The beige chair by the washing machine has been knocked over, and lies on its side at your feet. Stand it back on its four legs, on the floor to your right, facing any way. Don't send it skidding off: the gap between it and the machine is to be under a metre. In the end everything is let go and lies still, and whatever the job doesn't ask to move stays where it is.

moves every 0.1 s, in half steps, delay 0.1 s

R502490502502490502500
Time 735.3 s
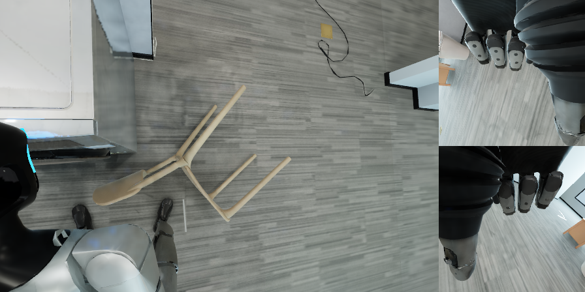C572 R543655112470592475421491561086e508600171 L444686101578562494455550426084e426623157

R501480504503482507500
R498468514508468512500
R494462523511460516500
R484460534515454519500
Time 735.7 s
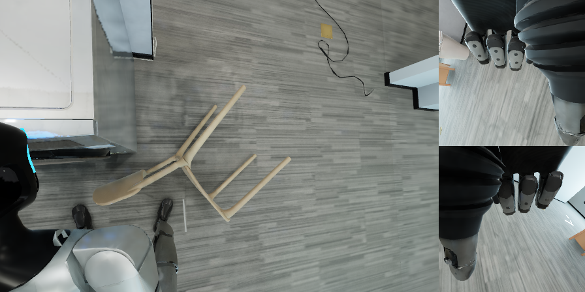C572 R542650112470592473415487552086e506596169 L444686101578562494455550426084e426623157

R478464543517454521500
R469458551521456520500
R467452559523456518500
R463442573526456515500
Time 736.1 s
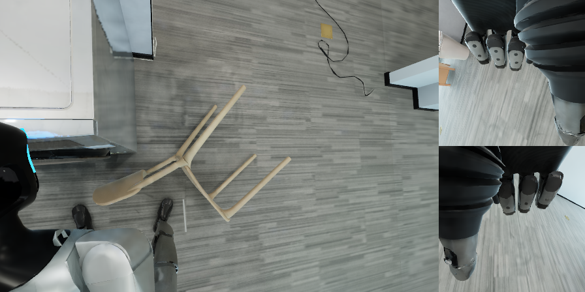C572 R537639119467590473407473525086e500582168 L444686101578562494455550426084e426623157

R459438582530456513500
R454438598536462515500
R449440605538468517500
R455452604536476516500
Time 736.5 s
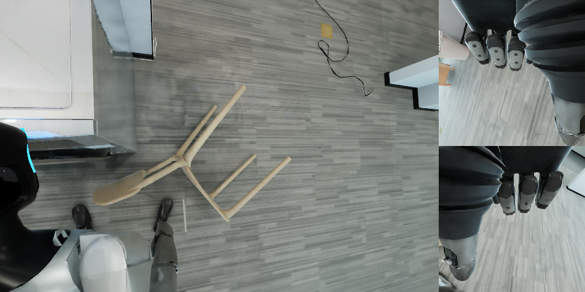C572 R528626132465592481407464500086e494570169 L444686101578562494455550426084e426623157

R463466595534482516500
R468476588532488516500
R485482564525492508500
R486486565525498510500
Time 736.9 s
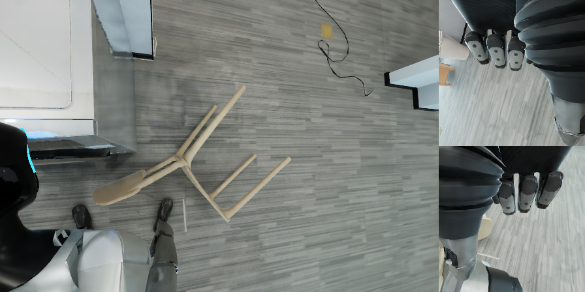C572 R522620145457590492411457486086e491562173 L444686101578562494455550426084e426623157

R483488572526502513500
R482484580528502513500
R483496586531510518500
R486504589535516520500
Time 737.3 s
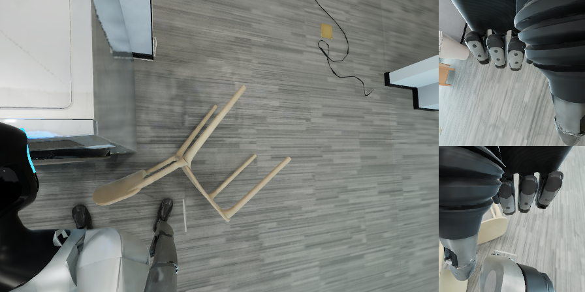C572 R518617156449586505415450482086e491557177 L444686101578562494455550426084e426623157

R492506566526516515500
R496512558524522514500
R497518560523528518500
R498526571524536523500
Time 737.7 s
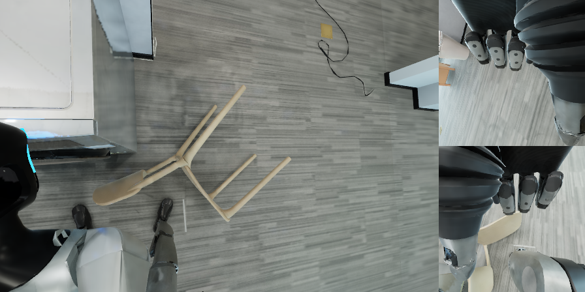C572 R517618165442579520419444484086e494553180 L444686101578562494455550426084e426623157

R498532567522540522500
R501540563519542522500
R502546559516544523500
R500554559514546523500
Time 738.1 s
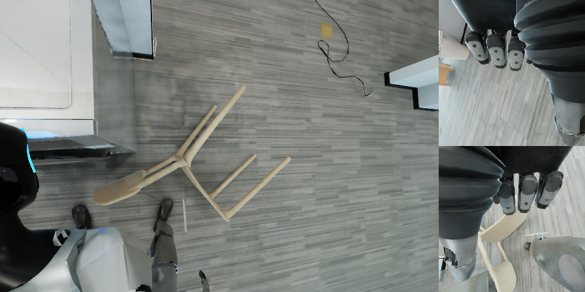C572 R517624177438566542426433495086e503552184 L444686101578562494455550426084e426623157

R498558557512548524500
R498564555508546522500
R497568552506546521500
R496550536503534515500
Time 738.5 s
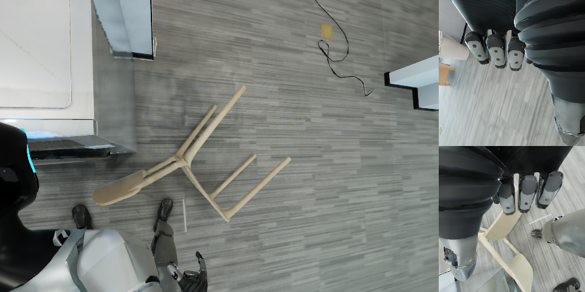C572 R517635187442555560436424508086e510556185 L444686101578562494455550426084e426623157

R492552533501532514500
R489560537500534514500
R487562540501532516500
R484564536498532514500
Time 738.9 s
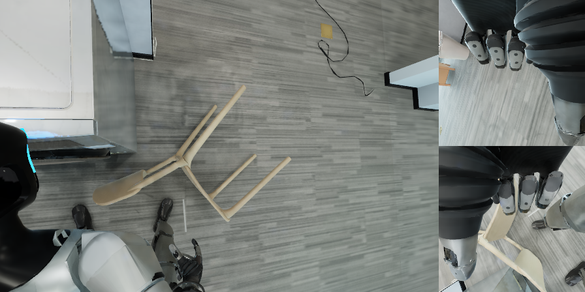C572 R517645193449551570444419518086e516562184 L444686101578562494455550426084e426623157

R482568535496532513500
R477574539496532513500
R481550525496524511500
R477548524494522509500
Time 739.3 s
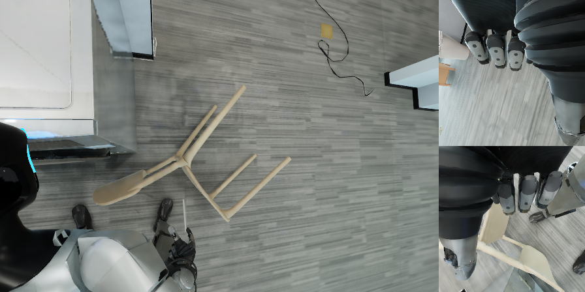C572 R516656199458550576451417528086e520572181 L444686101578562494455550426084e426623157

R472556530494522509500
R464570540494524509500
R471550525494518509500
R472548521491516506500
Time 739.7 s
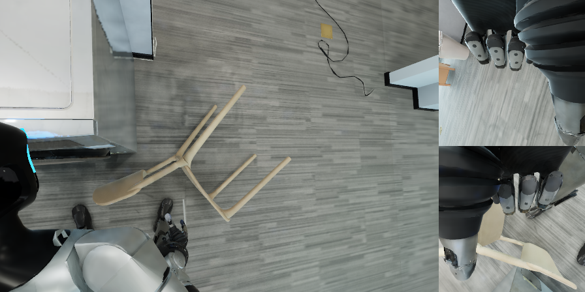C572 R512667204466551579458417536086e521584179 L444686101578562494455550426084e426623157

R467556525491516506500
R459568535491520506500
R468548521491514505500
R470548521489512502500
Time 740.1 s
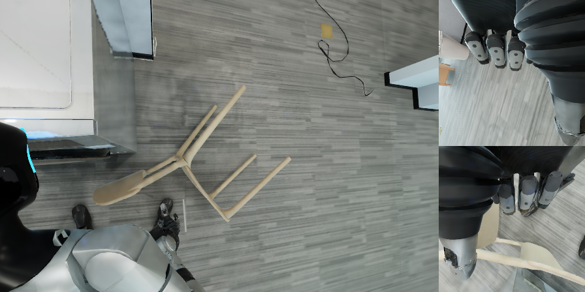C572 R509676208472555579462418543086e521595179 L444686101578562494455550426084e426623157

R467554527488512500500
R459564535488514500500
R470546523490510500500
R470538519490508498500
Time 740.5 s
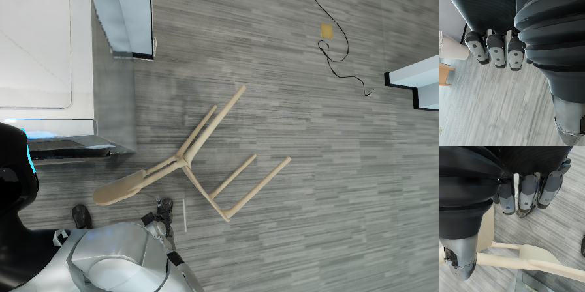C572 R504687212480561576464423552086e517609181 L444686101578562494455550426084e426623157

R470530521490506498500
R465528524492506499500
R472522521494504499500
R474518520496504501500
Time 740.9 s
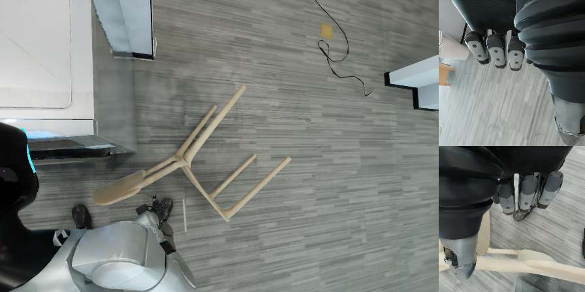C572 R501692214485567572464428560086e514617183 L444686101578562494455550426084e426623157

R476512520498502502500
R478510520500502502500
R478508522500502502500
R478508522500502502500
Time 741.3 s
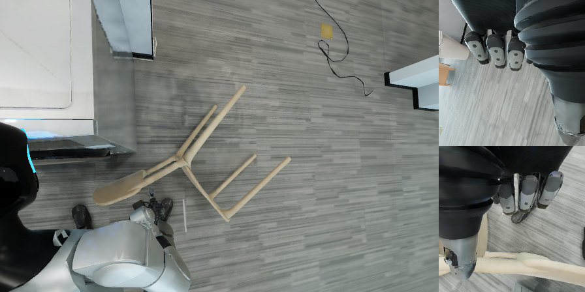C572 R499695215487570570464431563086e512620185 L444686101578562494455550426084e426623157

R478508522500502502500
R480506521
R484500520
R487496518506500503500
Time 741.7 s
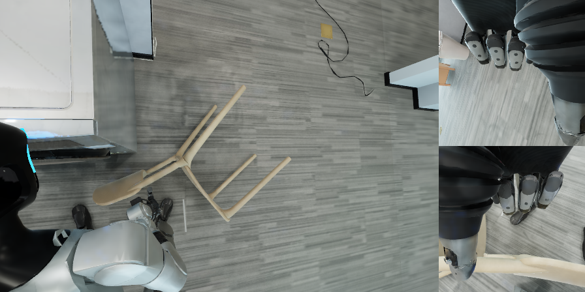C572 R498697215489572568464433565086e511623186 L444686101578562494455550426084e426623157

R485496518507500505500
R484496520507500505500
R483496517505500505500
R485496516506500503500
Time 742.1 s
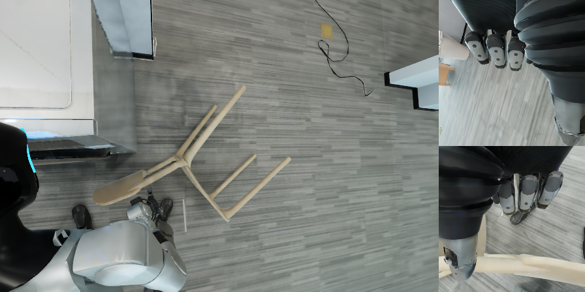C572 R498697217488571569464432564086e510623186 L444686101578562494455550426084e426623157

R490496510
R495498505
R497498504
hold
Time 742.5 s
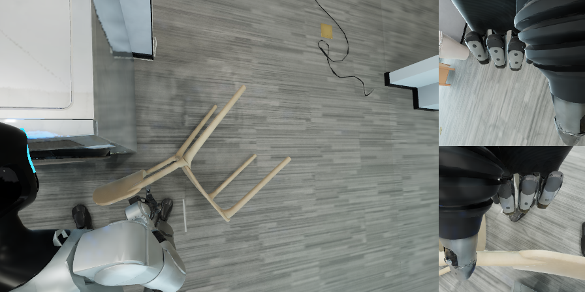C572 R497697217488570570465431563086e510623187 L444686101578562494455550426084e426623157

hold
hold
hold
R480516498
R462530499
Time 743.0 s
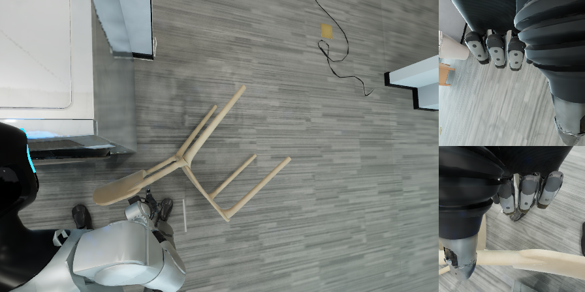C572 R496697218488570571465430563086e508625187 L444686101578562494455550426084e426623157

R459552491
R473566483
R468568476
R458564472
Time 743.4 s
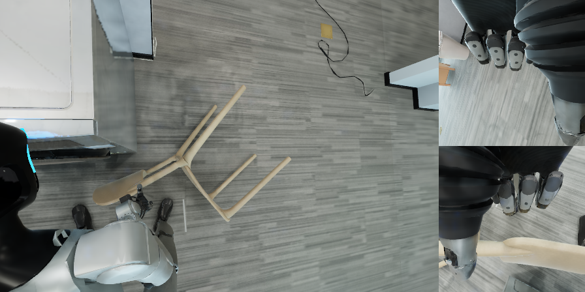C572 R488705218487569571466429562086e502629190 L444686101578562494455550426084e426623157

R470544476
R471540479
R472538485
R474532487
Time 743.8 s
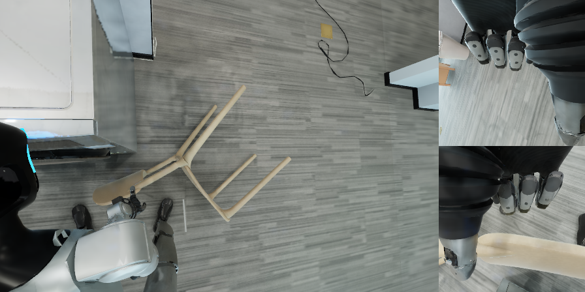C572 R479714216487569571466429562086e493634194 L444686101578562494455550426084e426623157

R482528487496500497492
R482524489496502499492
R475524490
R484520487494502499491
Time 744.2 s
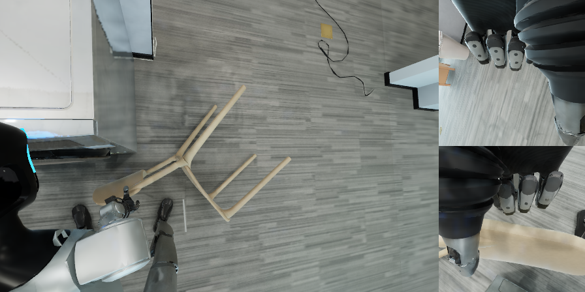C572 R475718216486568572465429561080e487636199 L444686101578562494455550426084e426623157

R488516488494502497491
R490514488
R490512488
R490512488496504499492
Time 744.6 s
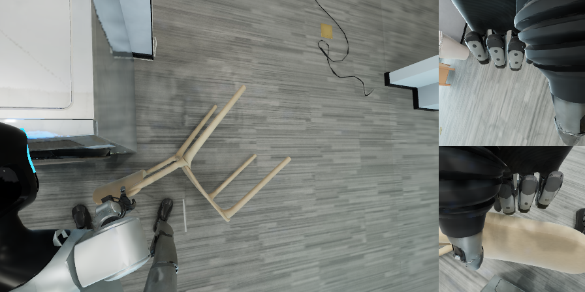C572 R473720216487569571464430561071e482637204 L444686101578562494455550426084e426623157

R490512490496504499491
R492510490
R496506487496502499460
R498502487496502499460
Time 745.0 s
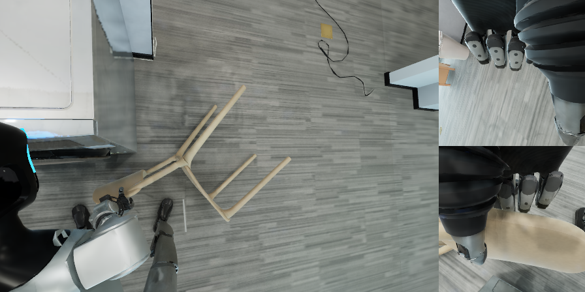C572 R472722216487569571464430562051e479637207 L444686101578562494455550426084e426623157

R497500491496502499462
R498500489496502499479
R498500489496502501486
R497500491496502501486
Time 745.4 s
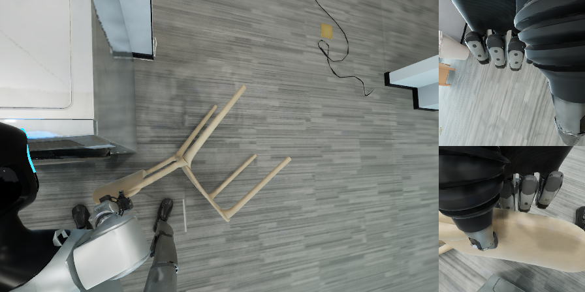C572 R472722216487569572464429561018e478637208 L444686101578562494455550426084e426623157

R497500491496502501486
R497500491
R497500491
R499500494
R499500494
R499500494
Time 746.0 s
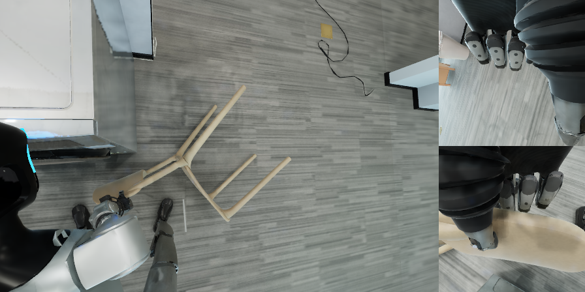C572 R472722216487569572464430561018e479637208 L444686101578562494455550426084e426623157

R499500494
R499500494
R499500494
R499500494
R499500496
R499500496
R499500496
R499500496
R499500496
R499500496
R499500496
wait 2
R501498504
R505496509502502502490
R507492516501502504490
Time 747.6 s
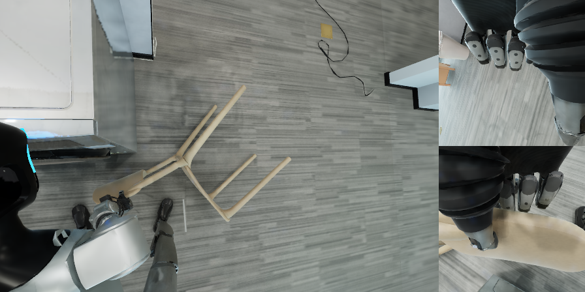C572 R472722216487569571465429562018e480637206 L444686101578562494455550426084e426623157

R511490520501502504490
R514482525501502504490
R516476525501500504490
R518468524503498505490
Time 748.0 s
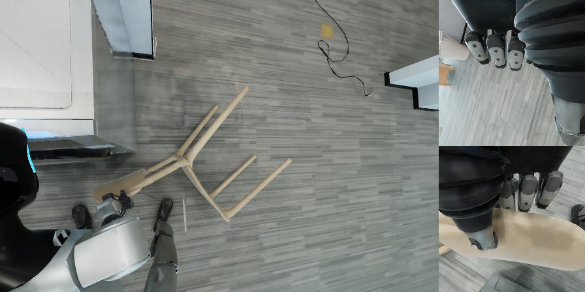C572 R473719218487569572470429563017e485637202 L444686101578562494455550426084e426623157

R520464522501498504490
R525458519501496504490
R528454515501494504490
R529450509503494505490
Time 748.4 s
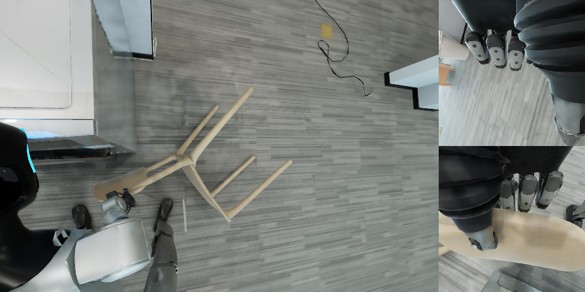C572 R476713219485569571474428565017e492634195 L444686101578562494455550426084e426623157

R529448509503494505490
R530448512505496505490
R530448513507496505490
R532446516509498506490
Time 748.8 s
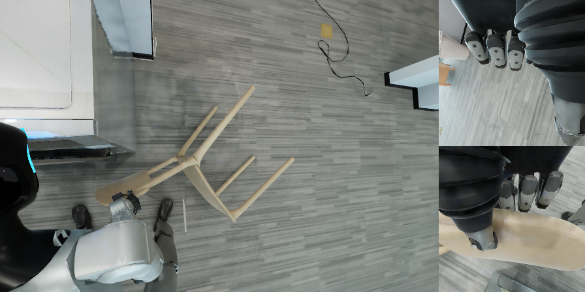C572 R481706218480570568475429566017e500630190 L444686101578562494455550426084e426623157

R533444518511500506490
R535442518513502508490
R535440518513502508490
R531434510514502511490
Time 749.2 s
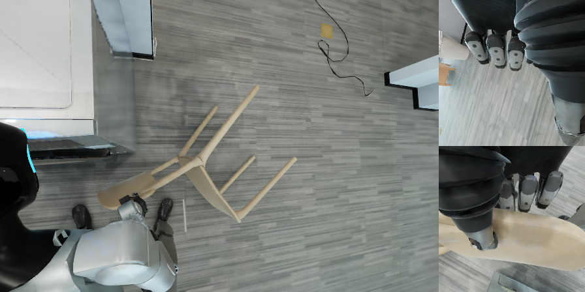C572 R486697217477569569479427565017e506623184 L444686101578562494455550426084e426623157

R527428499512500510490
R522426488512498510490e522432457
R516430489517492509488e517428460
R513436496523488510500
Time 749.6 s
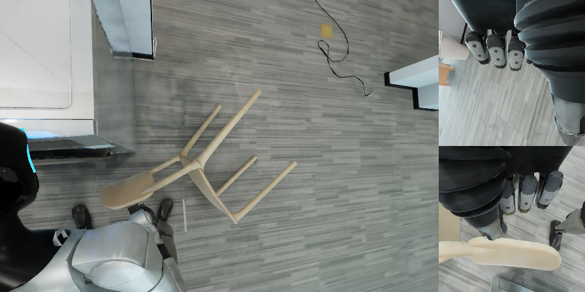C572 R491686210477569569486428568000e511612178 L444686101578562494455550426084e426623157

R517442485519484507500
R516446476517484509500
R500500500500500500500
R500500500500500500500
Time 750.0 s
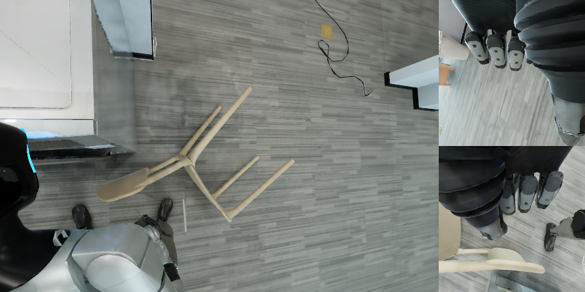C572 R494679204473568569485427566000e512603174 L444686101578562494455550426084e426623157

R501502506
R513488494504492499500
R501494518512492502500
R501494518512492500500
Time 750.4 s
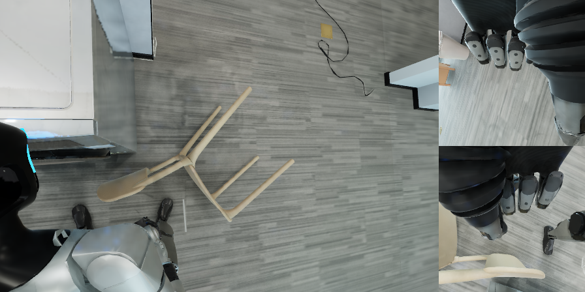C572 R494680202476571566487430570000e512603174 L444686101578562494455550426084e426623157

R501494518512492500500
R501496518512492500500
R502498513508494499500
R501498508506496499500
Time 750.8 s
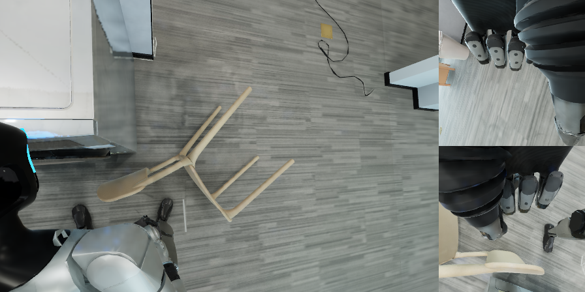C572 R494680204474568568486427567000e512603174 L444686101578562494455550426084e426623157

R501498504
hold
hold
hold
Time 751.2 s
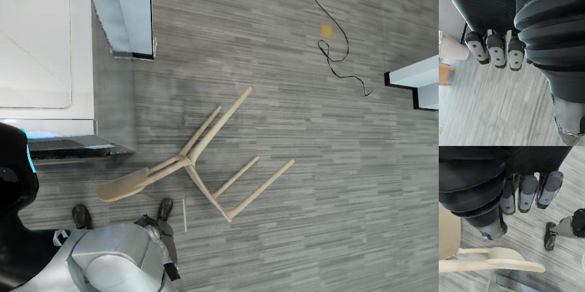C572 R494679204473567569486426566000e513604174 L444686101578562494455550426084e426623157

hold
R502506502e502506502
R501522508499500496500e502524511
R499542518498500489500e502548523
R499558526497500483500e500568533
R496564532497498481500e495576542
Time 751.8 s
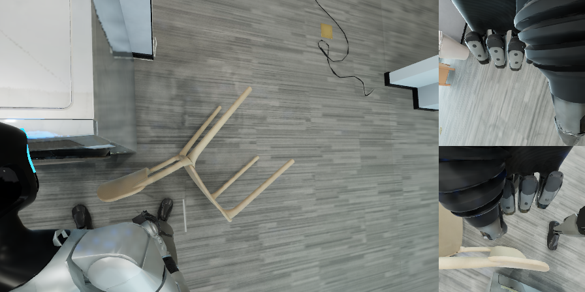C572 R493685209475567570482426565000e513610178 L444686101578562494455550426084e426623157

R496562536496498479500e491576549
R495554538498498477500e487568551
R494542533500498480500e486554544
R497528520499498486500e488534530
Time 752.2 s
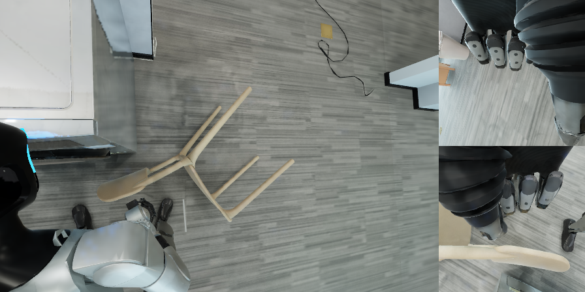C572 R492694217481569570472428564000e512621185 L444686101578562494455550426084e426623157

R499514506497500491500e493516515
R500506500
hold
R497502504
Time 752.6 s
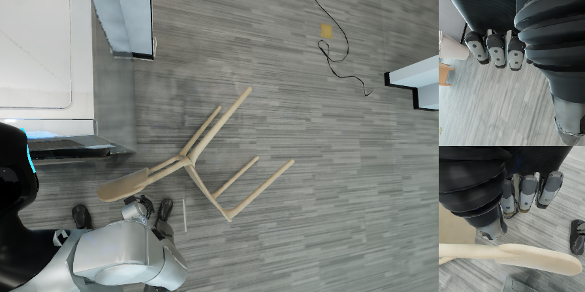C572 R492696217484570569469430564000e511624188 L444686101578562494455550426084e426623157

R497502504
R497500504
R498500502
hold
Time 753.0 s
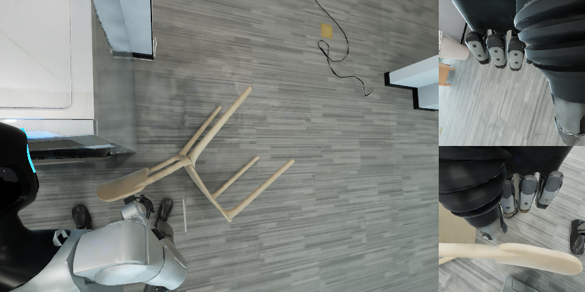C572 R492696218484571569469430564000e511624188 L444686101578562494455550426084e426623157

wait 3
R498500500500500502540
R500500500500500502540
R500500500500500502540
R500500500502500500540
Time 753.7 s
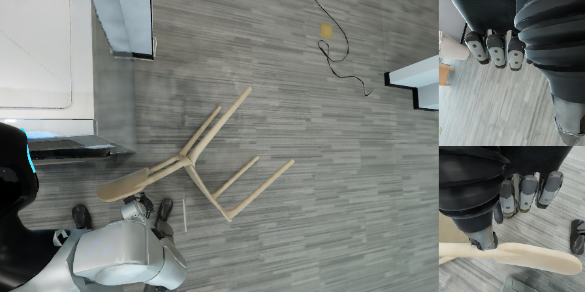C572 R492696218484570569469430564042e511624188 L444686101578562494455550426084e426623157

R500500500500500500540
R500500500500500500523
R500500498500500500508
hold
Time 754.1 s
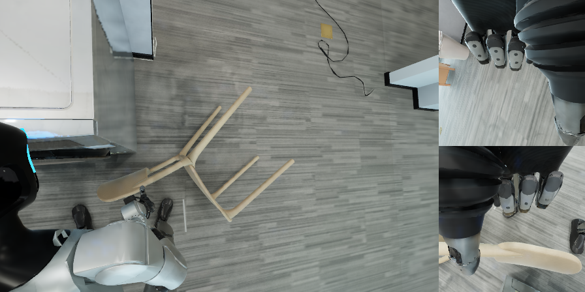C572 R492696218484570569469429564080e510624188 L444686101578562494455550426084e426623157

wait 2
R492518499
R484534497
R475556490
R471568483
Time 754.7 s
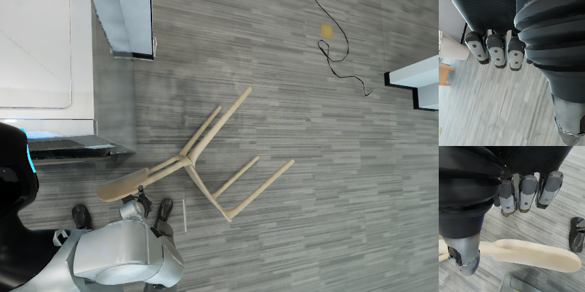C572 R489701218483569570470429563080e507627190 L444686101578562494455550426084e426623157

R467570480
R467568482
R457560480
R451552479
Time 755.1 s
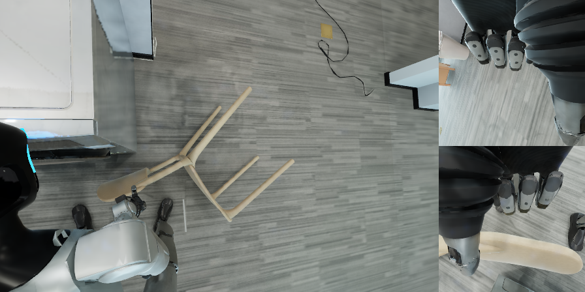C572 R481712217482569570470428563080e499633194 L444686101578562494455550426084e426623157

R469532482
R476526486497500495496
R473524491
R467524492
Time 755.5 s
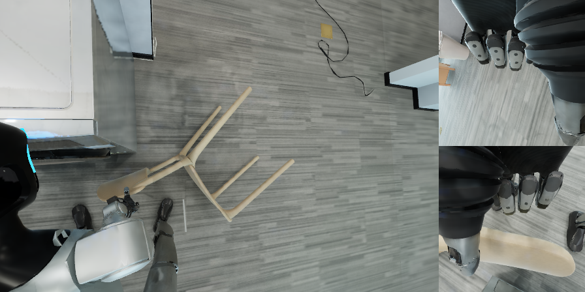C572 R474717215483569570470429563080e490636199 L444686101578562494455550426084e426623157

R477520490498500498491
R483516491498500498491
R485512493
R487510494
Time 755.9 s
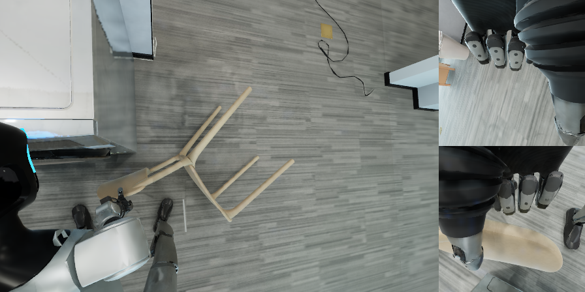C572 R470720215483569570469429563071e484637203 L444686101578562494455550426084e426623157

R491508494
R489508496498502500491
R486508498498502500491
R485508495
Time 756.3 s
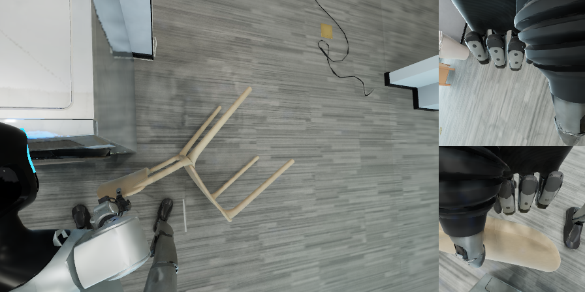C572 R468722215483569570469428563063e481637206 L444686101578562494455550426084e426623157

R491504492496500499460
R498502489496500499460
R497500493498500500462
R500502488494500499480
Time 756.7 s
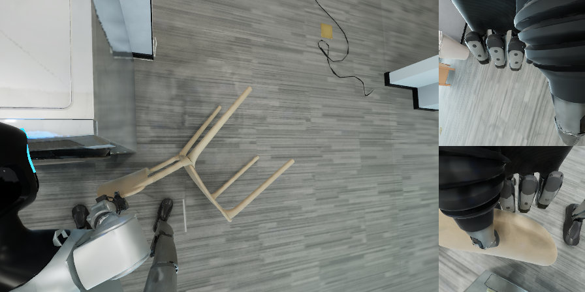C572 R467722216483568571469428562020e478637208 L444686101578562494455550426084e426623157

R497500491496500499485
R497500491496500499485
R497500491496500499485
R498502489
R497500491
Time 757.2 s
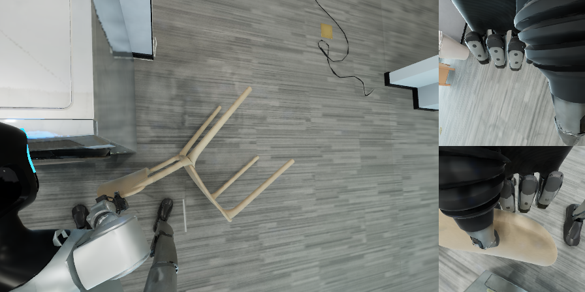C572 R467722216484568571468428562018e478637209 L444686101578562494455550426084e426623157

R498500489e497498495
R497500491
R500502490
R498502489
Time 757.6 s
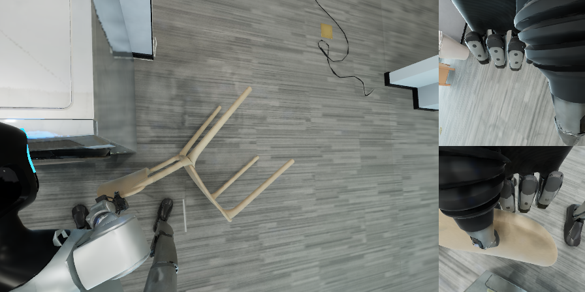C572 R467722216484568571468428562018e477637209 L444686101578562494455550426084e426623157

R497500491
R497500491
R497500493
R499502492
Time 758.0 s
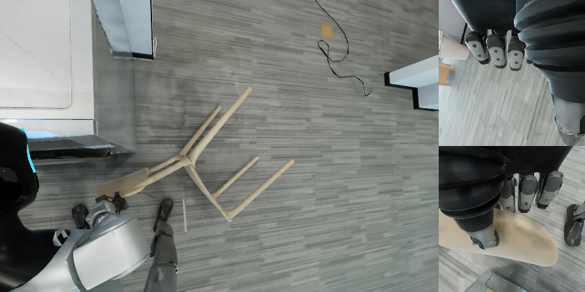C572 R467722216484568571468428562018e477637209 L444686101578562494455550426084e426623157

R497500491
R497500493
R497500493
R497500493
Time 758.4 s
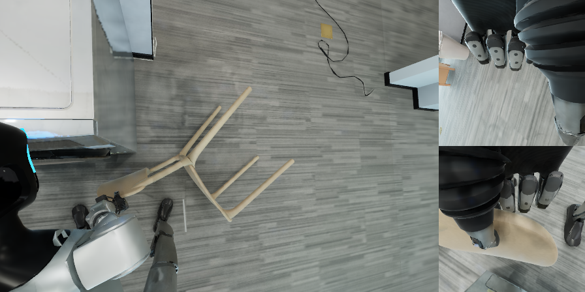C572 R467722216484568571468428562018e477637209 L444686101578562494455550426084e426623157

R497500493
R503498496
R506494499500500502490
R510490500
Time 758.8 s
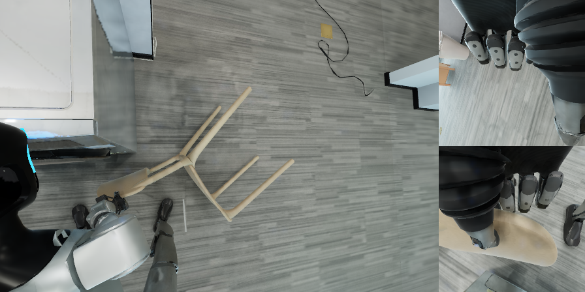C572 R467722216483569571469428562018e479637207 L444686101578562494455550426084e426623157

R514486500502500500490
R518482501504500503490
R520480500
R521476506504502503490
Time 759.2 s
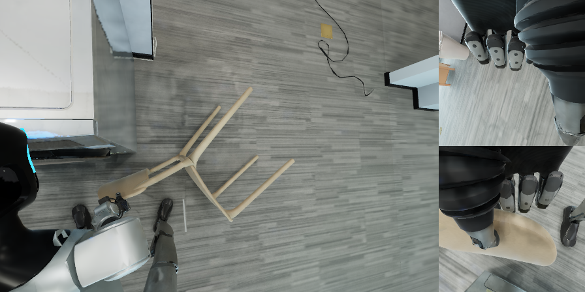C572 R469719215480568571471427562018e485636201 L444686101578562494455550426084e426623157

R523474510504502503490
R523470518506504503490
R520466526506506501490
R519464532508508501490
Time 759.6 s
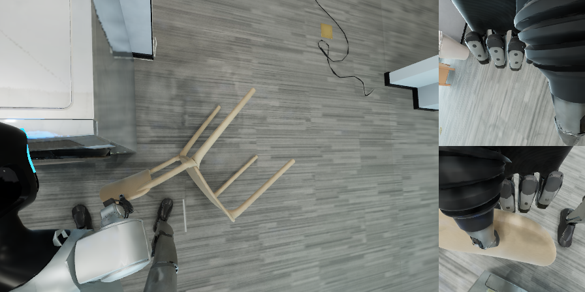C572 R472716214478568570474426562018e491635196 L444686101578562494455550426084e426623157

R518460534510508502490
R521458532511510504490
R521458530513510504490e522480469
R522458526515512505490e520478469
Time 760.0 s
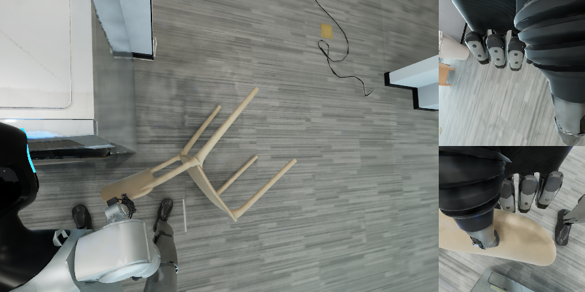C572 R475710215477567571477425563018e497632191 L444686101578562494455550426084e426623157

R524458525517512505490
R523456520517510505490
R523456518517510505490
R525456517517512505490
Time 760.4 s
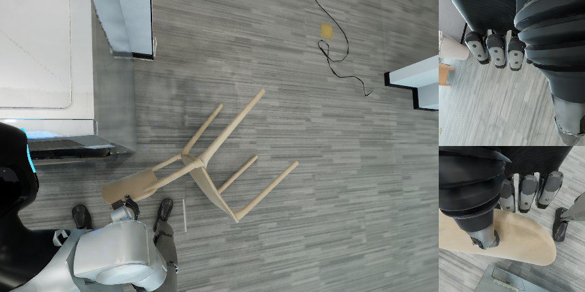C572 R479704214475563573481423560018e501627186 L444686101578562494455550426084e426623157

R528456515519512505490
R528454511519512505490
R530452512519512505490
R531450510519512507490
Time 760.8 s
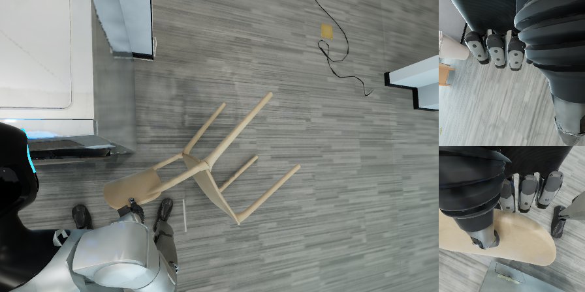C572 R483698212474559577485419557018e506621181 L444686101578562494455550426084e426623157

R533448508521512508490
R535446506521514510490
R535444508521514510490
R538444505523514510490e515440474
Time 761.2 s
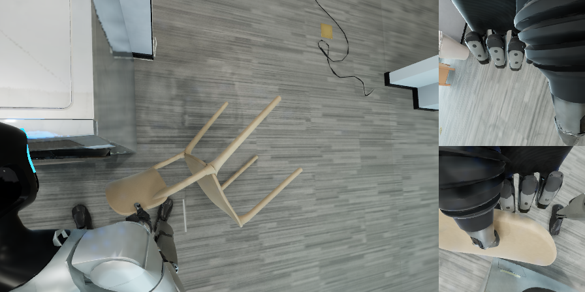C572 R488692209473554580490416554018e510613178 L444686101578562494455550426084e426623157

R539444499523514510490e510436475
R541446495525514510490
R542448491522512512490
R543450487524512512490
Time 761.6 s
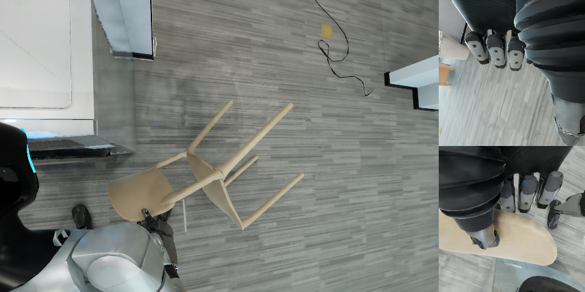C572 R495683205474546585498412547018e512602174 L444686101578562494455550426084e426623157

R543452485525512510490e502446488
R544456483525512510490e494454489
R542458481525510510490
R533468488519506505490
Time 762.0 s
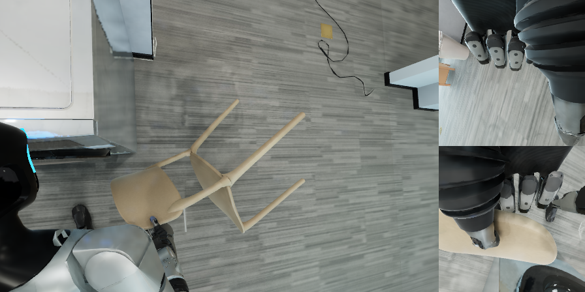C572 R500678201475537590505408540018e513596173 L444686101578562494455550426084e426623157

R531472487517506505490
R528472489518506503490
R530472491518506503490e493484495
R527472495516506503490e489486492
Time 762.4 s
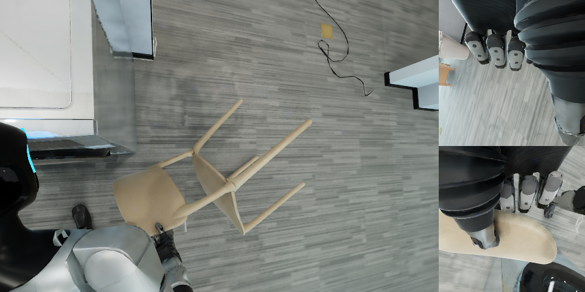C572 R504675196476531592510407534018e513593172 L444686101578562494455550426084e426623157

R527474495516504503490
R528474493514504500490
R523478496512502500490
R522476500514504500490
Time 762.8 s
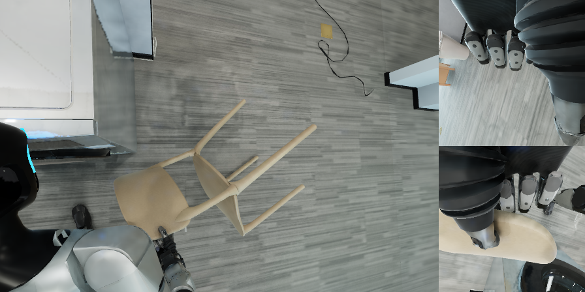C572 R506674194477528593513406531018e512593172 L444686101578562494455550426084e426623157

R523476498514504500490
R522476500514504500490
R520480502512504500490e493494495
R520484503512502500490e491498494
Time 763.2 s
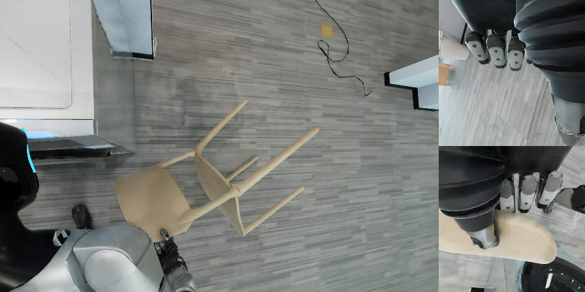C572 R507673192478526594514405529018e512593172 L444686101578562494455550426084e426623157

R517484505511502498490
R517482507511502498490
R517484509511500498490
R517482509511502498490
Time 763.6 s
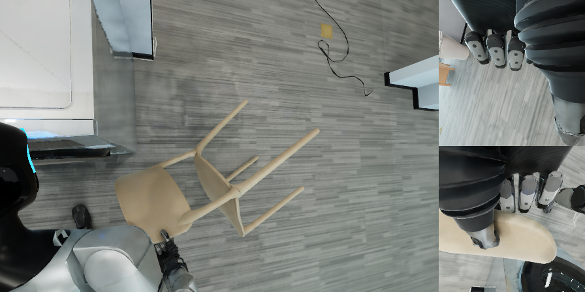C572 R507674192478525594515405529018e511594171 L444686101578562494455550426084e426623157

R516482511511502498490
R514484513511502498490
R512488512509502497490
R508490510509502497490
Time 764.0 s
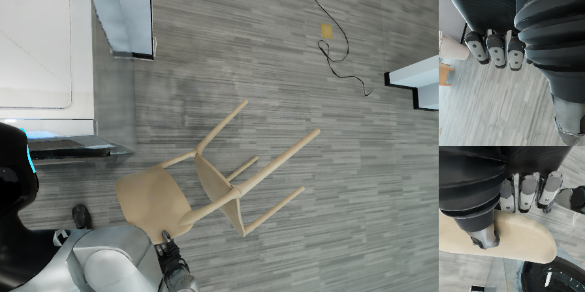C572 R508672192478524594515405528018e511593171 L444686101578562494455550426084e426623157

R506492509507502497490
R505496507
R501500506
R501500504
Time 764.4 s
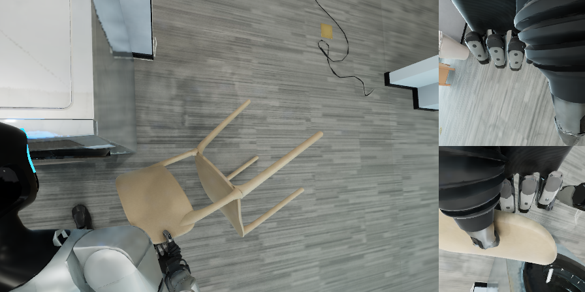C572 R509671192479522595515405526018e511592171 L444686101578562494455550426084e426623157

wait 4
R496500499
R492498499
R489496496
R483494493
R477496490
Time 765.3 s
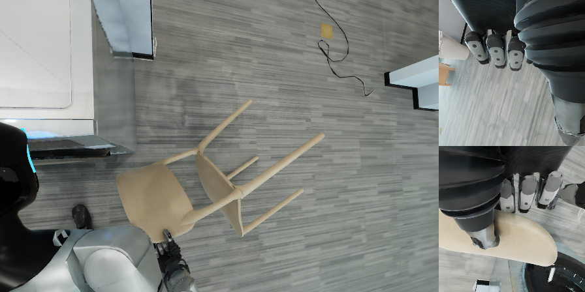C572 R509671193480521596512404524018e510592171 L444686101578562494455550426084e426623157

R470496487497498506490
R472496487497498508490
R468496486498498510490
R464498485498498512490
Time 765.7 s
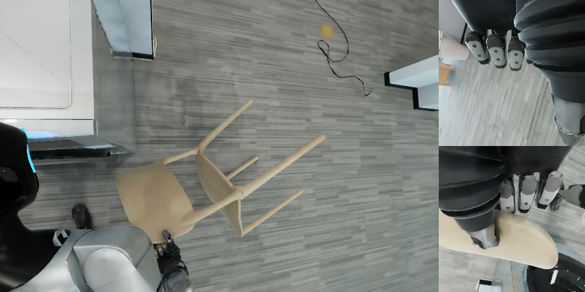C572 R509671192481522596509403524018e509591170 L444686101578562494455550426084e426623157

R464500487498498512490
R466502488498498512490
R470500488498498512490
R473500489498498512490
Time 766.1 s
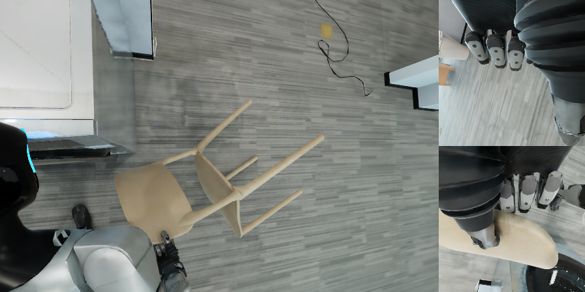C572 R508671192481522596509403524018e508591170 L444686101578562494455550426084e426623157

R473498491496498511490
R473498491498498512490
R473498491498498512490
R473498491498498512490
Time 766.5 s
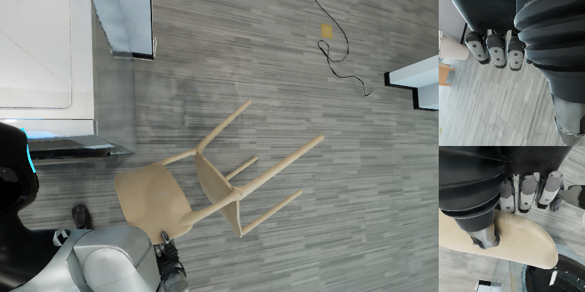C572 R508671192481522596509403524018e508591169 L444686101578562494455550426084e426623157

R473498491498498512490
R475498492498498512490
R477498494498500512490
R479498494498500510490
R479498494498500510490
R481498495498500510490
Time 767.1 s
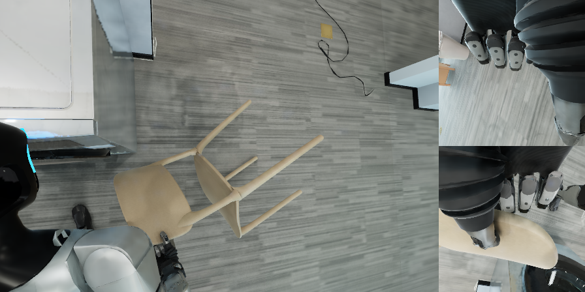C572 R507671192480522596510403524018e508591169 L444686101578562494455550426084e426623157

R481498495498498510490
R483498495499498508490
R483498495499498508490
R485498495499500508490
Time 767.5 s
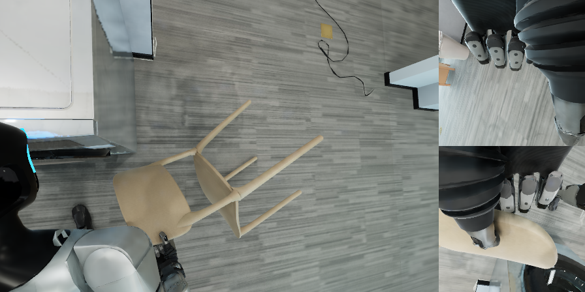C572 R506671192480522596511403524018e508591169 L444686101578562494455550426084e426623157

R487498496499500506490
R488498498499500506490
R489500496
R490500498
R491500496
R492500499
R492500499
R492500497
R492500499
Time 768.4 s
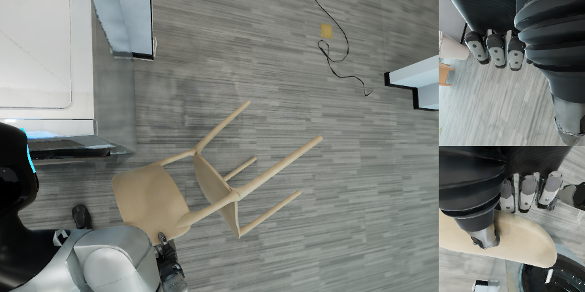C572 R505671191480522596512404524018e508591169 L444686101578562494455550426084e426623157

R494500499
R494500499
R494500499
R496500499
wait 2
R498496498
R499492496
R497486493
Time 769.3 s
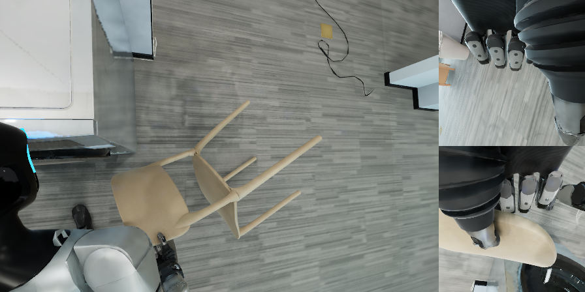C572 R505671191479522595513404524018e508591169 L444686101578562494455550426084e426623157

R497484491498498502490
R500482490
R502482490498496502490
R502480490
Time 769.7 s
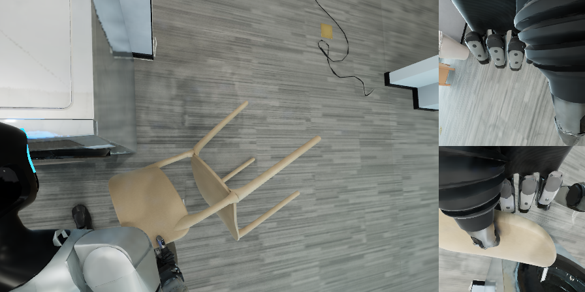C572 R504668189478522595515404526018e508588169 L444686101578562494455550426084e426623157

R502480490500498502490
R499480492
R501482492500498502490
R501486494
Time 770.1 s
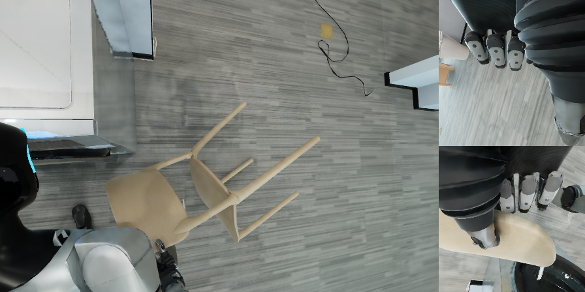C572 R503665188477522595517405526018e508586169 L444686101578562494455550426084e426623157

R503488494
R503494494498498500490
R503496496
R505500497
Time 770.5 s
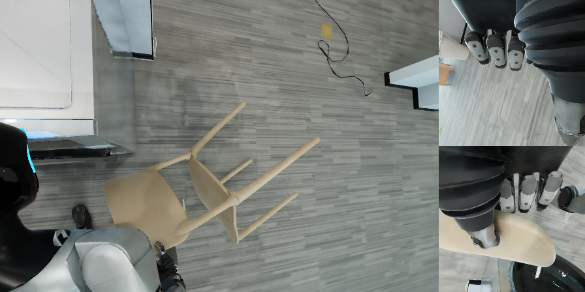C572 R503663187476522595517405526018e508584170 L444686101578562494455550426084e426623157

R505500497
R505500497
R505500497
R503500496
hold
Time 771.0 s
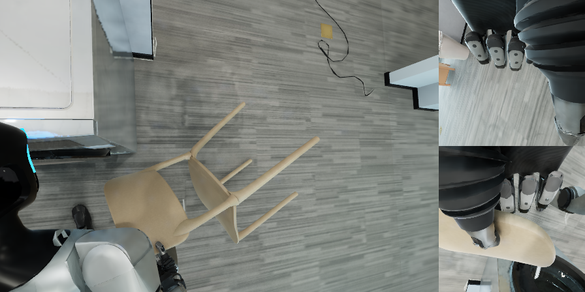C572 R503663187476522594517405527018e509584170 L444686101578562494455550426084e426623157

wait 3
R507498497
R513496496498498500490
R522490492496496499490
R528484489494496499490
R539478485491496496490
R546472484491496496490
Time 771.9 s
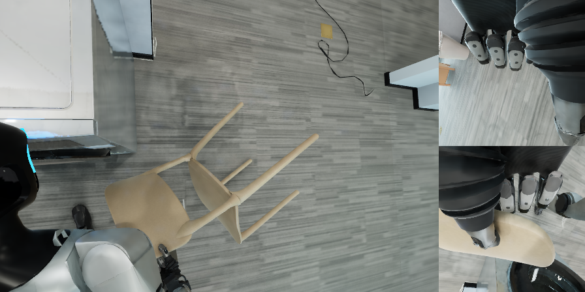C572 R506661185472524593517406530018e511582171 L444686101578562494455550426084e426623157

R554466481489496494490
R559464478487494492490
R563462477486494489490
R567462477484492489490
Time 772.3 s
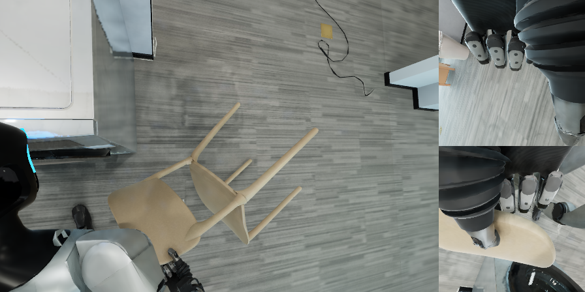C572 R514654183466529589515408536018e516577175 L444686101578562494455550426084e426623157

R569460480484492489490
R570460482482492487490
R572460484482492485490
R573460487482492485490
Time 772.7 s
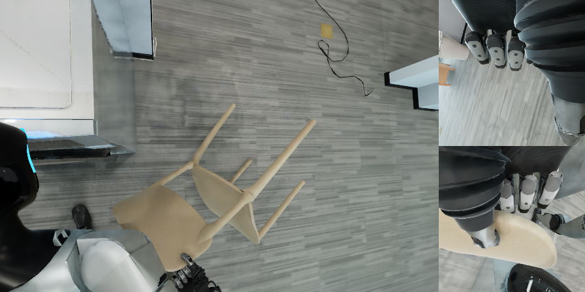C572 R522648182461535585512410542018e519572180 L444686101578562494455550426084e426623157

R573460489483492483490
R573460491483492483490
R570464492485492481490
R566468493487492481490
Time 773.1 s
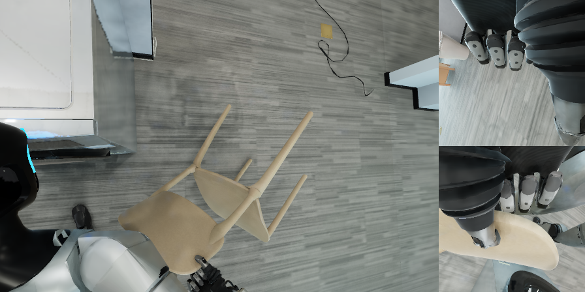C572 R530641182457542580507413549017e523568186 L444686101578562494455550426084e426623157

R560474492487494481490
R556476494489494482490
R548486492489494482490
R543494489491496482490
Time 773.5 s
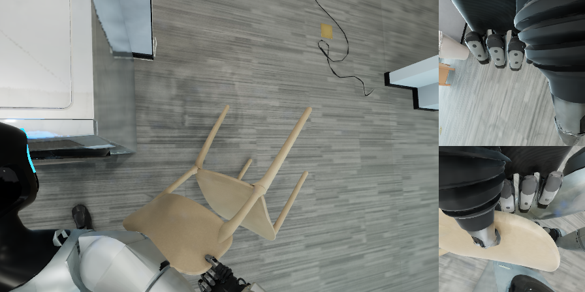C572 R536637184455545577505415553017e524566190 L444686101578562494455550426084e426623157

R535500488493496482490
R533500486493496482490
R531502487493496482490
R531502487493496482490
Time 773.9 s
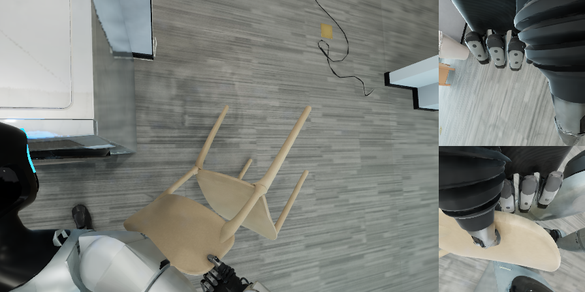C572 R536636184455546577505416553017e525566191 L444686101578562494455550426084e426623157

R531502487493496482490
R528502489495496485490
R524502490496496489490
R516502493497498491490
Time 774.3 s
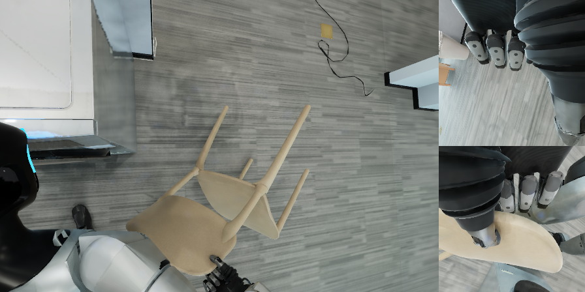C572 R539636183457549576501416555017e525566191 L444686101578562494455550426084e426623157

R511502494497498493490
R509502495499498496490
R507502497
R506500499
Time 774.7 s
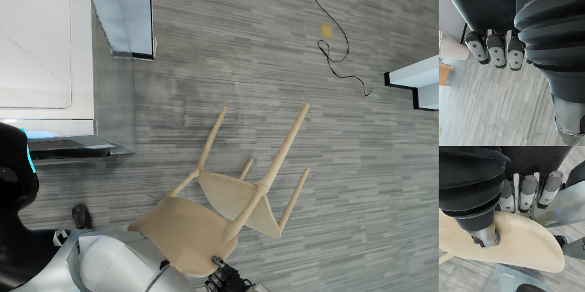C572 R540636182458551575499417556017e525566191 L444686101578562494455550426084e426623157

hold
hold
hold
hold
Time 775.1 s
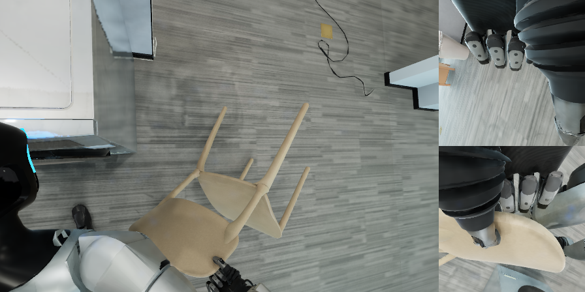C572 R541636182458551575498417556017e525566192 L444686101578562494455550426084e426623157

R503496505498498500490
R511492506
R520484512494494499490
R527480517492494497490
R534472524489490496490
R540468527489490496490
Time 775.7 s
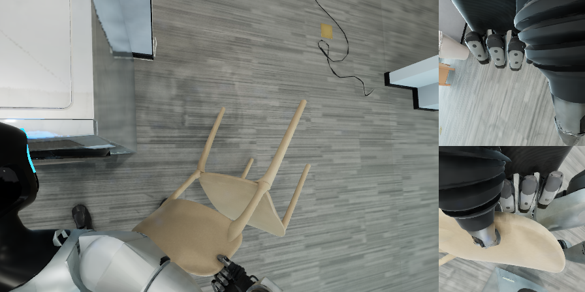C572 R544633185455555570495420560017e527565196 L444686101578562494455550426084e426623157

R545462534487488494490
R546460537485488493490
R545460545485488493490
R542462548485490493490
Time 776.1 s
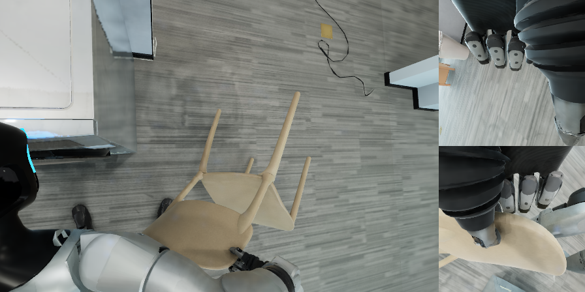C572 R552627192450562561488426566016e529564206 L444686101578562494455550426084e426623157

R540464552485492491490
R538466551488492490490
R533470553488492490490
R530474548490492490490
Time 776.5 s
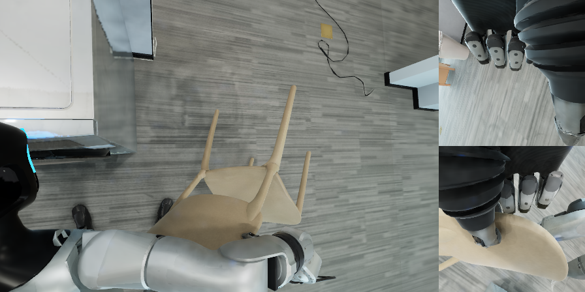C572 R557621202448568552482432571015e529564216 L444686101578562494455550426084e426623157

R523482532494496491490
R520486524493494493490
R517488519493494493490
R517486517491494492490
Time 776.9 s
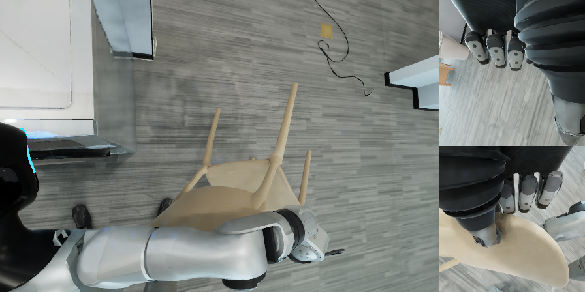C572 R559619210447571547478435573015e529565222 L444686101578562494455550426084e426623157

R515488509493496493490
R515488505493496493490
R514490502493496493490
R514488500493496493490
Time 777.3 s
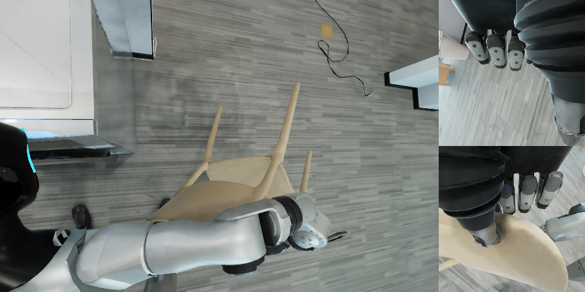C572 R560618213446571545477436574015e529566225 L444686101578562494455550426084e426623157

R514490500493496493490
R514492499493496493490
R514494499493498493490
R513492494494498491490
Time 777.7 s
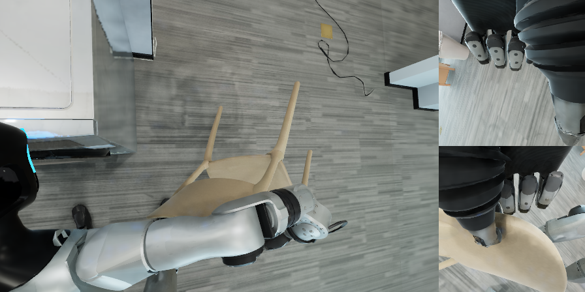C572 R560618216445572542475438574015e529567227 L444686101578562494455550426084e426623157

R514492490495500491490
R513490486495500491490
R513490482495502491490
R513490482495500491490
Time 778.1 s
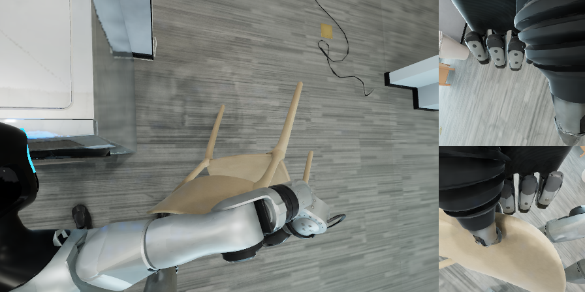C572 R560618217445572541475438574015e529568228 L444686101578562494455550426084e426623157

R514490480495502491490
R511490482495502493490
R511490482495502493490
R511490484497500493490
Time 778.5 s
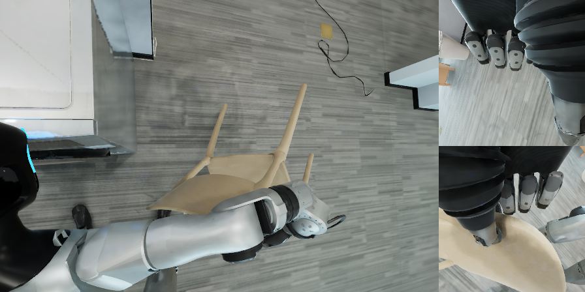C572 R560618217445573541474438574014e529568228 L444686101578562494455550426084e426623157

R509490485497500493490
R509490485497502495490
R504492489
R504492491
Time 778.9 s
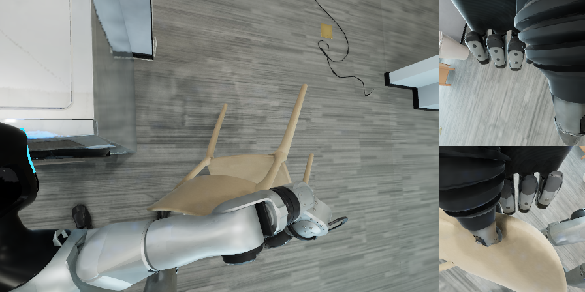C572 R562618216446574541473439574014e529568227 L444686101578562494455550426084e426623157

R501494494
R499496494
R499496496
R499496496
R499496496
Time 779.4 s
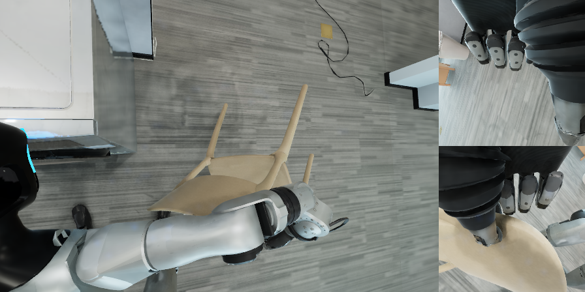C572 R562617216446574540472439574014e529568227 L444686101578562494455550426084e426623157

R499496494
R499496494
R501496496
R501496496
R501496496
R501496496
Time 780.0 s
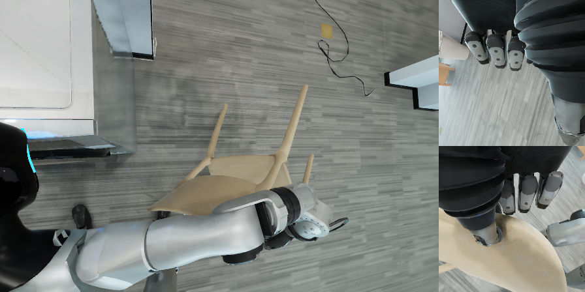C572 R562617216446574540472439575014e529568227 L444686101578562494455550426084e426623157

R501496496
R503496496498500498490
R502494498496498497490
R504494499496494499490
R506494499494492499490
R510492500492490499490
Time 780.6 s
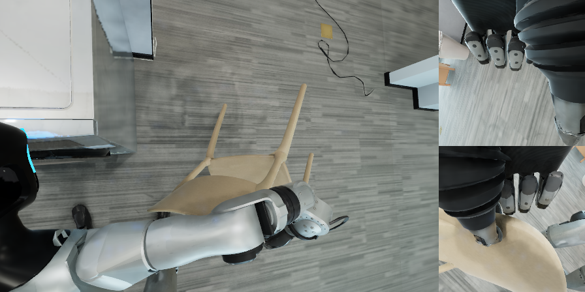C572 R562617216446575538471440575014e529568228 L444686101578562494455550426084e426623157

R511492504492488499490
R513492506492484499490
R513492504490482498490
R513492506490480498490
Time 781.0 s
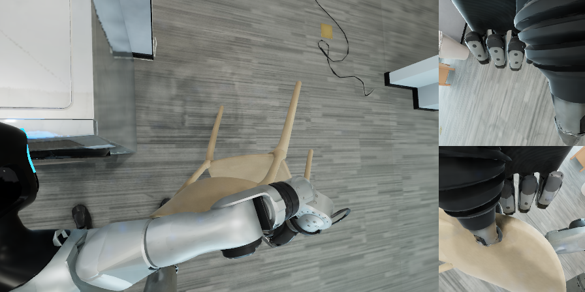C572 R563616217443576532466443575014e529569229 L444686101578562494455550426084e426623157

R513492506490480498490
R513494508492482499490
R513494508492482501490
R511494508492484501490
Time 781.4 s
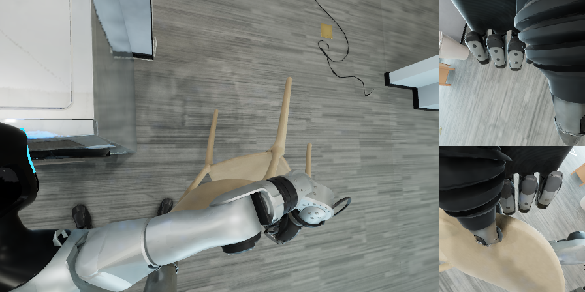C572 R565615218441578521458448574014e529570230 L444686101578562494455550426084e426623157

R511496506494486501490
R508498503496490499490
R506500503498494498490
R504502503
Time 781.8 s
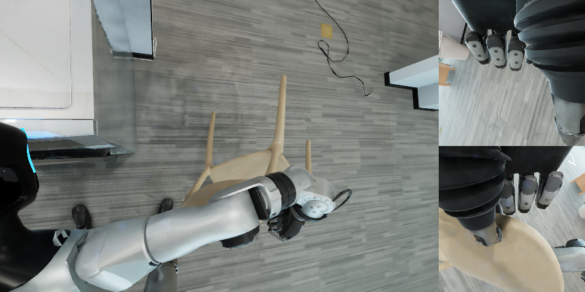C572 R566615219439578516454449573014e529571231 L444686101578562494455550426084e426623157

R504502501
R504502501
R504502501
R504502501
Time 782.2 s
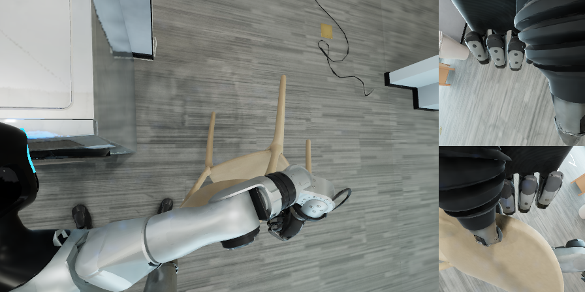C572 R566615219439578516454450573014e529570231 L444686101578562494455550426084e426623157

R504502501
hold
hold
hold
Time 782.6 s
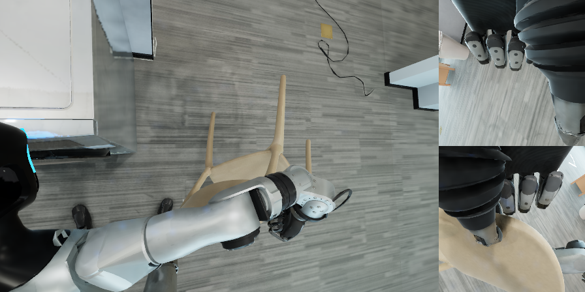C572 R566615218440578515454450573014e529570231 L444686101578562494455550426084e426623157

R502502502
R501502504
R501502504
R499502504
R499504504
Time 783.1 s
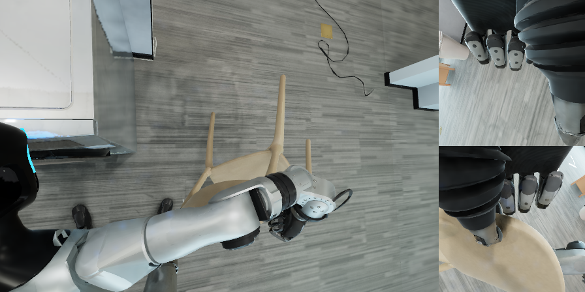C572 R566614218440579515453450573014e529570231 L444686101578562494455550426084e426623157

R499504504
R499502506500498502490
R499500508498496502490
R501498514496492501490
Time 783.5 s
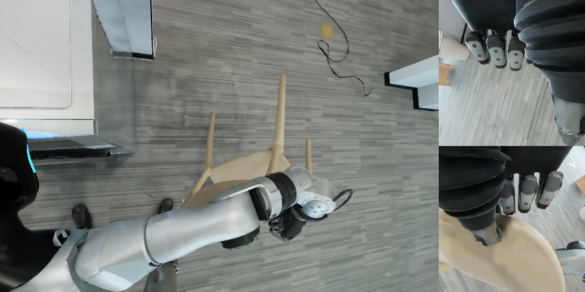C572 R567614218440579515453450573014e529571231 L444686101578562494455550426084e426623157

R503496517494490501490
R504496521492488501490
R506496521490486500490
R508494522490482498490
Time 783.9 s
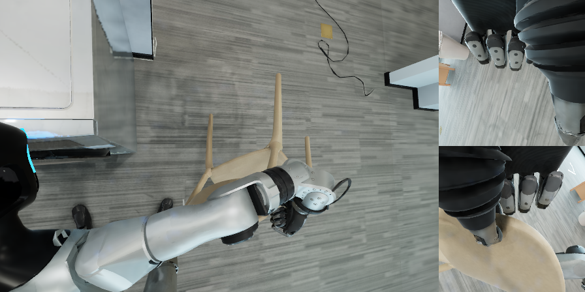C572 R567614222440580508448454572014e528572233 L444686101578562494455550426084e426623157

R511494520488478498490
R516492515488474500490
R516492511486474500490
R519492507488472500490
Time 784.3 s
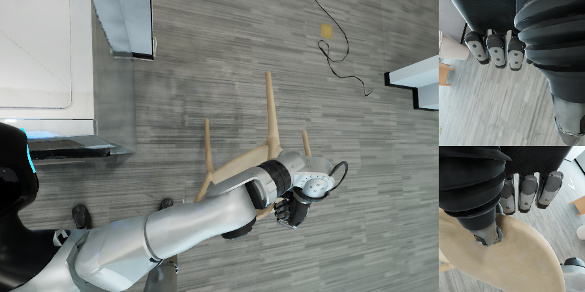C572 R570612224441580496439459568014e528573234 L444686102578562494455550426084e426623157

R519492505488472500490
R522490502488472500490
R522490500488472500490
R525490498488472500490
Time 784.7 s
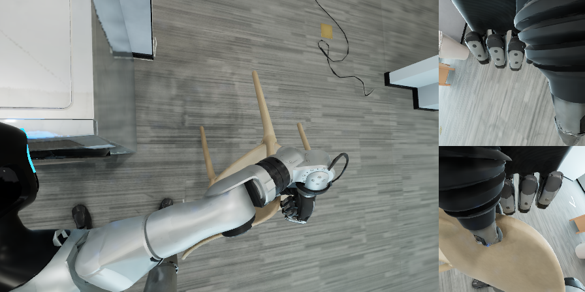C572 R573611224443580482430463561014e528573234 L444686102578562494455550426084e426623157

R525490494488472500490
R524490492490474500490
R522492492491476503490
R516494493494482501490
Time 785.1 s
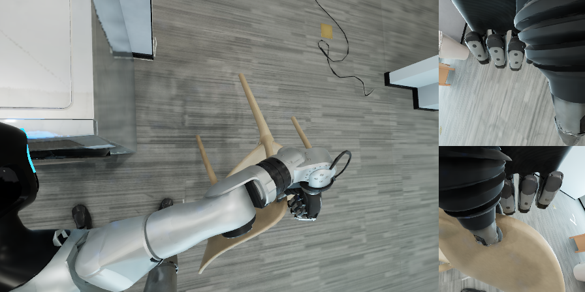C572 R577610223446579469421467552014e528573234 L444686102578562494455550426084e426623157

R515494495494484501490
R513494496494484501490
R511494498496486501490
R513494498496486501490
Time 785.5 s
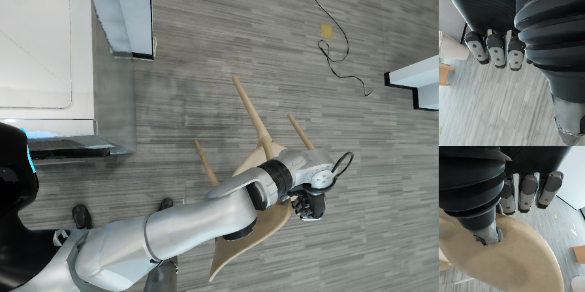C572 R578609223448577464418467547014e528572233 L444686102578562494455550426084e426623157

R513494498496488499490
R508496499498492500490
R504500501
hold
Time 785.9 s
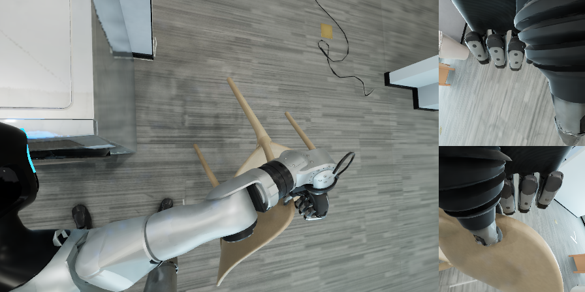C572 R580608222450577460416468543014e528572233 L444686102578562494455550426084e426623157

hold
hold
hold
R506498499498496500490
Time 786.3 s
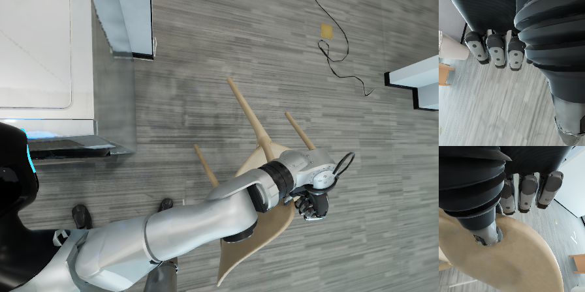C572 R580608222450577459416468543014e528572233 L444686102578562494455550426084e426623157

R509496497498494500490
R513496496496490499490
R515496497496488497490
R519494495496484497490
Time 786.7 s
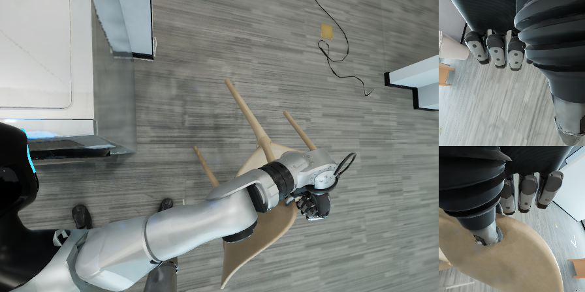C572 R581608222452576456414468540014e528572233 L444686102578562494455550426084e426623157

R521492494494480497490
R525490496492476497490
R526490501492474497490
R525490507492474497490
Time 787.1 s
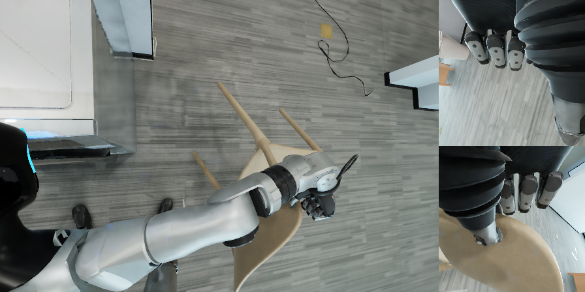C572 R584607221458575449410470531014e528571232 L444686102578562494455550426084e426623157

R523490510492474497490
R522490516490476498490
R521488520490476498490
R518488524490476498490
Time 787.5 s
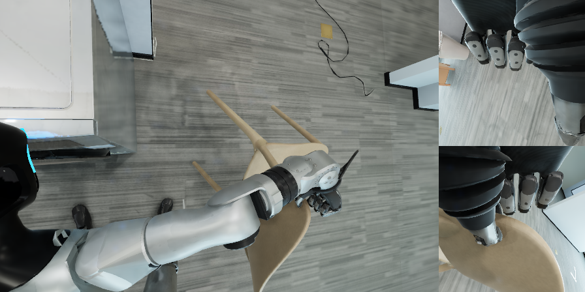C572 R588605222467572440406472519014e528570231 L444686102578562494455550426084e426623157

R514492525490480498490
R509494520492486497490
R505496517494490497490
R503496515494490497490
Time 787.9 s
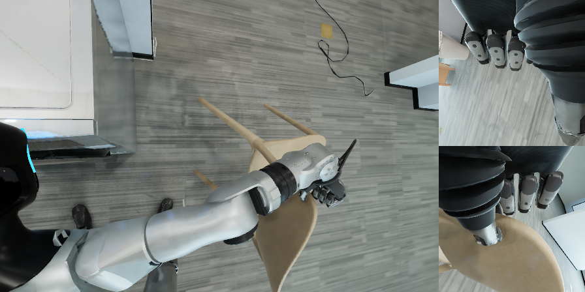C572 R590604226475569432404474509014e528571232 L444686102578562494455550426084e426623157

R503496515494492497490
R505496515494492499490
R505496515494492499490
R502498511496494499490
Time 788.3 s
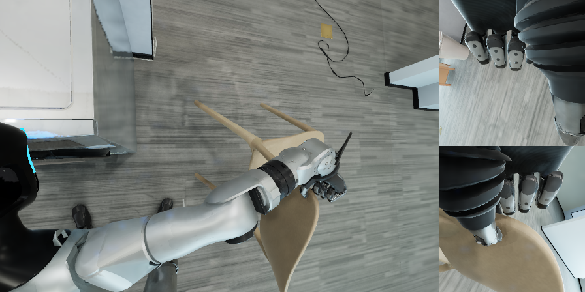C572 R591604228479567428403474504014e528571233 L444686102578562494455550426084e426623157

R499500506
hold
hold
hold
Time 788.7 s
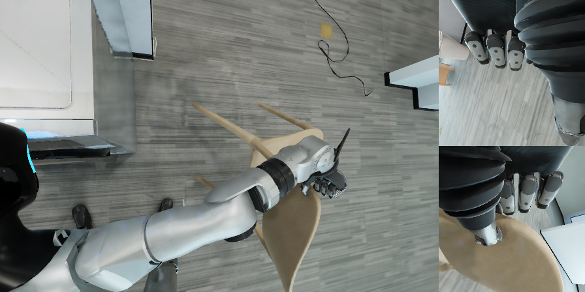C572 R591603229482565427403475502014e528571233 L444686102578562494455550426084e426623157

hold
R499500506500500498490
R498500512498498500490
R498498522494492499490
R498496532492488499490
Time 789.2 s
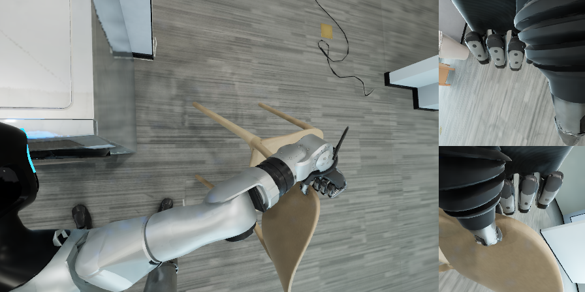C572 R591603230482565426403475502014e528571233 L444686102578562494455550426084e426623157

R499496538489482496490
R499496542489478496490
R499496540487474496490
R499498538487472496490
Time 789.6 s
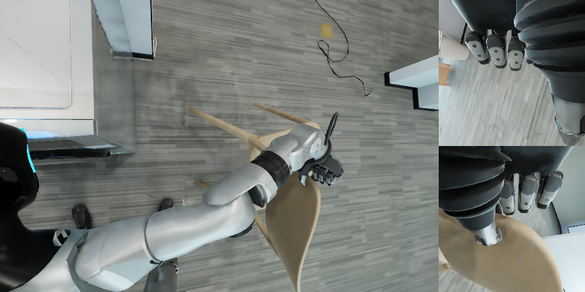C572 R590603236490561421403476494014e528571234 L444686102578562494455550426084e426623157

R500498535486470498490
R501498529486470498490
R502498523488470498490
R501498516490470498490
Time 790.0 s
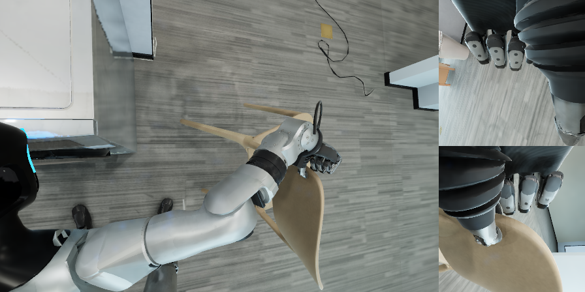C572 R591602241507553416406476477014e527568232 L444686102578562494455550426084e426623157

R503500507492470499490
R504500499492470499490
R508498487494470499490
R509500481494468499490
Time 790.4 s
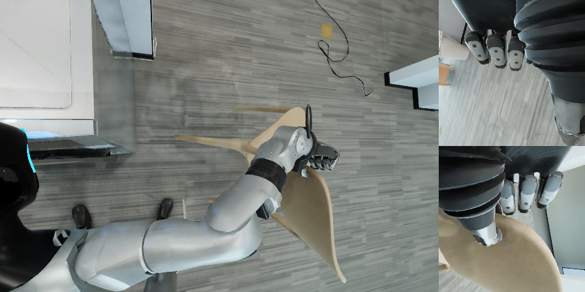C572 R592602240522549415411475462014e527564227 L444686102578562494455550426084e426623157

R512500466496468499490
R516500454498466500490
R519502438500466500490
R518502430500466500490
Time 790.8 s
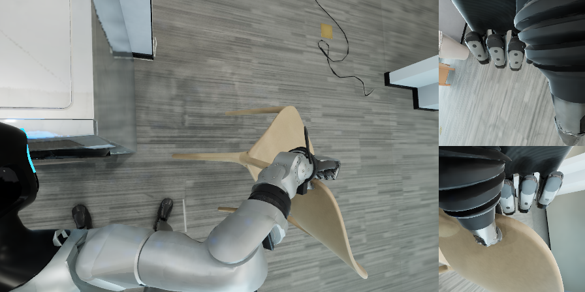C572 R595602232539548421420474445014e525558219 L444686102578562494455550426084e426623157

R518506424500468498490
R518506424500470498490
R511504451501482496490
R508506453501482496490
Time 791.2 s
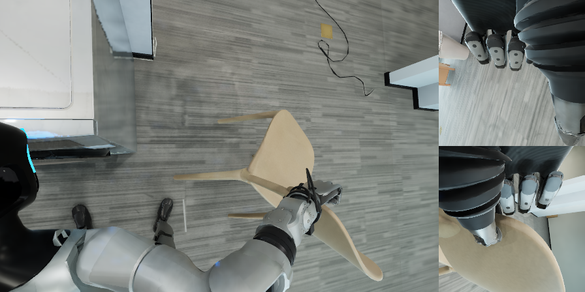C572 R598603218551549430431475432014e524556210 L444686102578562494455550426084e426623157

R508508445501476494490
R507506459501482494490
R503508458499480492490
R504508456500474490490
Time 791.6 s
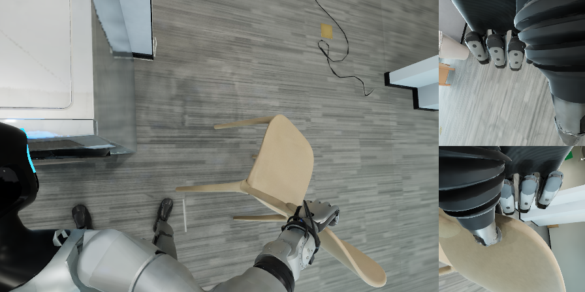C572 R598605209558550435437476426014e523557203 L444686102578562494455550426084e426623157

R497516438502470488490
R494516440500468488490
R497506473498476489490
R493506481498476487490
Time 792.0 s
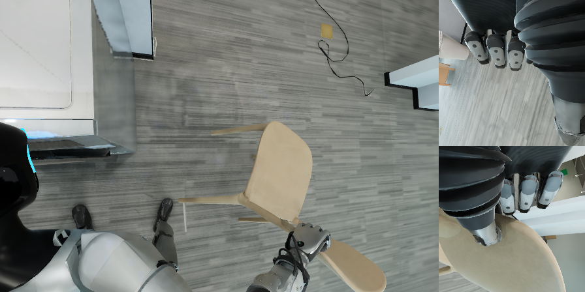C572 R596609194567550444446481418014e522561193 L444686102578562494455550426084e426623157

R490508478499472484490
R494502489499478486490
R490502490499478486490
R487504492497474481490
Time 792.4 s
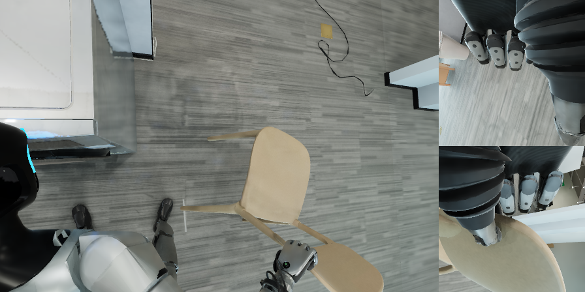C572 R592614184573547451452484414015e520567185 L444686102578562494455550426084e426623157

R492500501499478484490
R488500500499482484490
R486502501499480484490
R491496506501482484490
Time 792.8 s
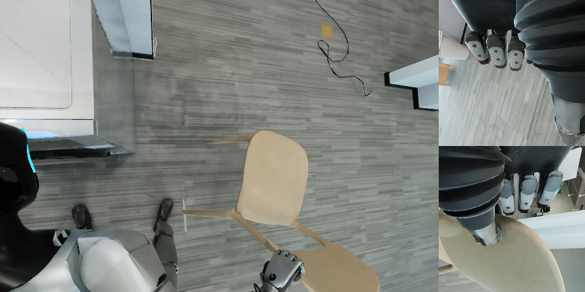C572 R586620176578544456457487411015e517572179 L444686102578562494455550426084e426623157

R491496506501484484490
R487500506501486484490
R476506498503488482490
R476508496503492484490
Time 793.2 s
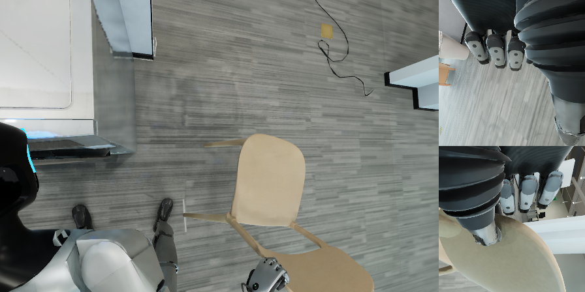C572 R580624172582541460460491409015e514577174 L444686102578562494455550426084e426623157

R478508496503494484490
R482506497502498486490
R483504503502500486490
R486500508500500488490
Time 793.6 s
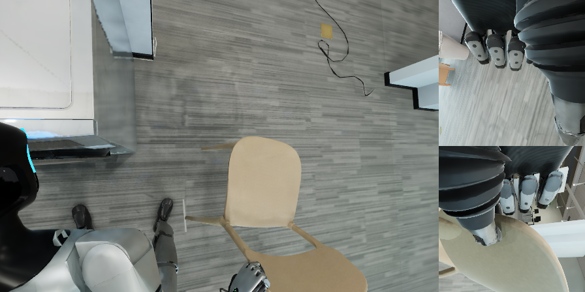C572 R571630168585539463463495407014e509583170 L444686102578562494455550426084e426623157

R490496512498500487490
R497490516498500487490
R507484518498500487490
R511480518498500489490
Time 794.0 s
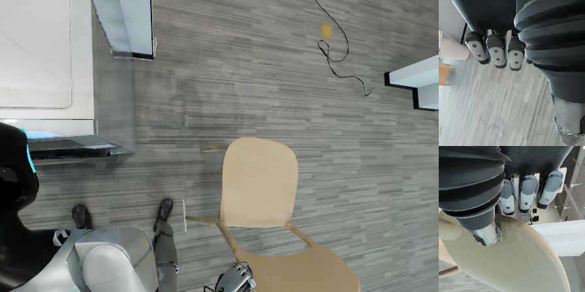C572 R564634167585537463462496408014e506586168 L444686102578562494455550426084e426623157

R513478519496500489490
R513478519496498489490
R519476518496498489490
R519476518496498489490
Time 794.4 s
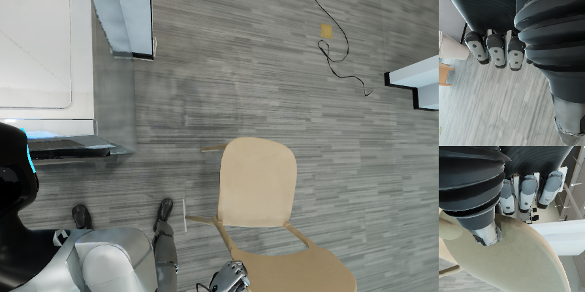C572 R561635168585536462461495408014e504587168 L444686102578562494455550426084e426623157

R517476517496498489490
R517478517496498487490
R524476516498498489490
R528474515498498489490
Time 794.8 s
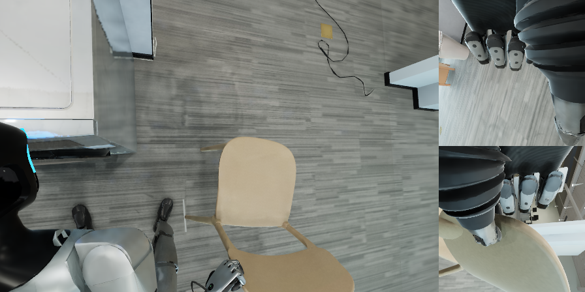C572 R559636168585535461460495408014e503588168 L444686102578562494455550426084e426623157

R532472516498498489490
R532470516498498489490
R532470516497498491490
R532470514497498491490
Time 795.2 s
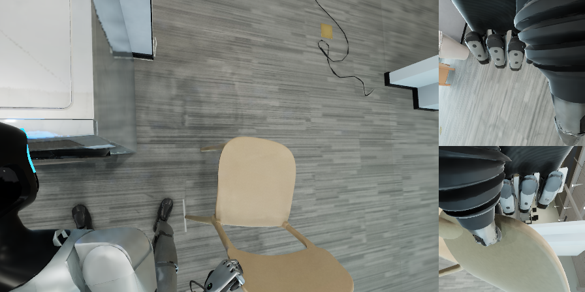C572 R559637168585535461460495408014e503588168 L444686102578562494455550426084e426623157

R532470514497498491490
R532470514498498489490
R532470514498498489490
R532470514497498491490
R532470514497498491490
R532470514497498491490
R532470514498498489490
R532470514498498489490
R532470514497498491490
R500500500500500500490
hold
R506496501
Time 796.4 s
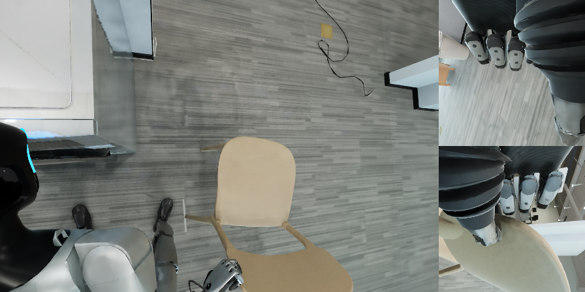C572 R557637168586534461460495408015e503588167 L444686102578562494455550426084e426623157

R513492504
R515490505
R515490505500500500540
R515490505500500500540
R514492502502502500540
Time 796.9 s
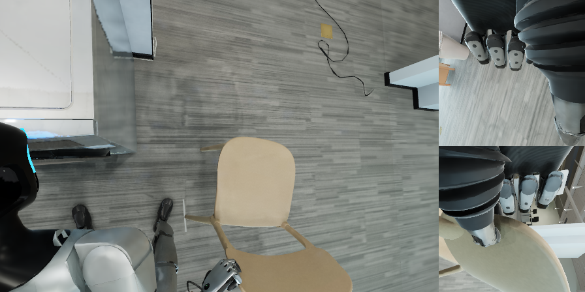C572 R558637169586534463462494408031e503589167 L444686102578562494455550426084e426623157

R513492498502506498539
R509494495500506498530
R505494495500504498514
R502496498
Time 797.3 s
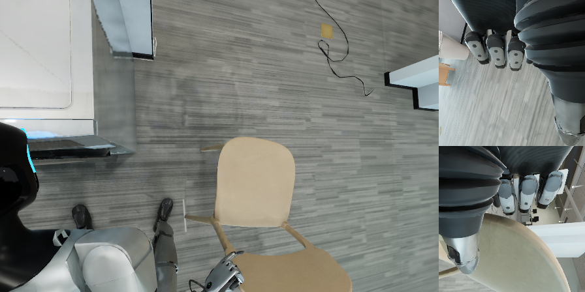C572 R559637169586535462461494408080e504588168 L444686102578562494455550426084e426623157

hold
hold
hold
R488508508501496506500
R478518519504492513500
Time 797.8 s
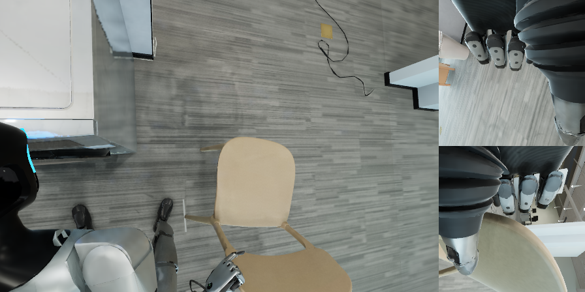C572 R559636169586535462461495408080e504588168 L444686102578562494455550426084e426623157

R467528527505486519500
R462534534506484521500
R455534535504482525500
R454532530502482525500
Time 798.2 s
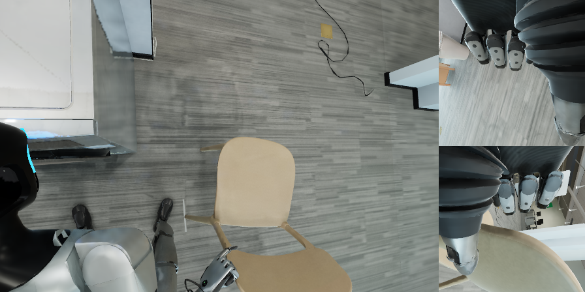C572 R555640172584543467466494406080e504587168 L444686102578562494455550426084e426623157

R457526525500484522500
R462524522500486520500
R468518519501488518500
R471516515501490514500
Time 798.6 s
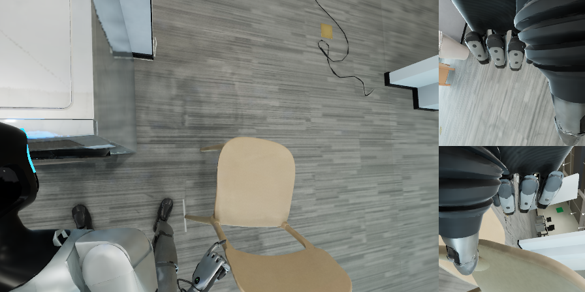C572 R549643176581552473474491404080e504585168 L444686102578562494455550426084e426623157

R473514514502490513500
R476514512500492512500
R478514510500492512500
R478514510500492512500
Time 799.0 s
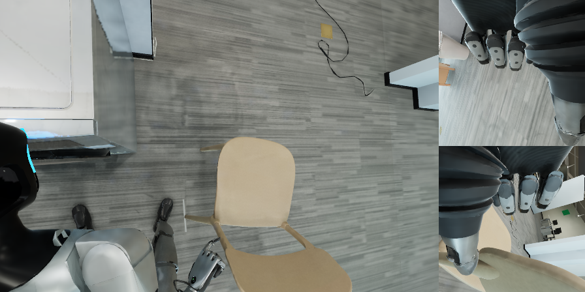C572 R546645177579557477479489403080e504584168 L444686102578562494455550426084e426623157

R480512509500494510500
R482508509501494508500
R487506506501496506500
R491506505
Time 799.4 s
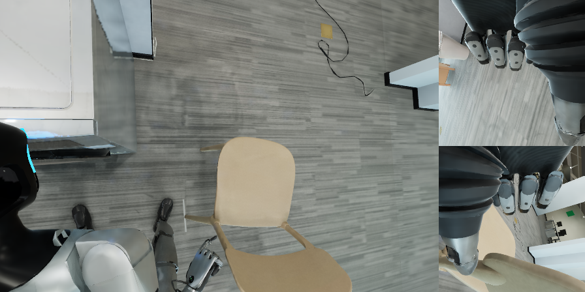C572 R544645178578559478481488403080e505584168 L444686102578562494455550426084e426623157

R491506505
R491506505
R491506505
R493504503
R496504501
R498502502
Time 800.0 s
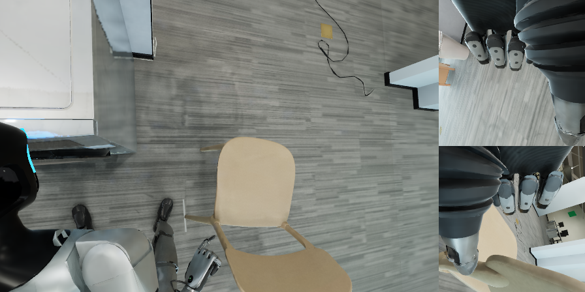C572 R543646178577560479482488402080e505584168 L444686102578562494455550426084e426623157

hold
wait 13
R506494513
R512488524
R513484531
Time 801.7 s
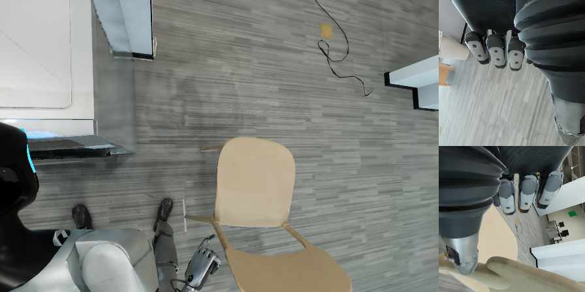C572 R544646180577561479482488402080e506583169 L444686102578562494455550426084e426623157

R512486526
R509488520
R507490516
R506490513
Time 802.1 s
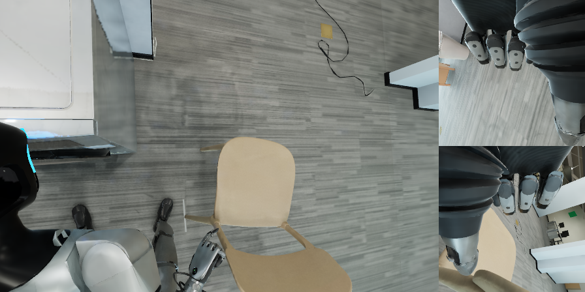C572 R546644184577561479482488402080e508581170 L444686102578562494455550426084e426623157

R505490515
R506490513
R504492511
R503496505
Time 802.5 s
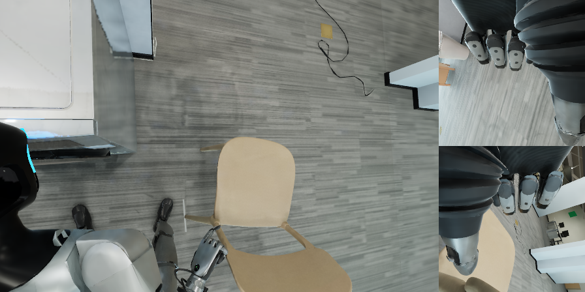C572 R547642187577561479482488402080e510579171 L444686102578562494455550426084e426623157

hold
hold
hold
hold
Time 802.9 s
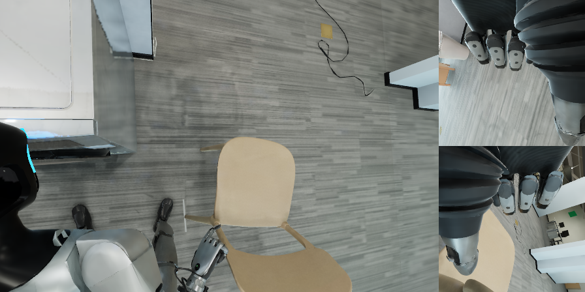C572 R547642187577561479482488402080e510579171 L444686102578562494455550426084e426623157

hold
hold
hold
hold
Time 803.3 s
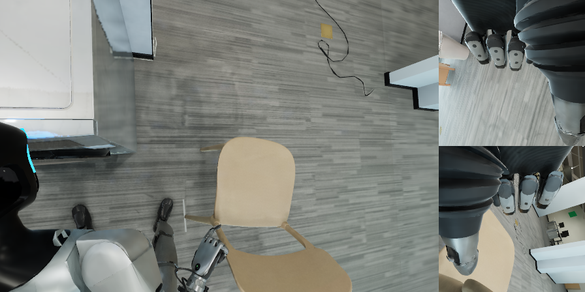C572 R547642187577561479482488402080e510579171 L444686102578562494455550426084e426623157

hold
hold
hold
hold
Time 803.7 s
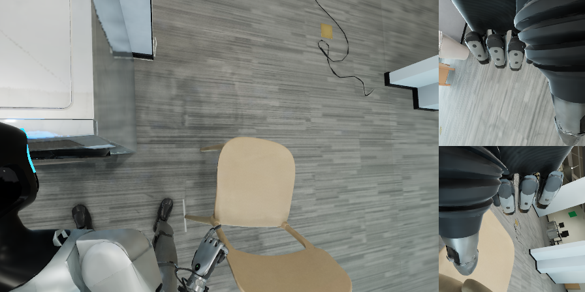C572 R547642187577560479482488402080e510579171 L444686102578562494455550426084e426623157

hold
hold
hold
hold
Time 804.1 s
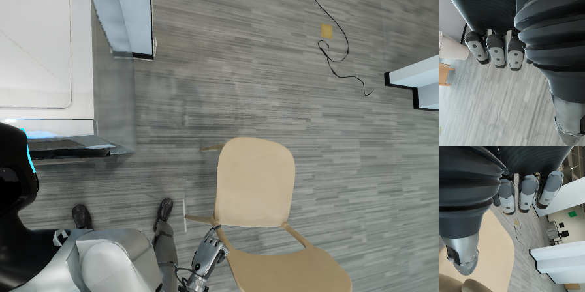C572 R547642187577560479482488402080e510579171 L444686102578562494455550426084e426623157

done
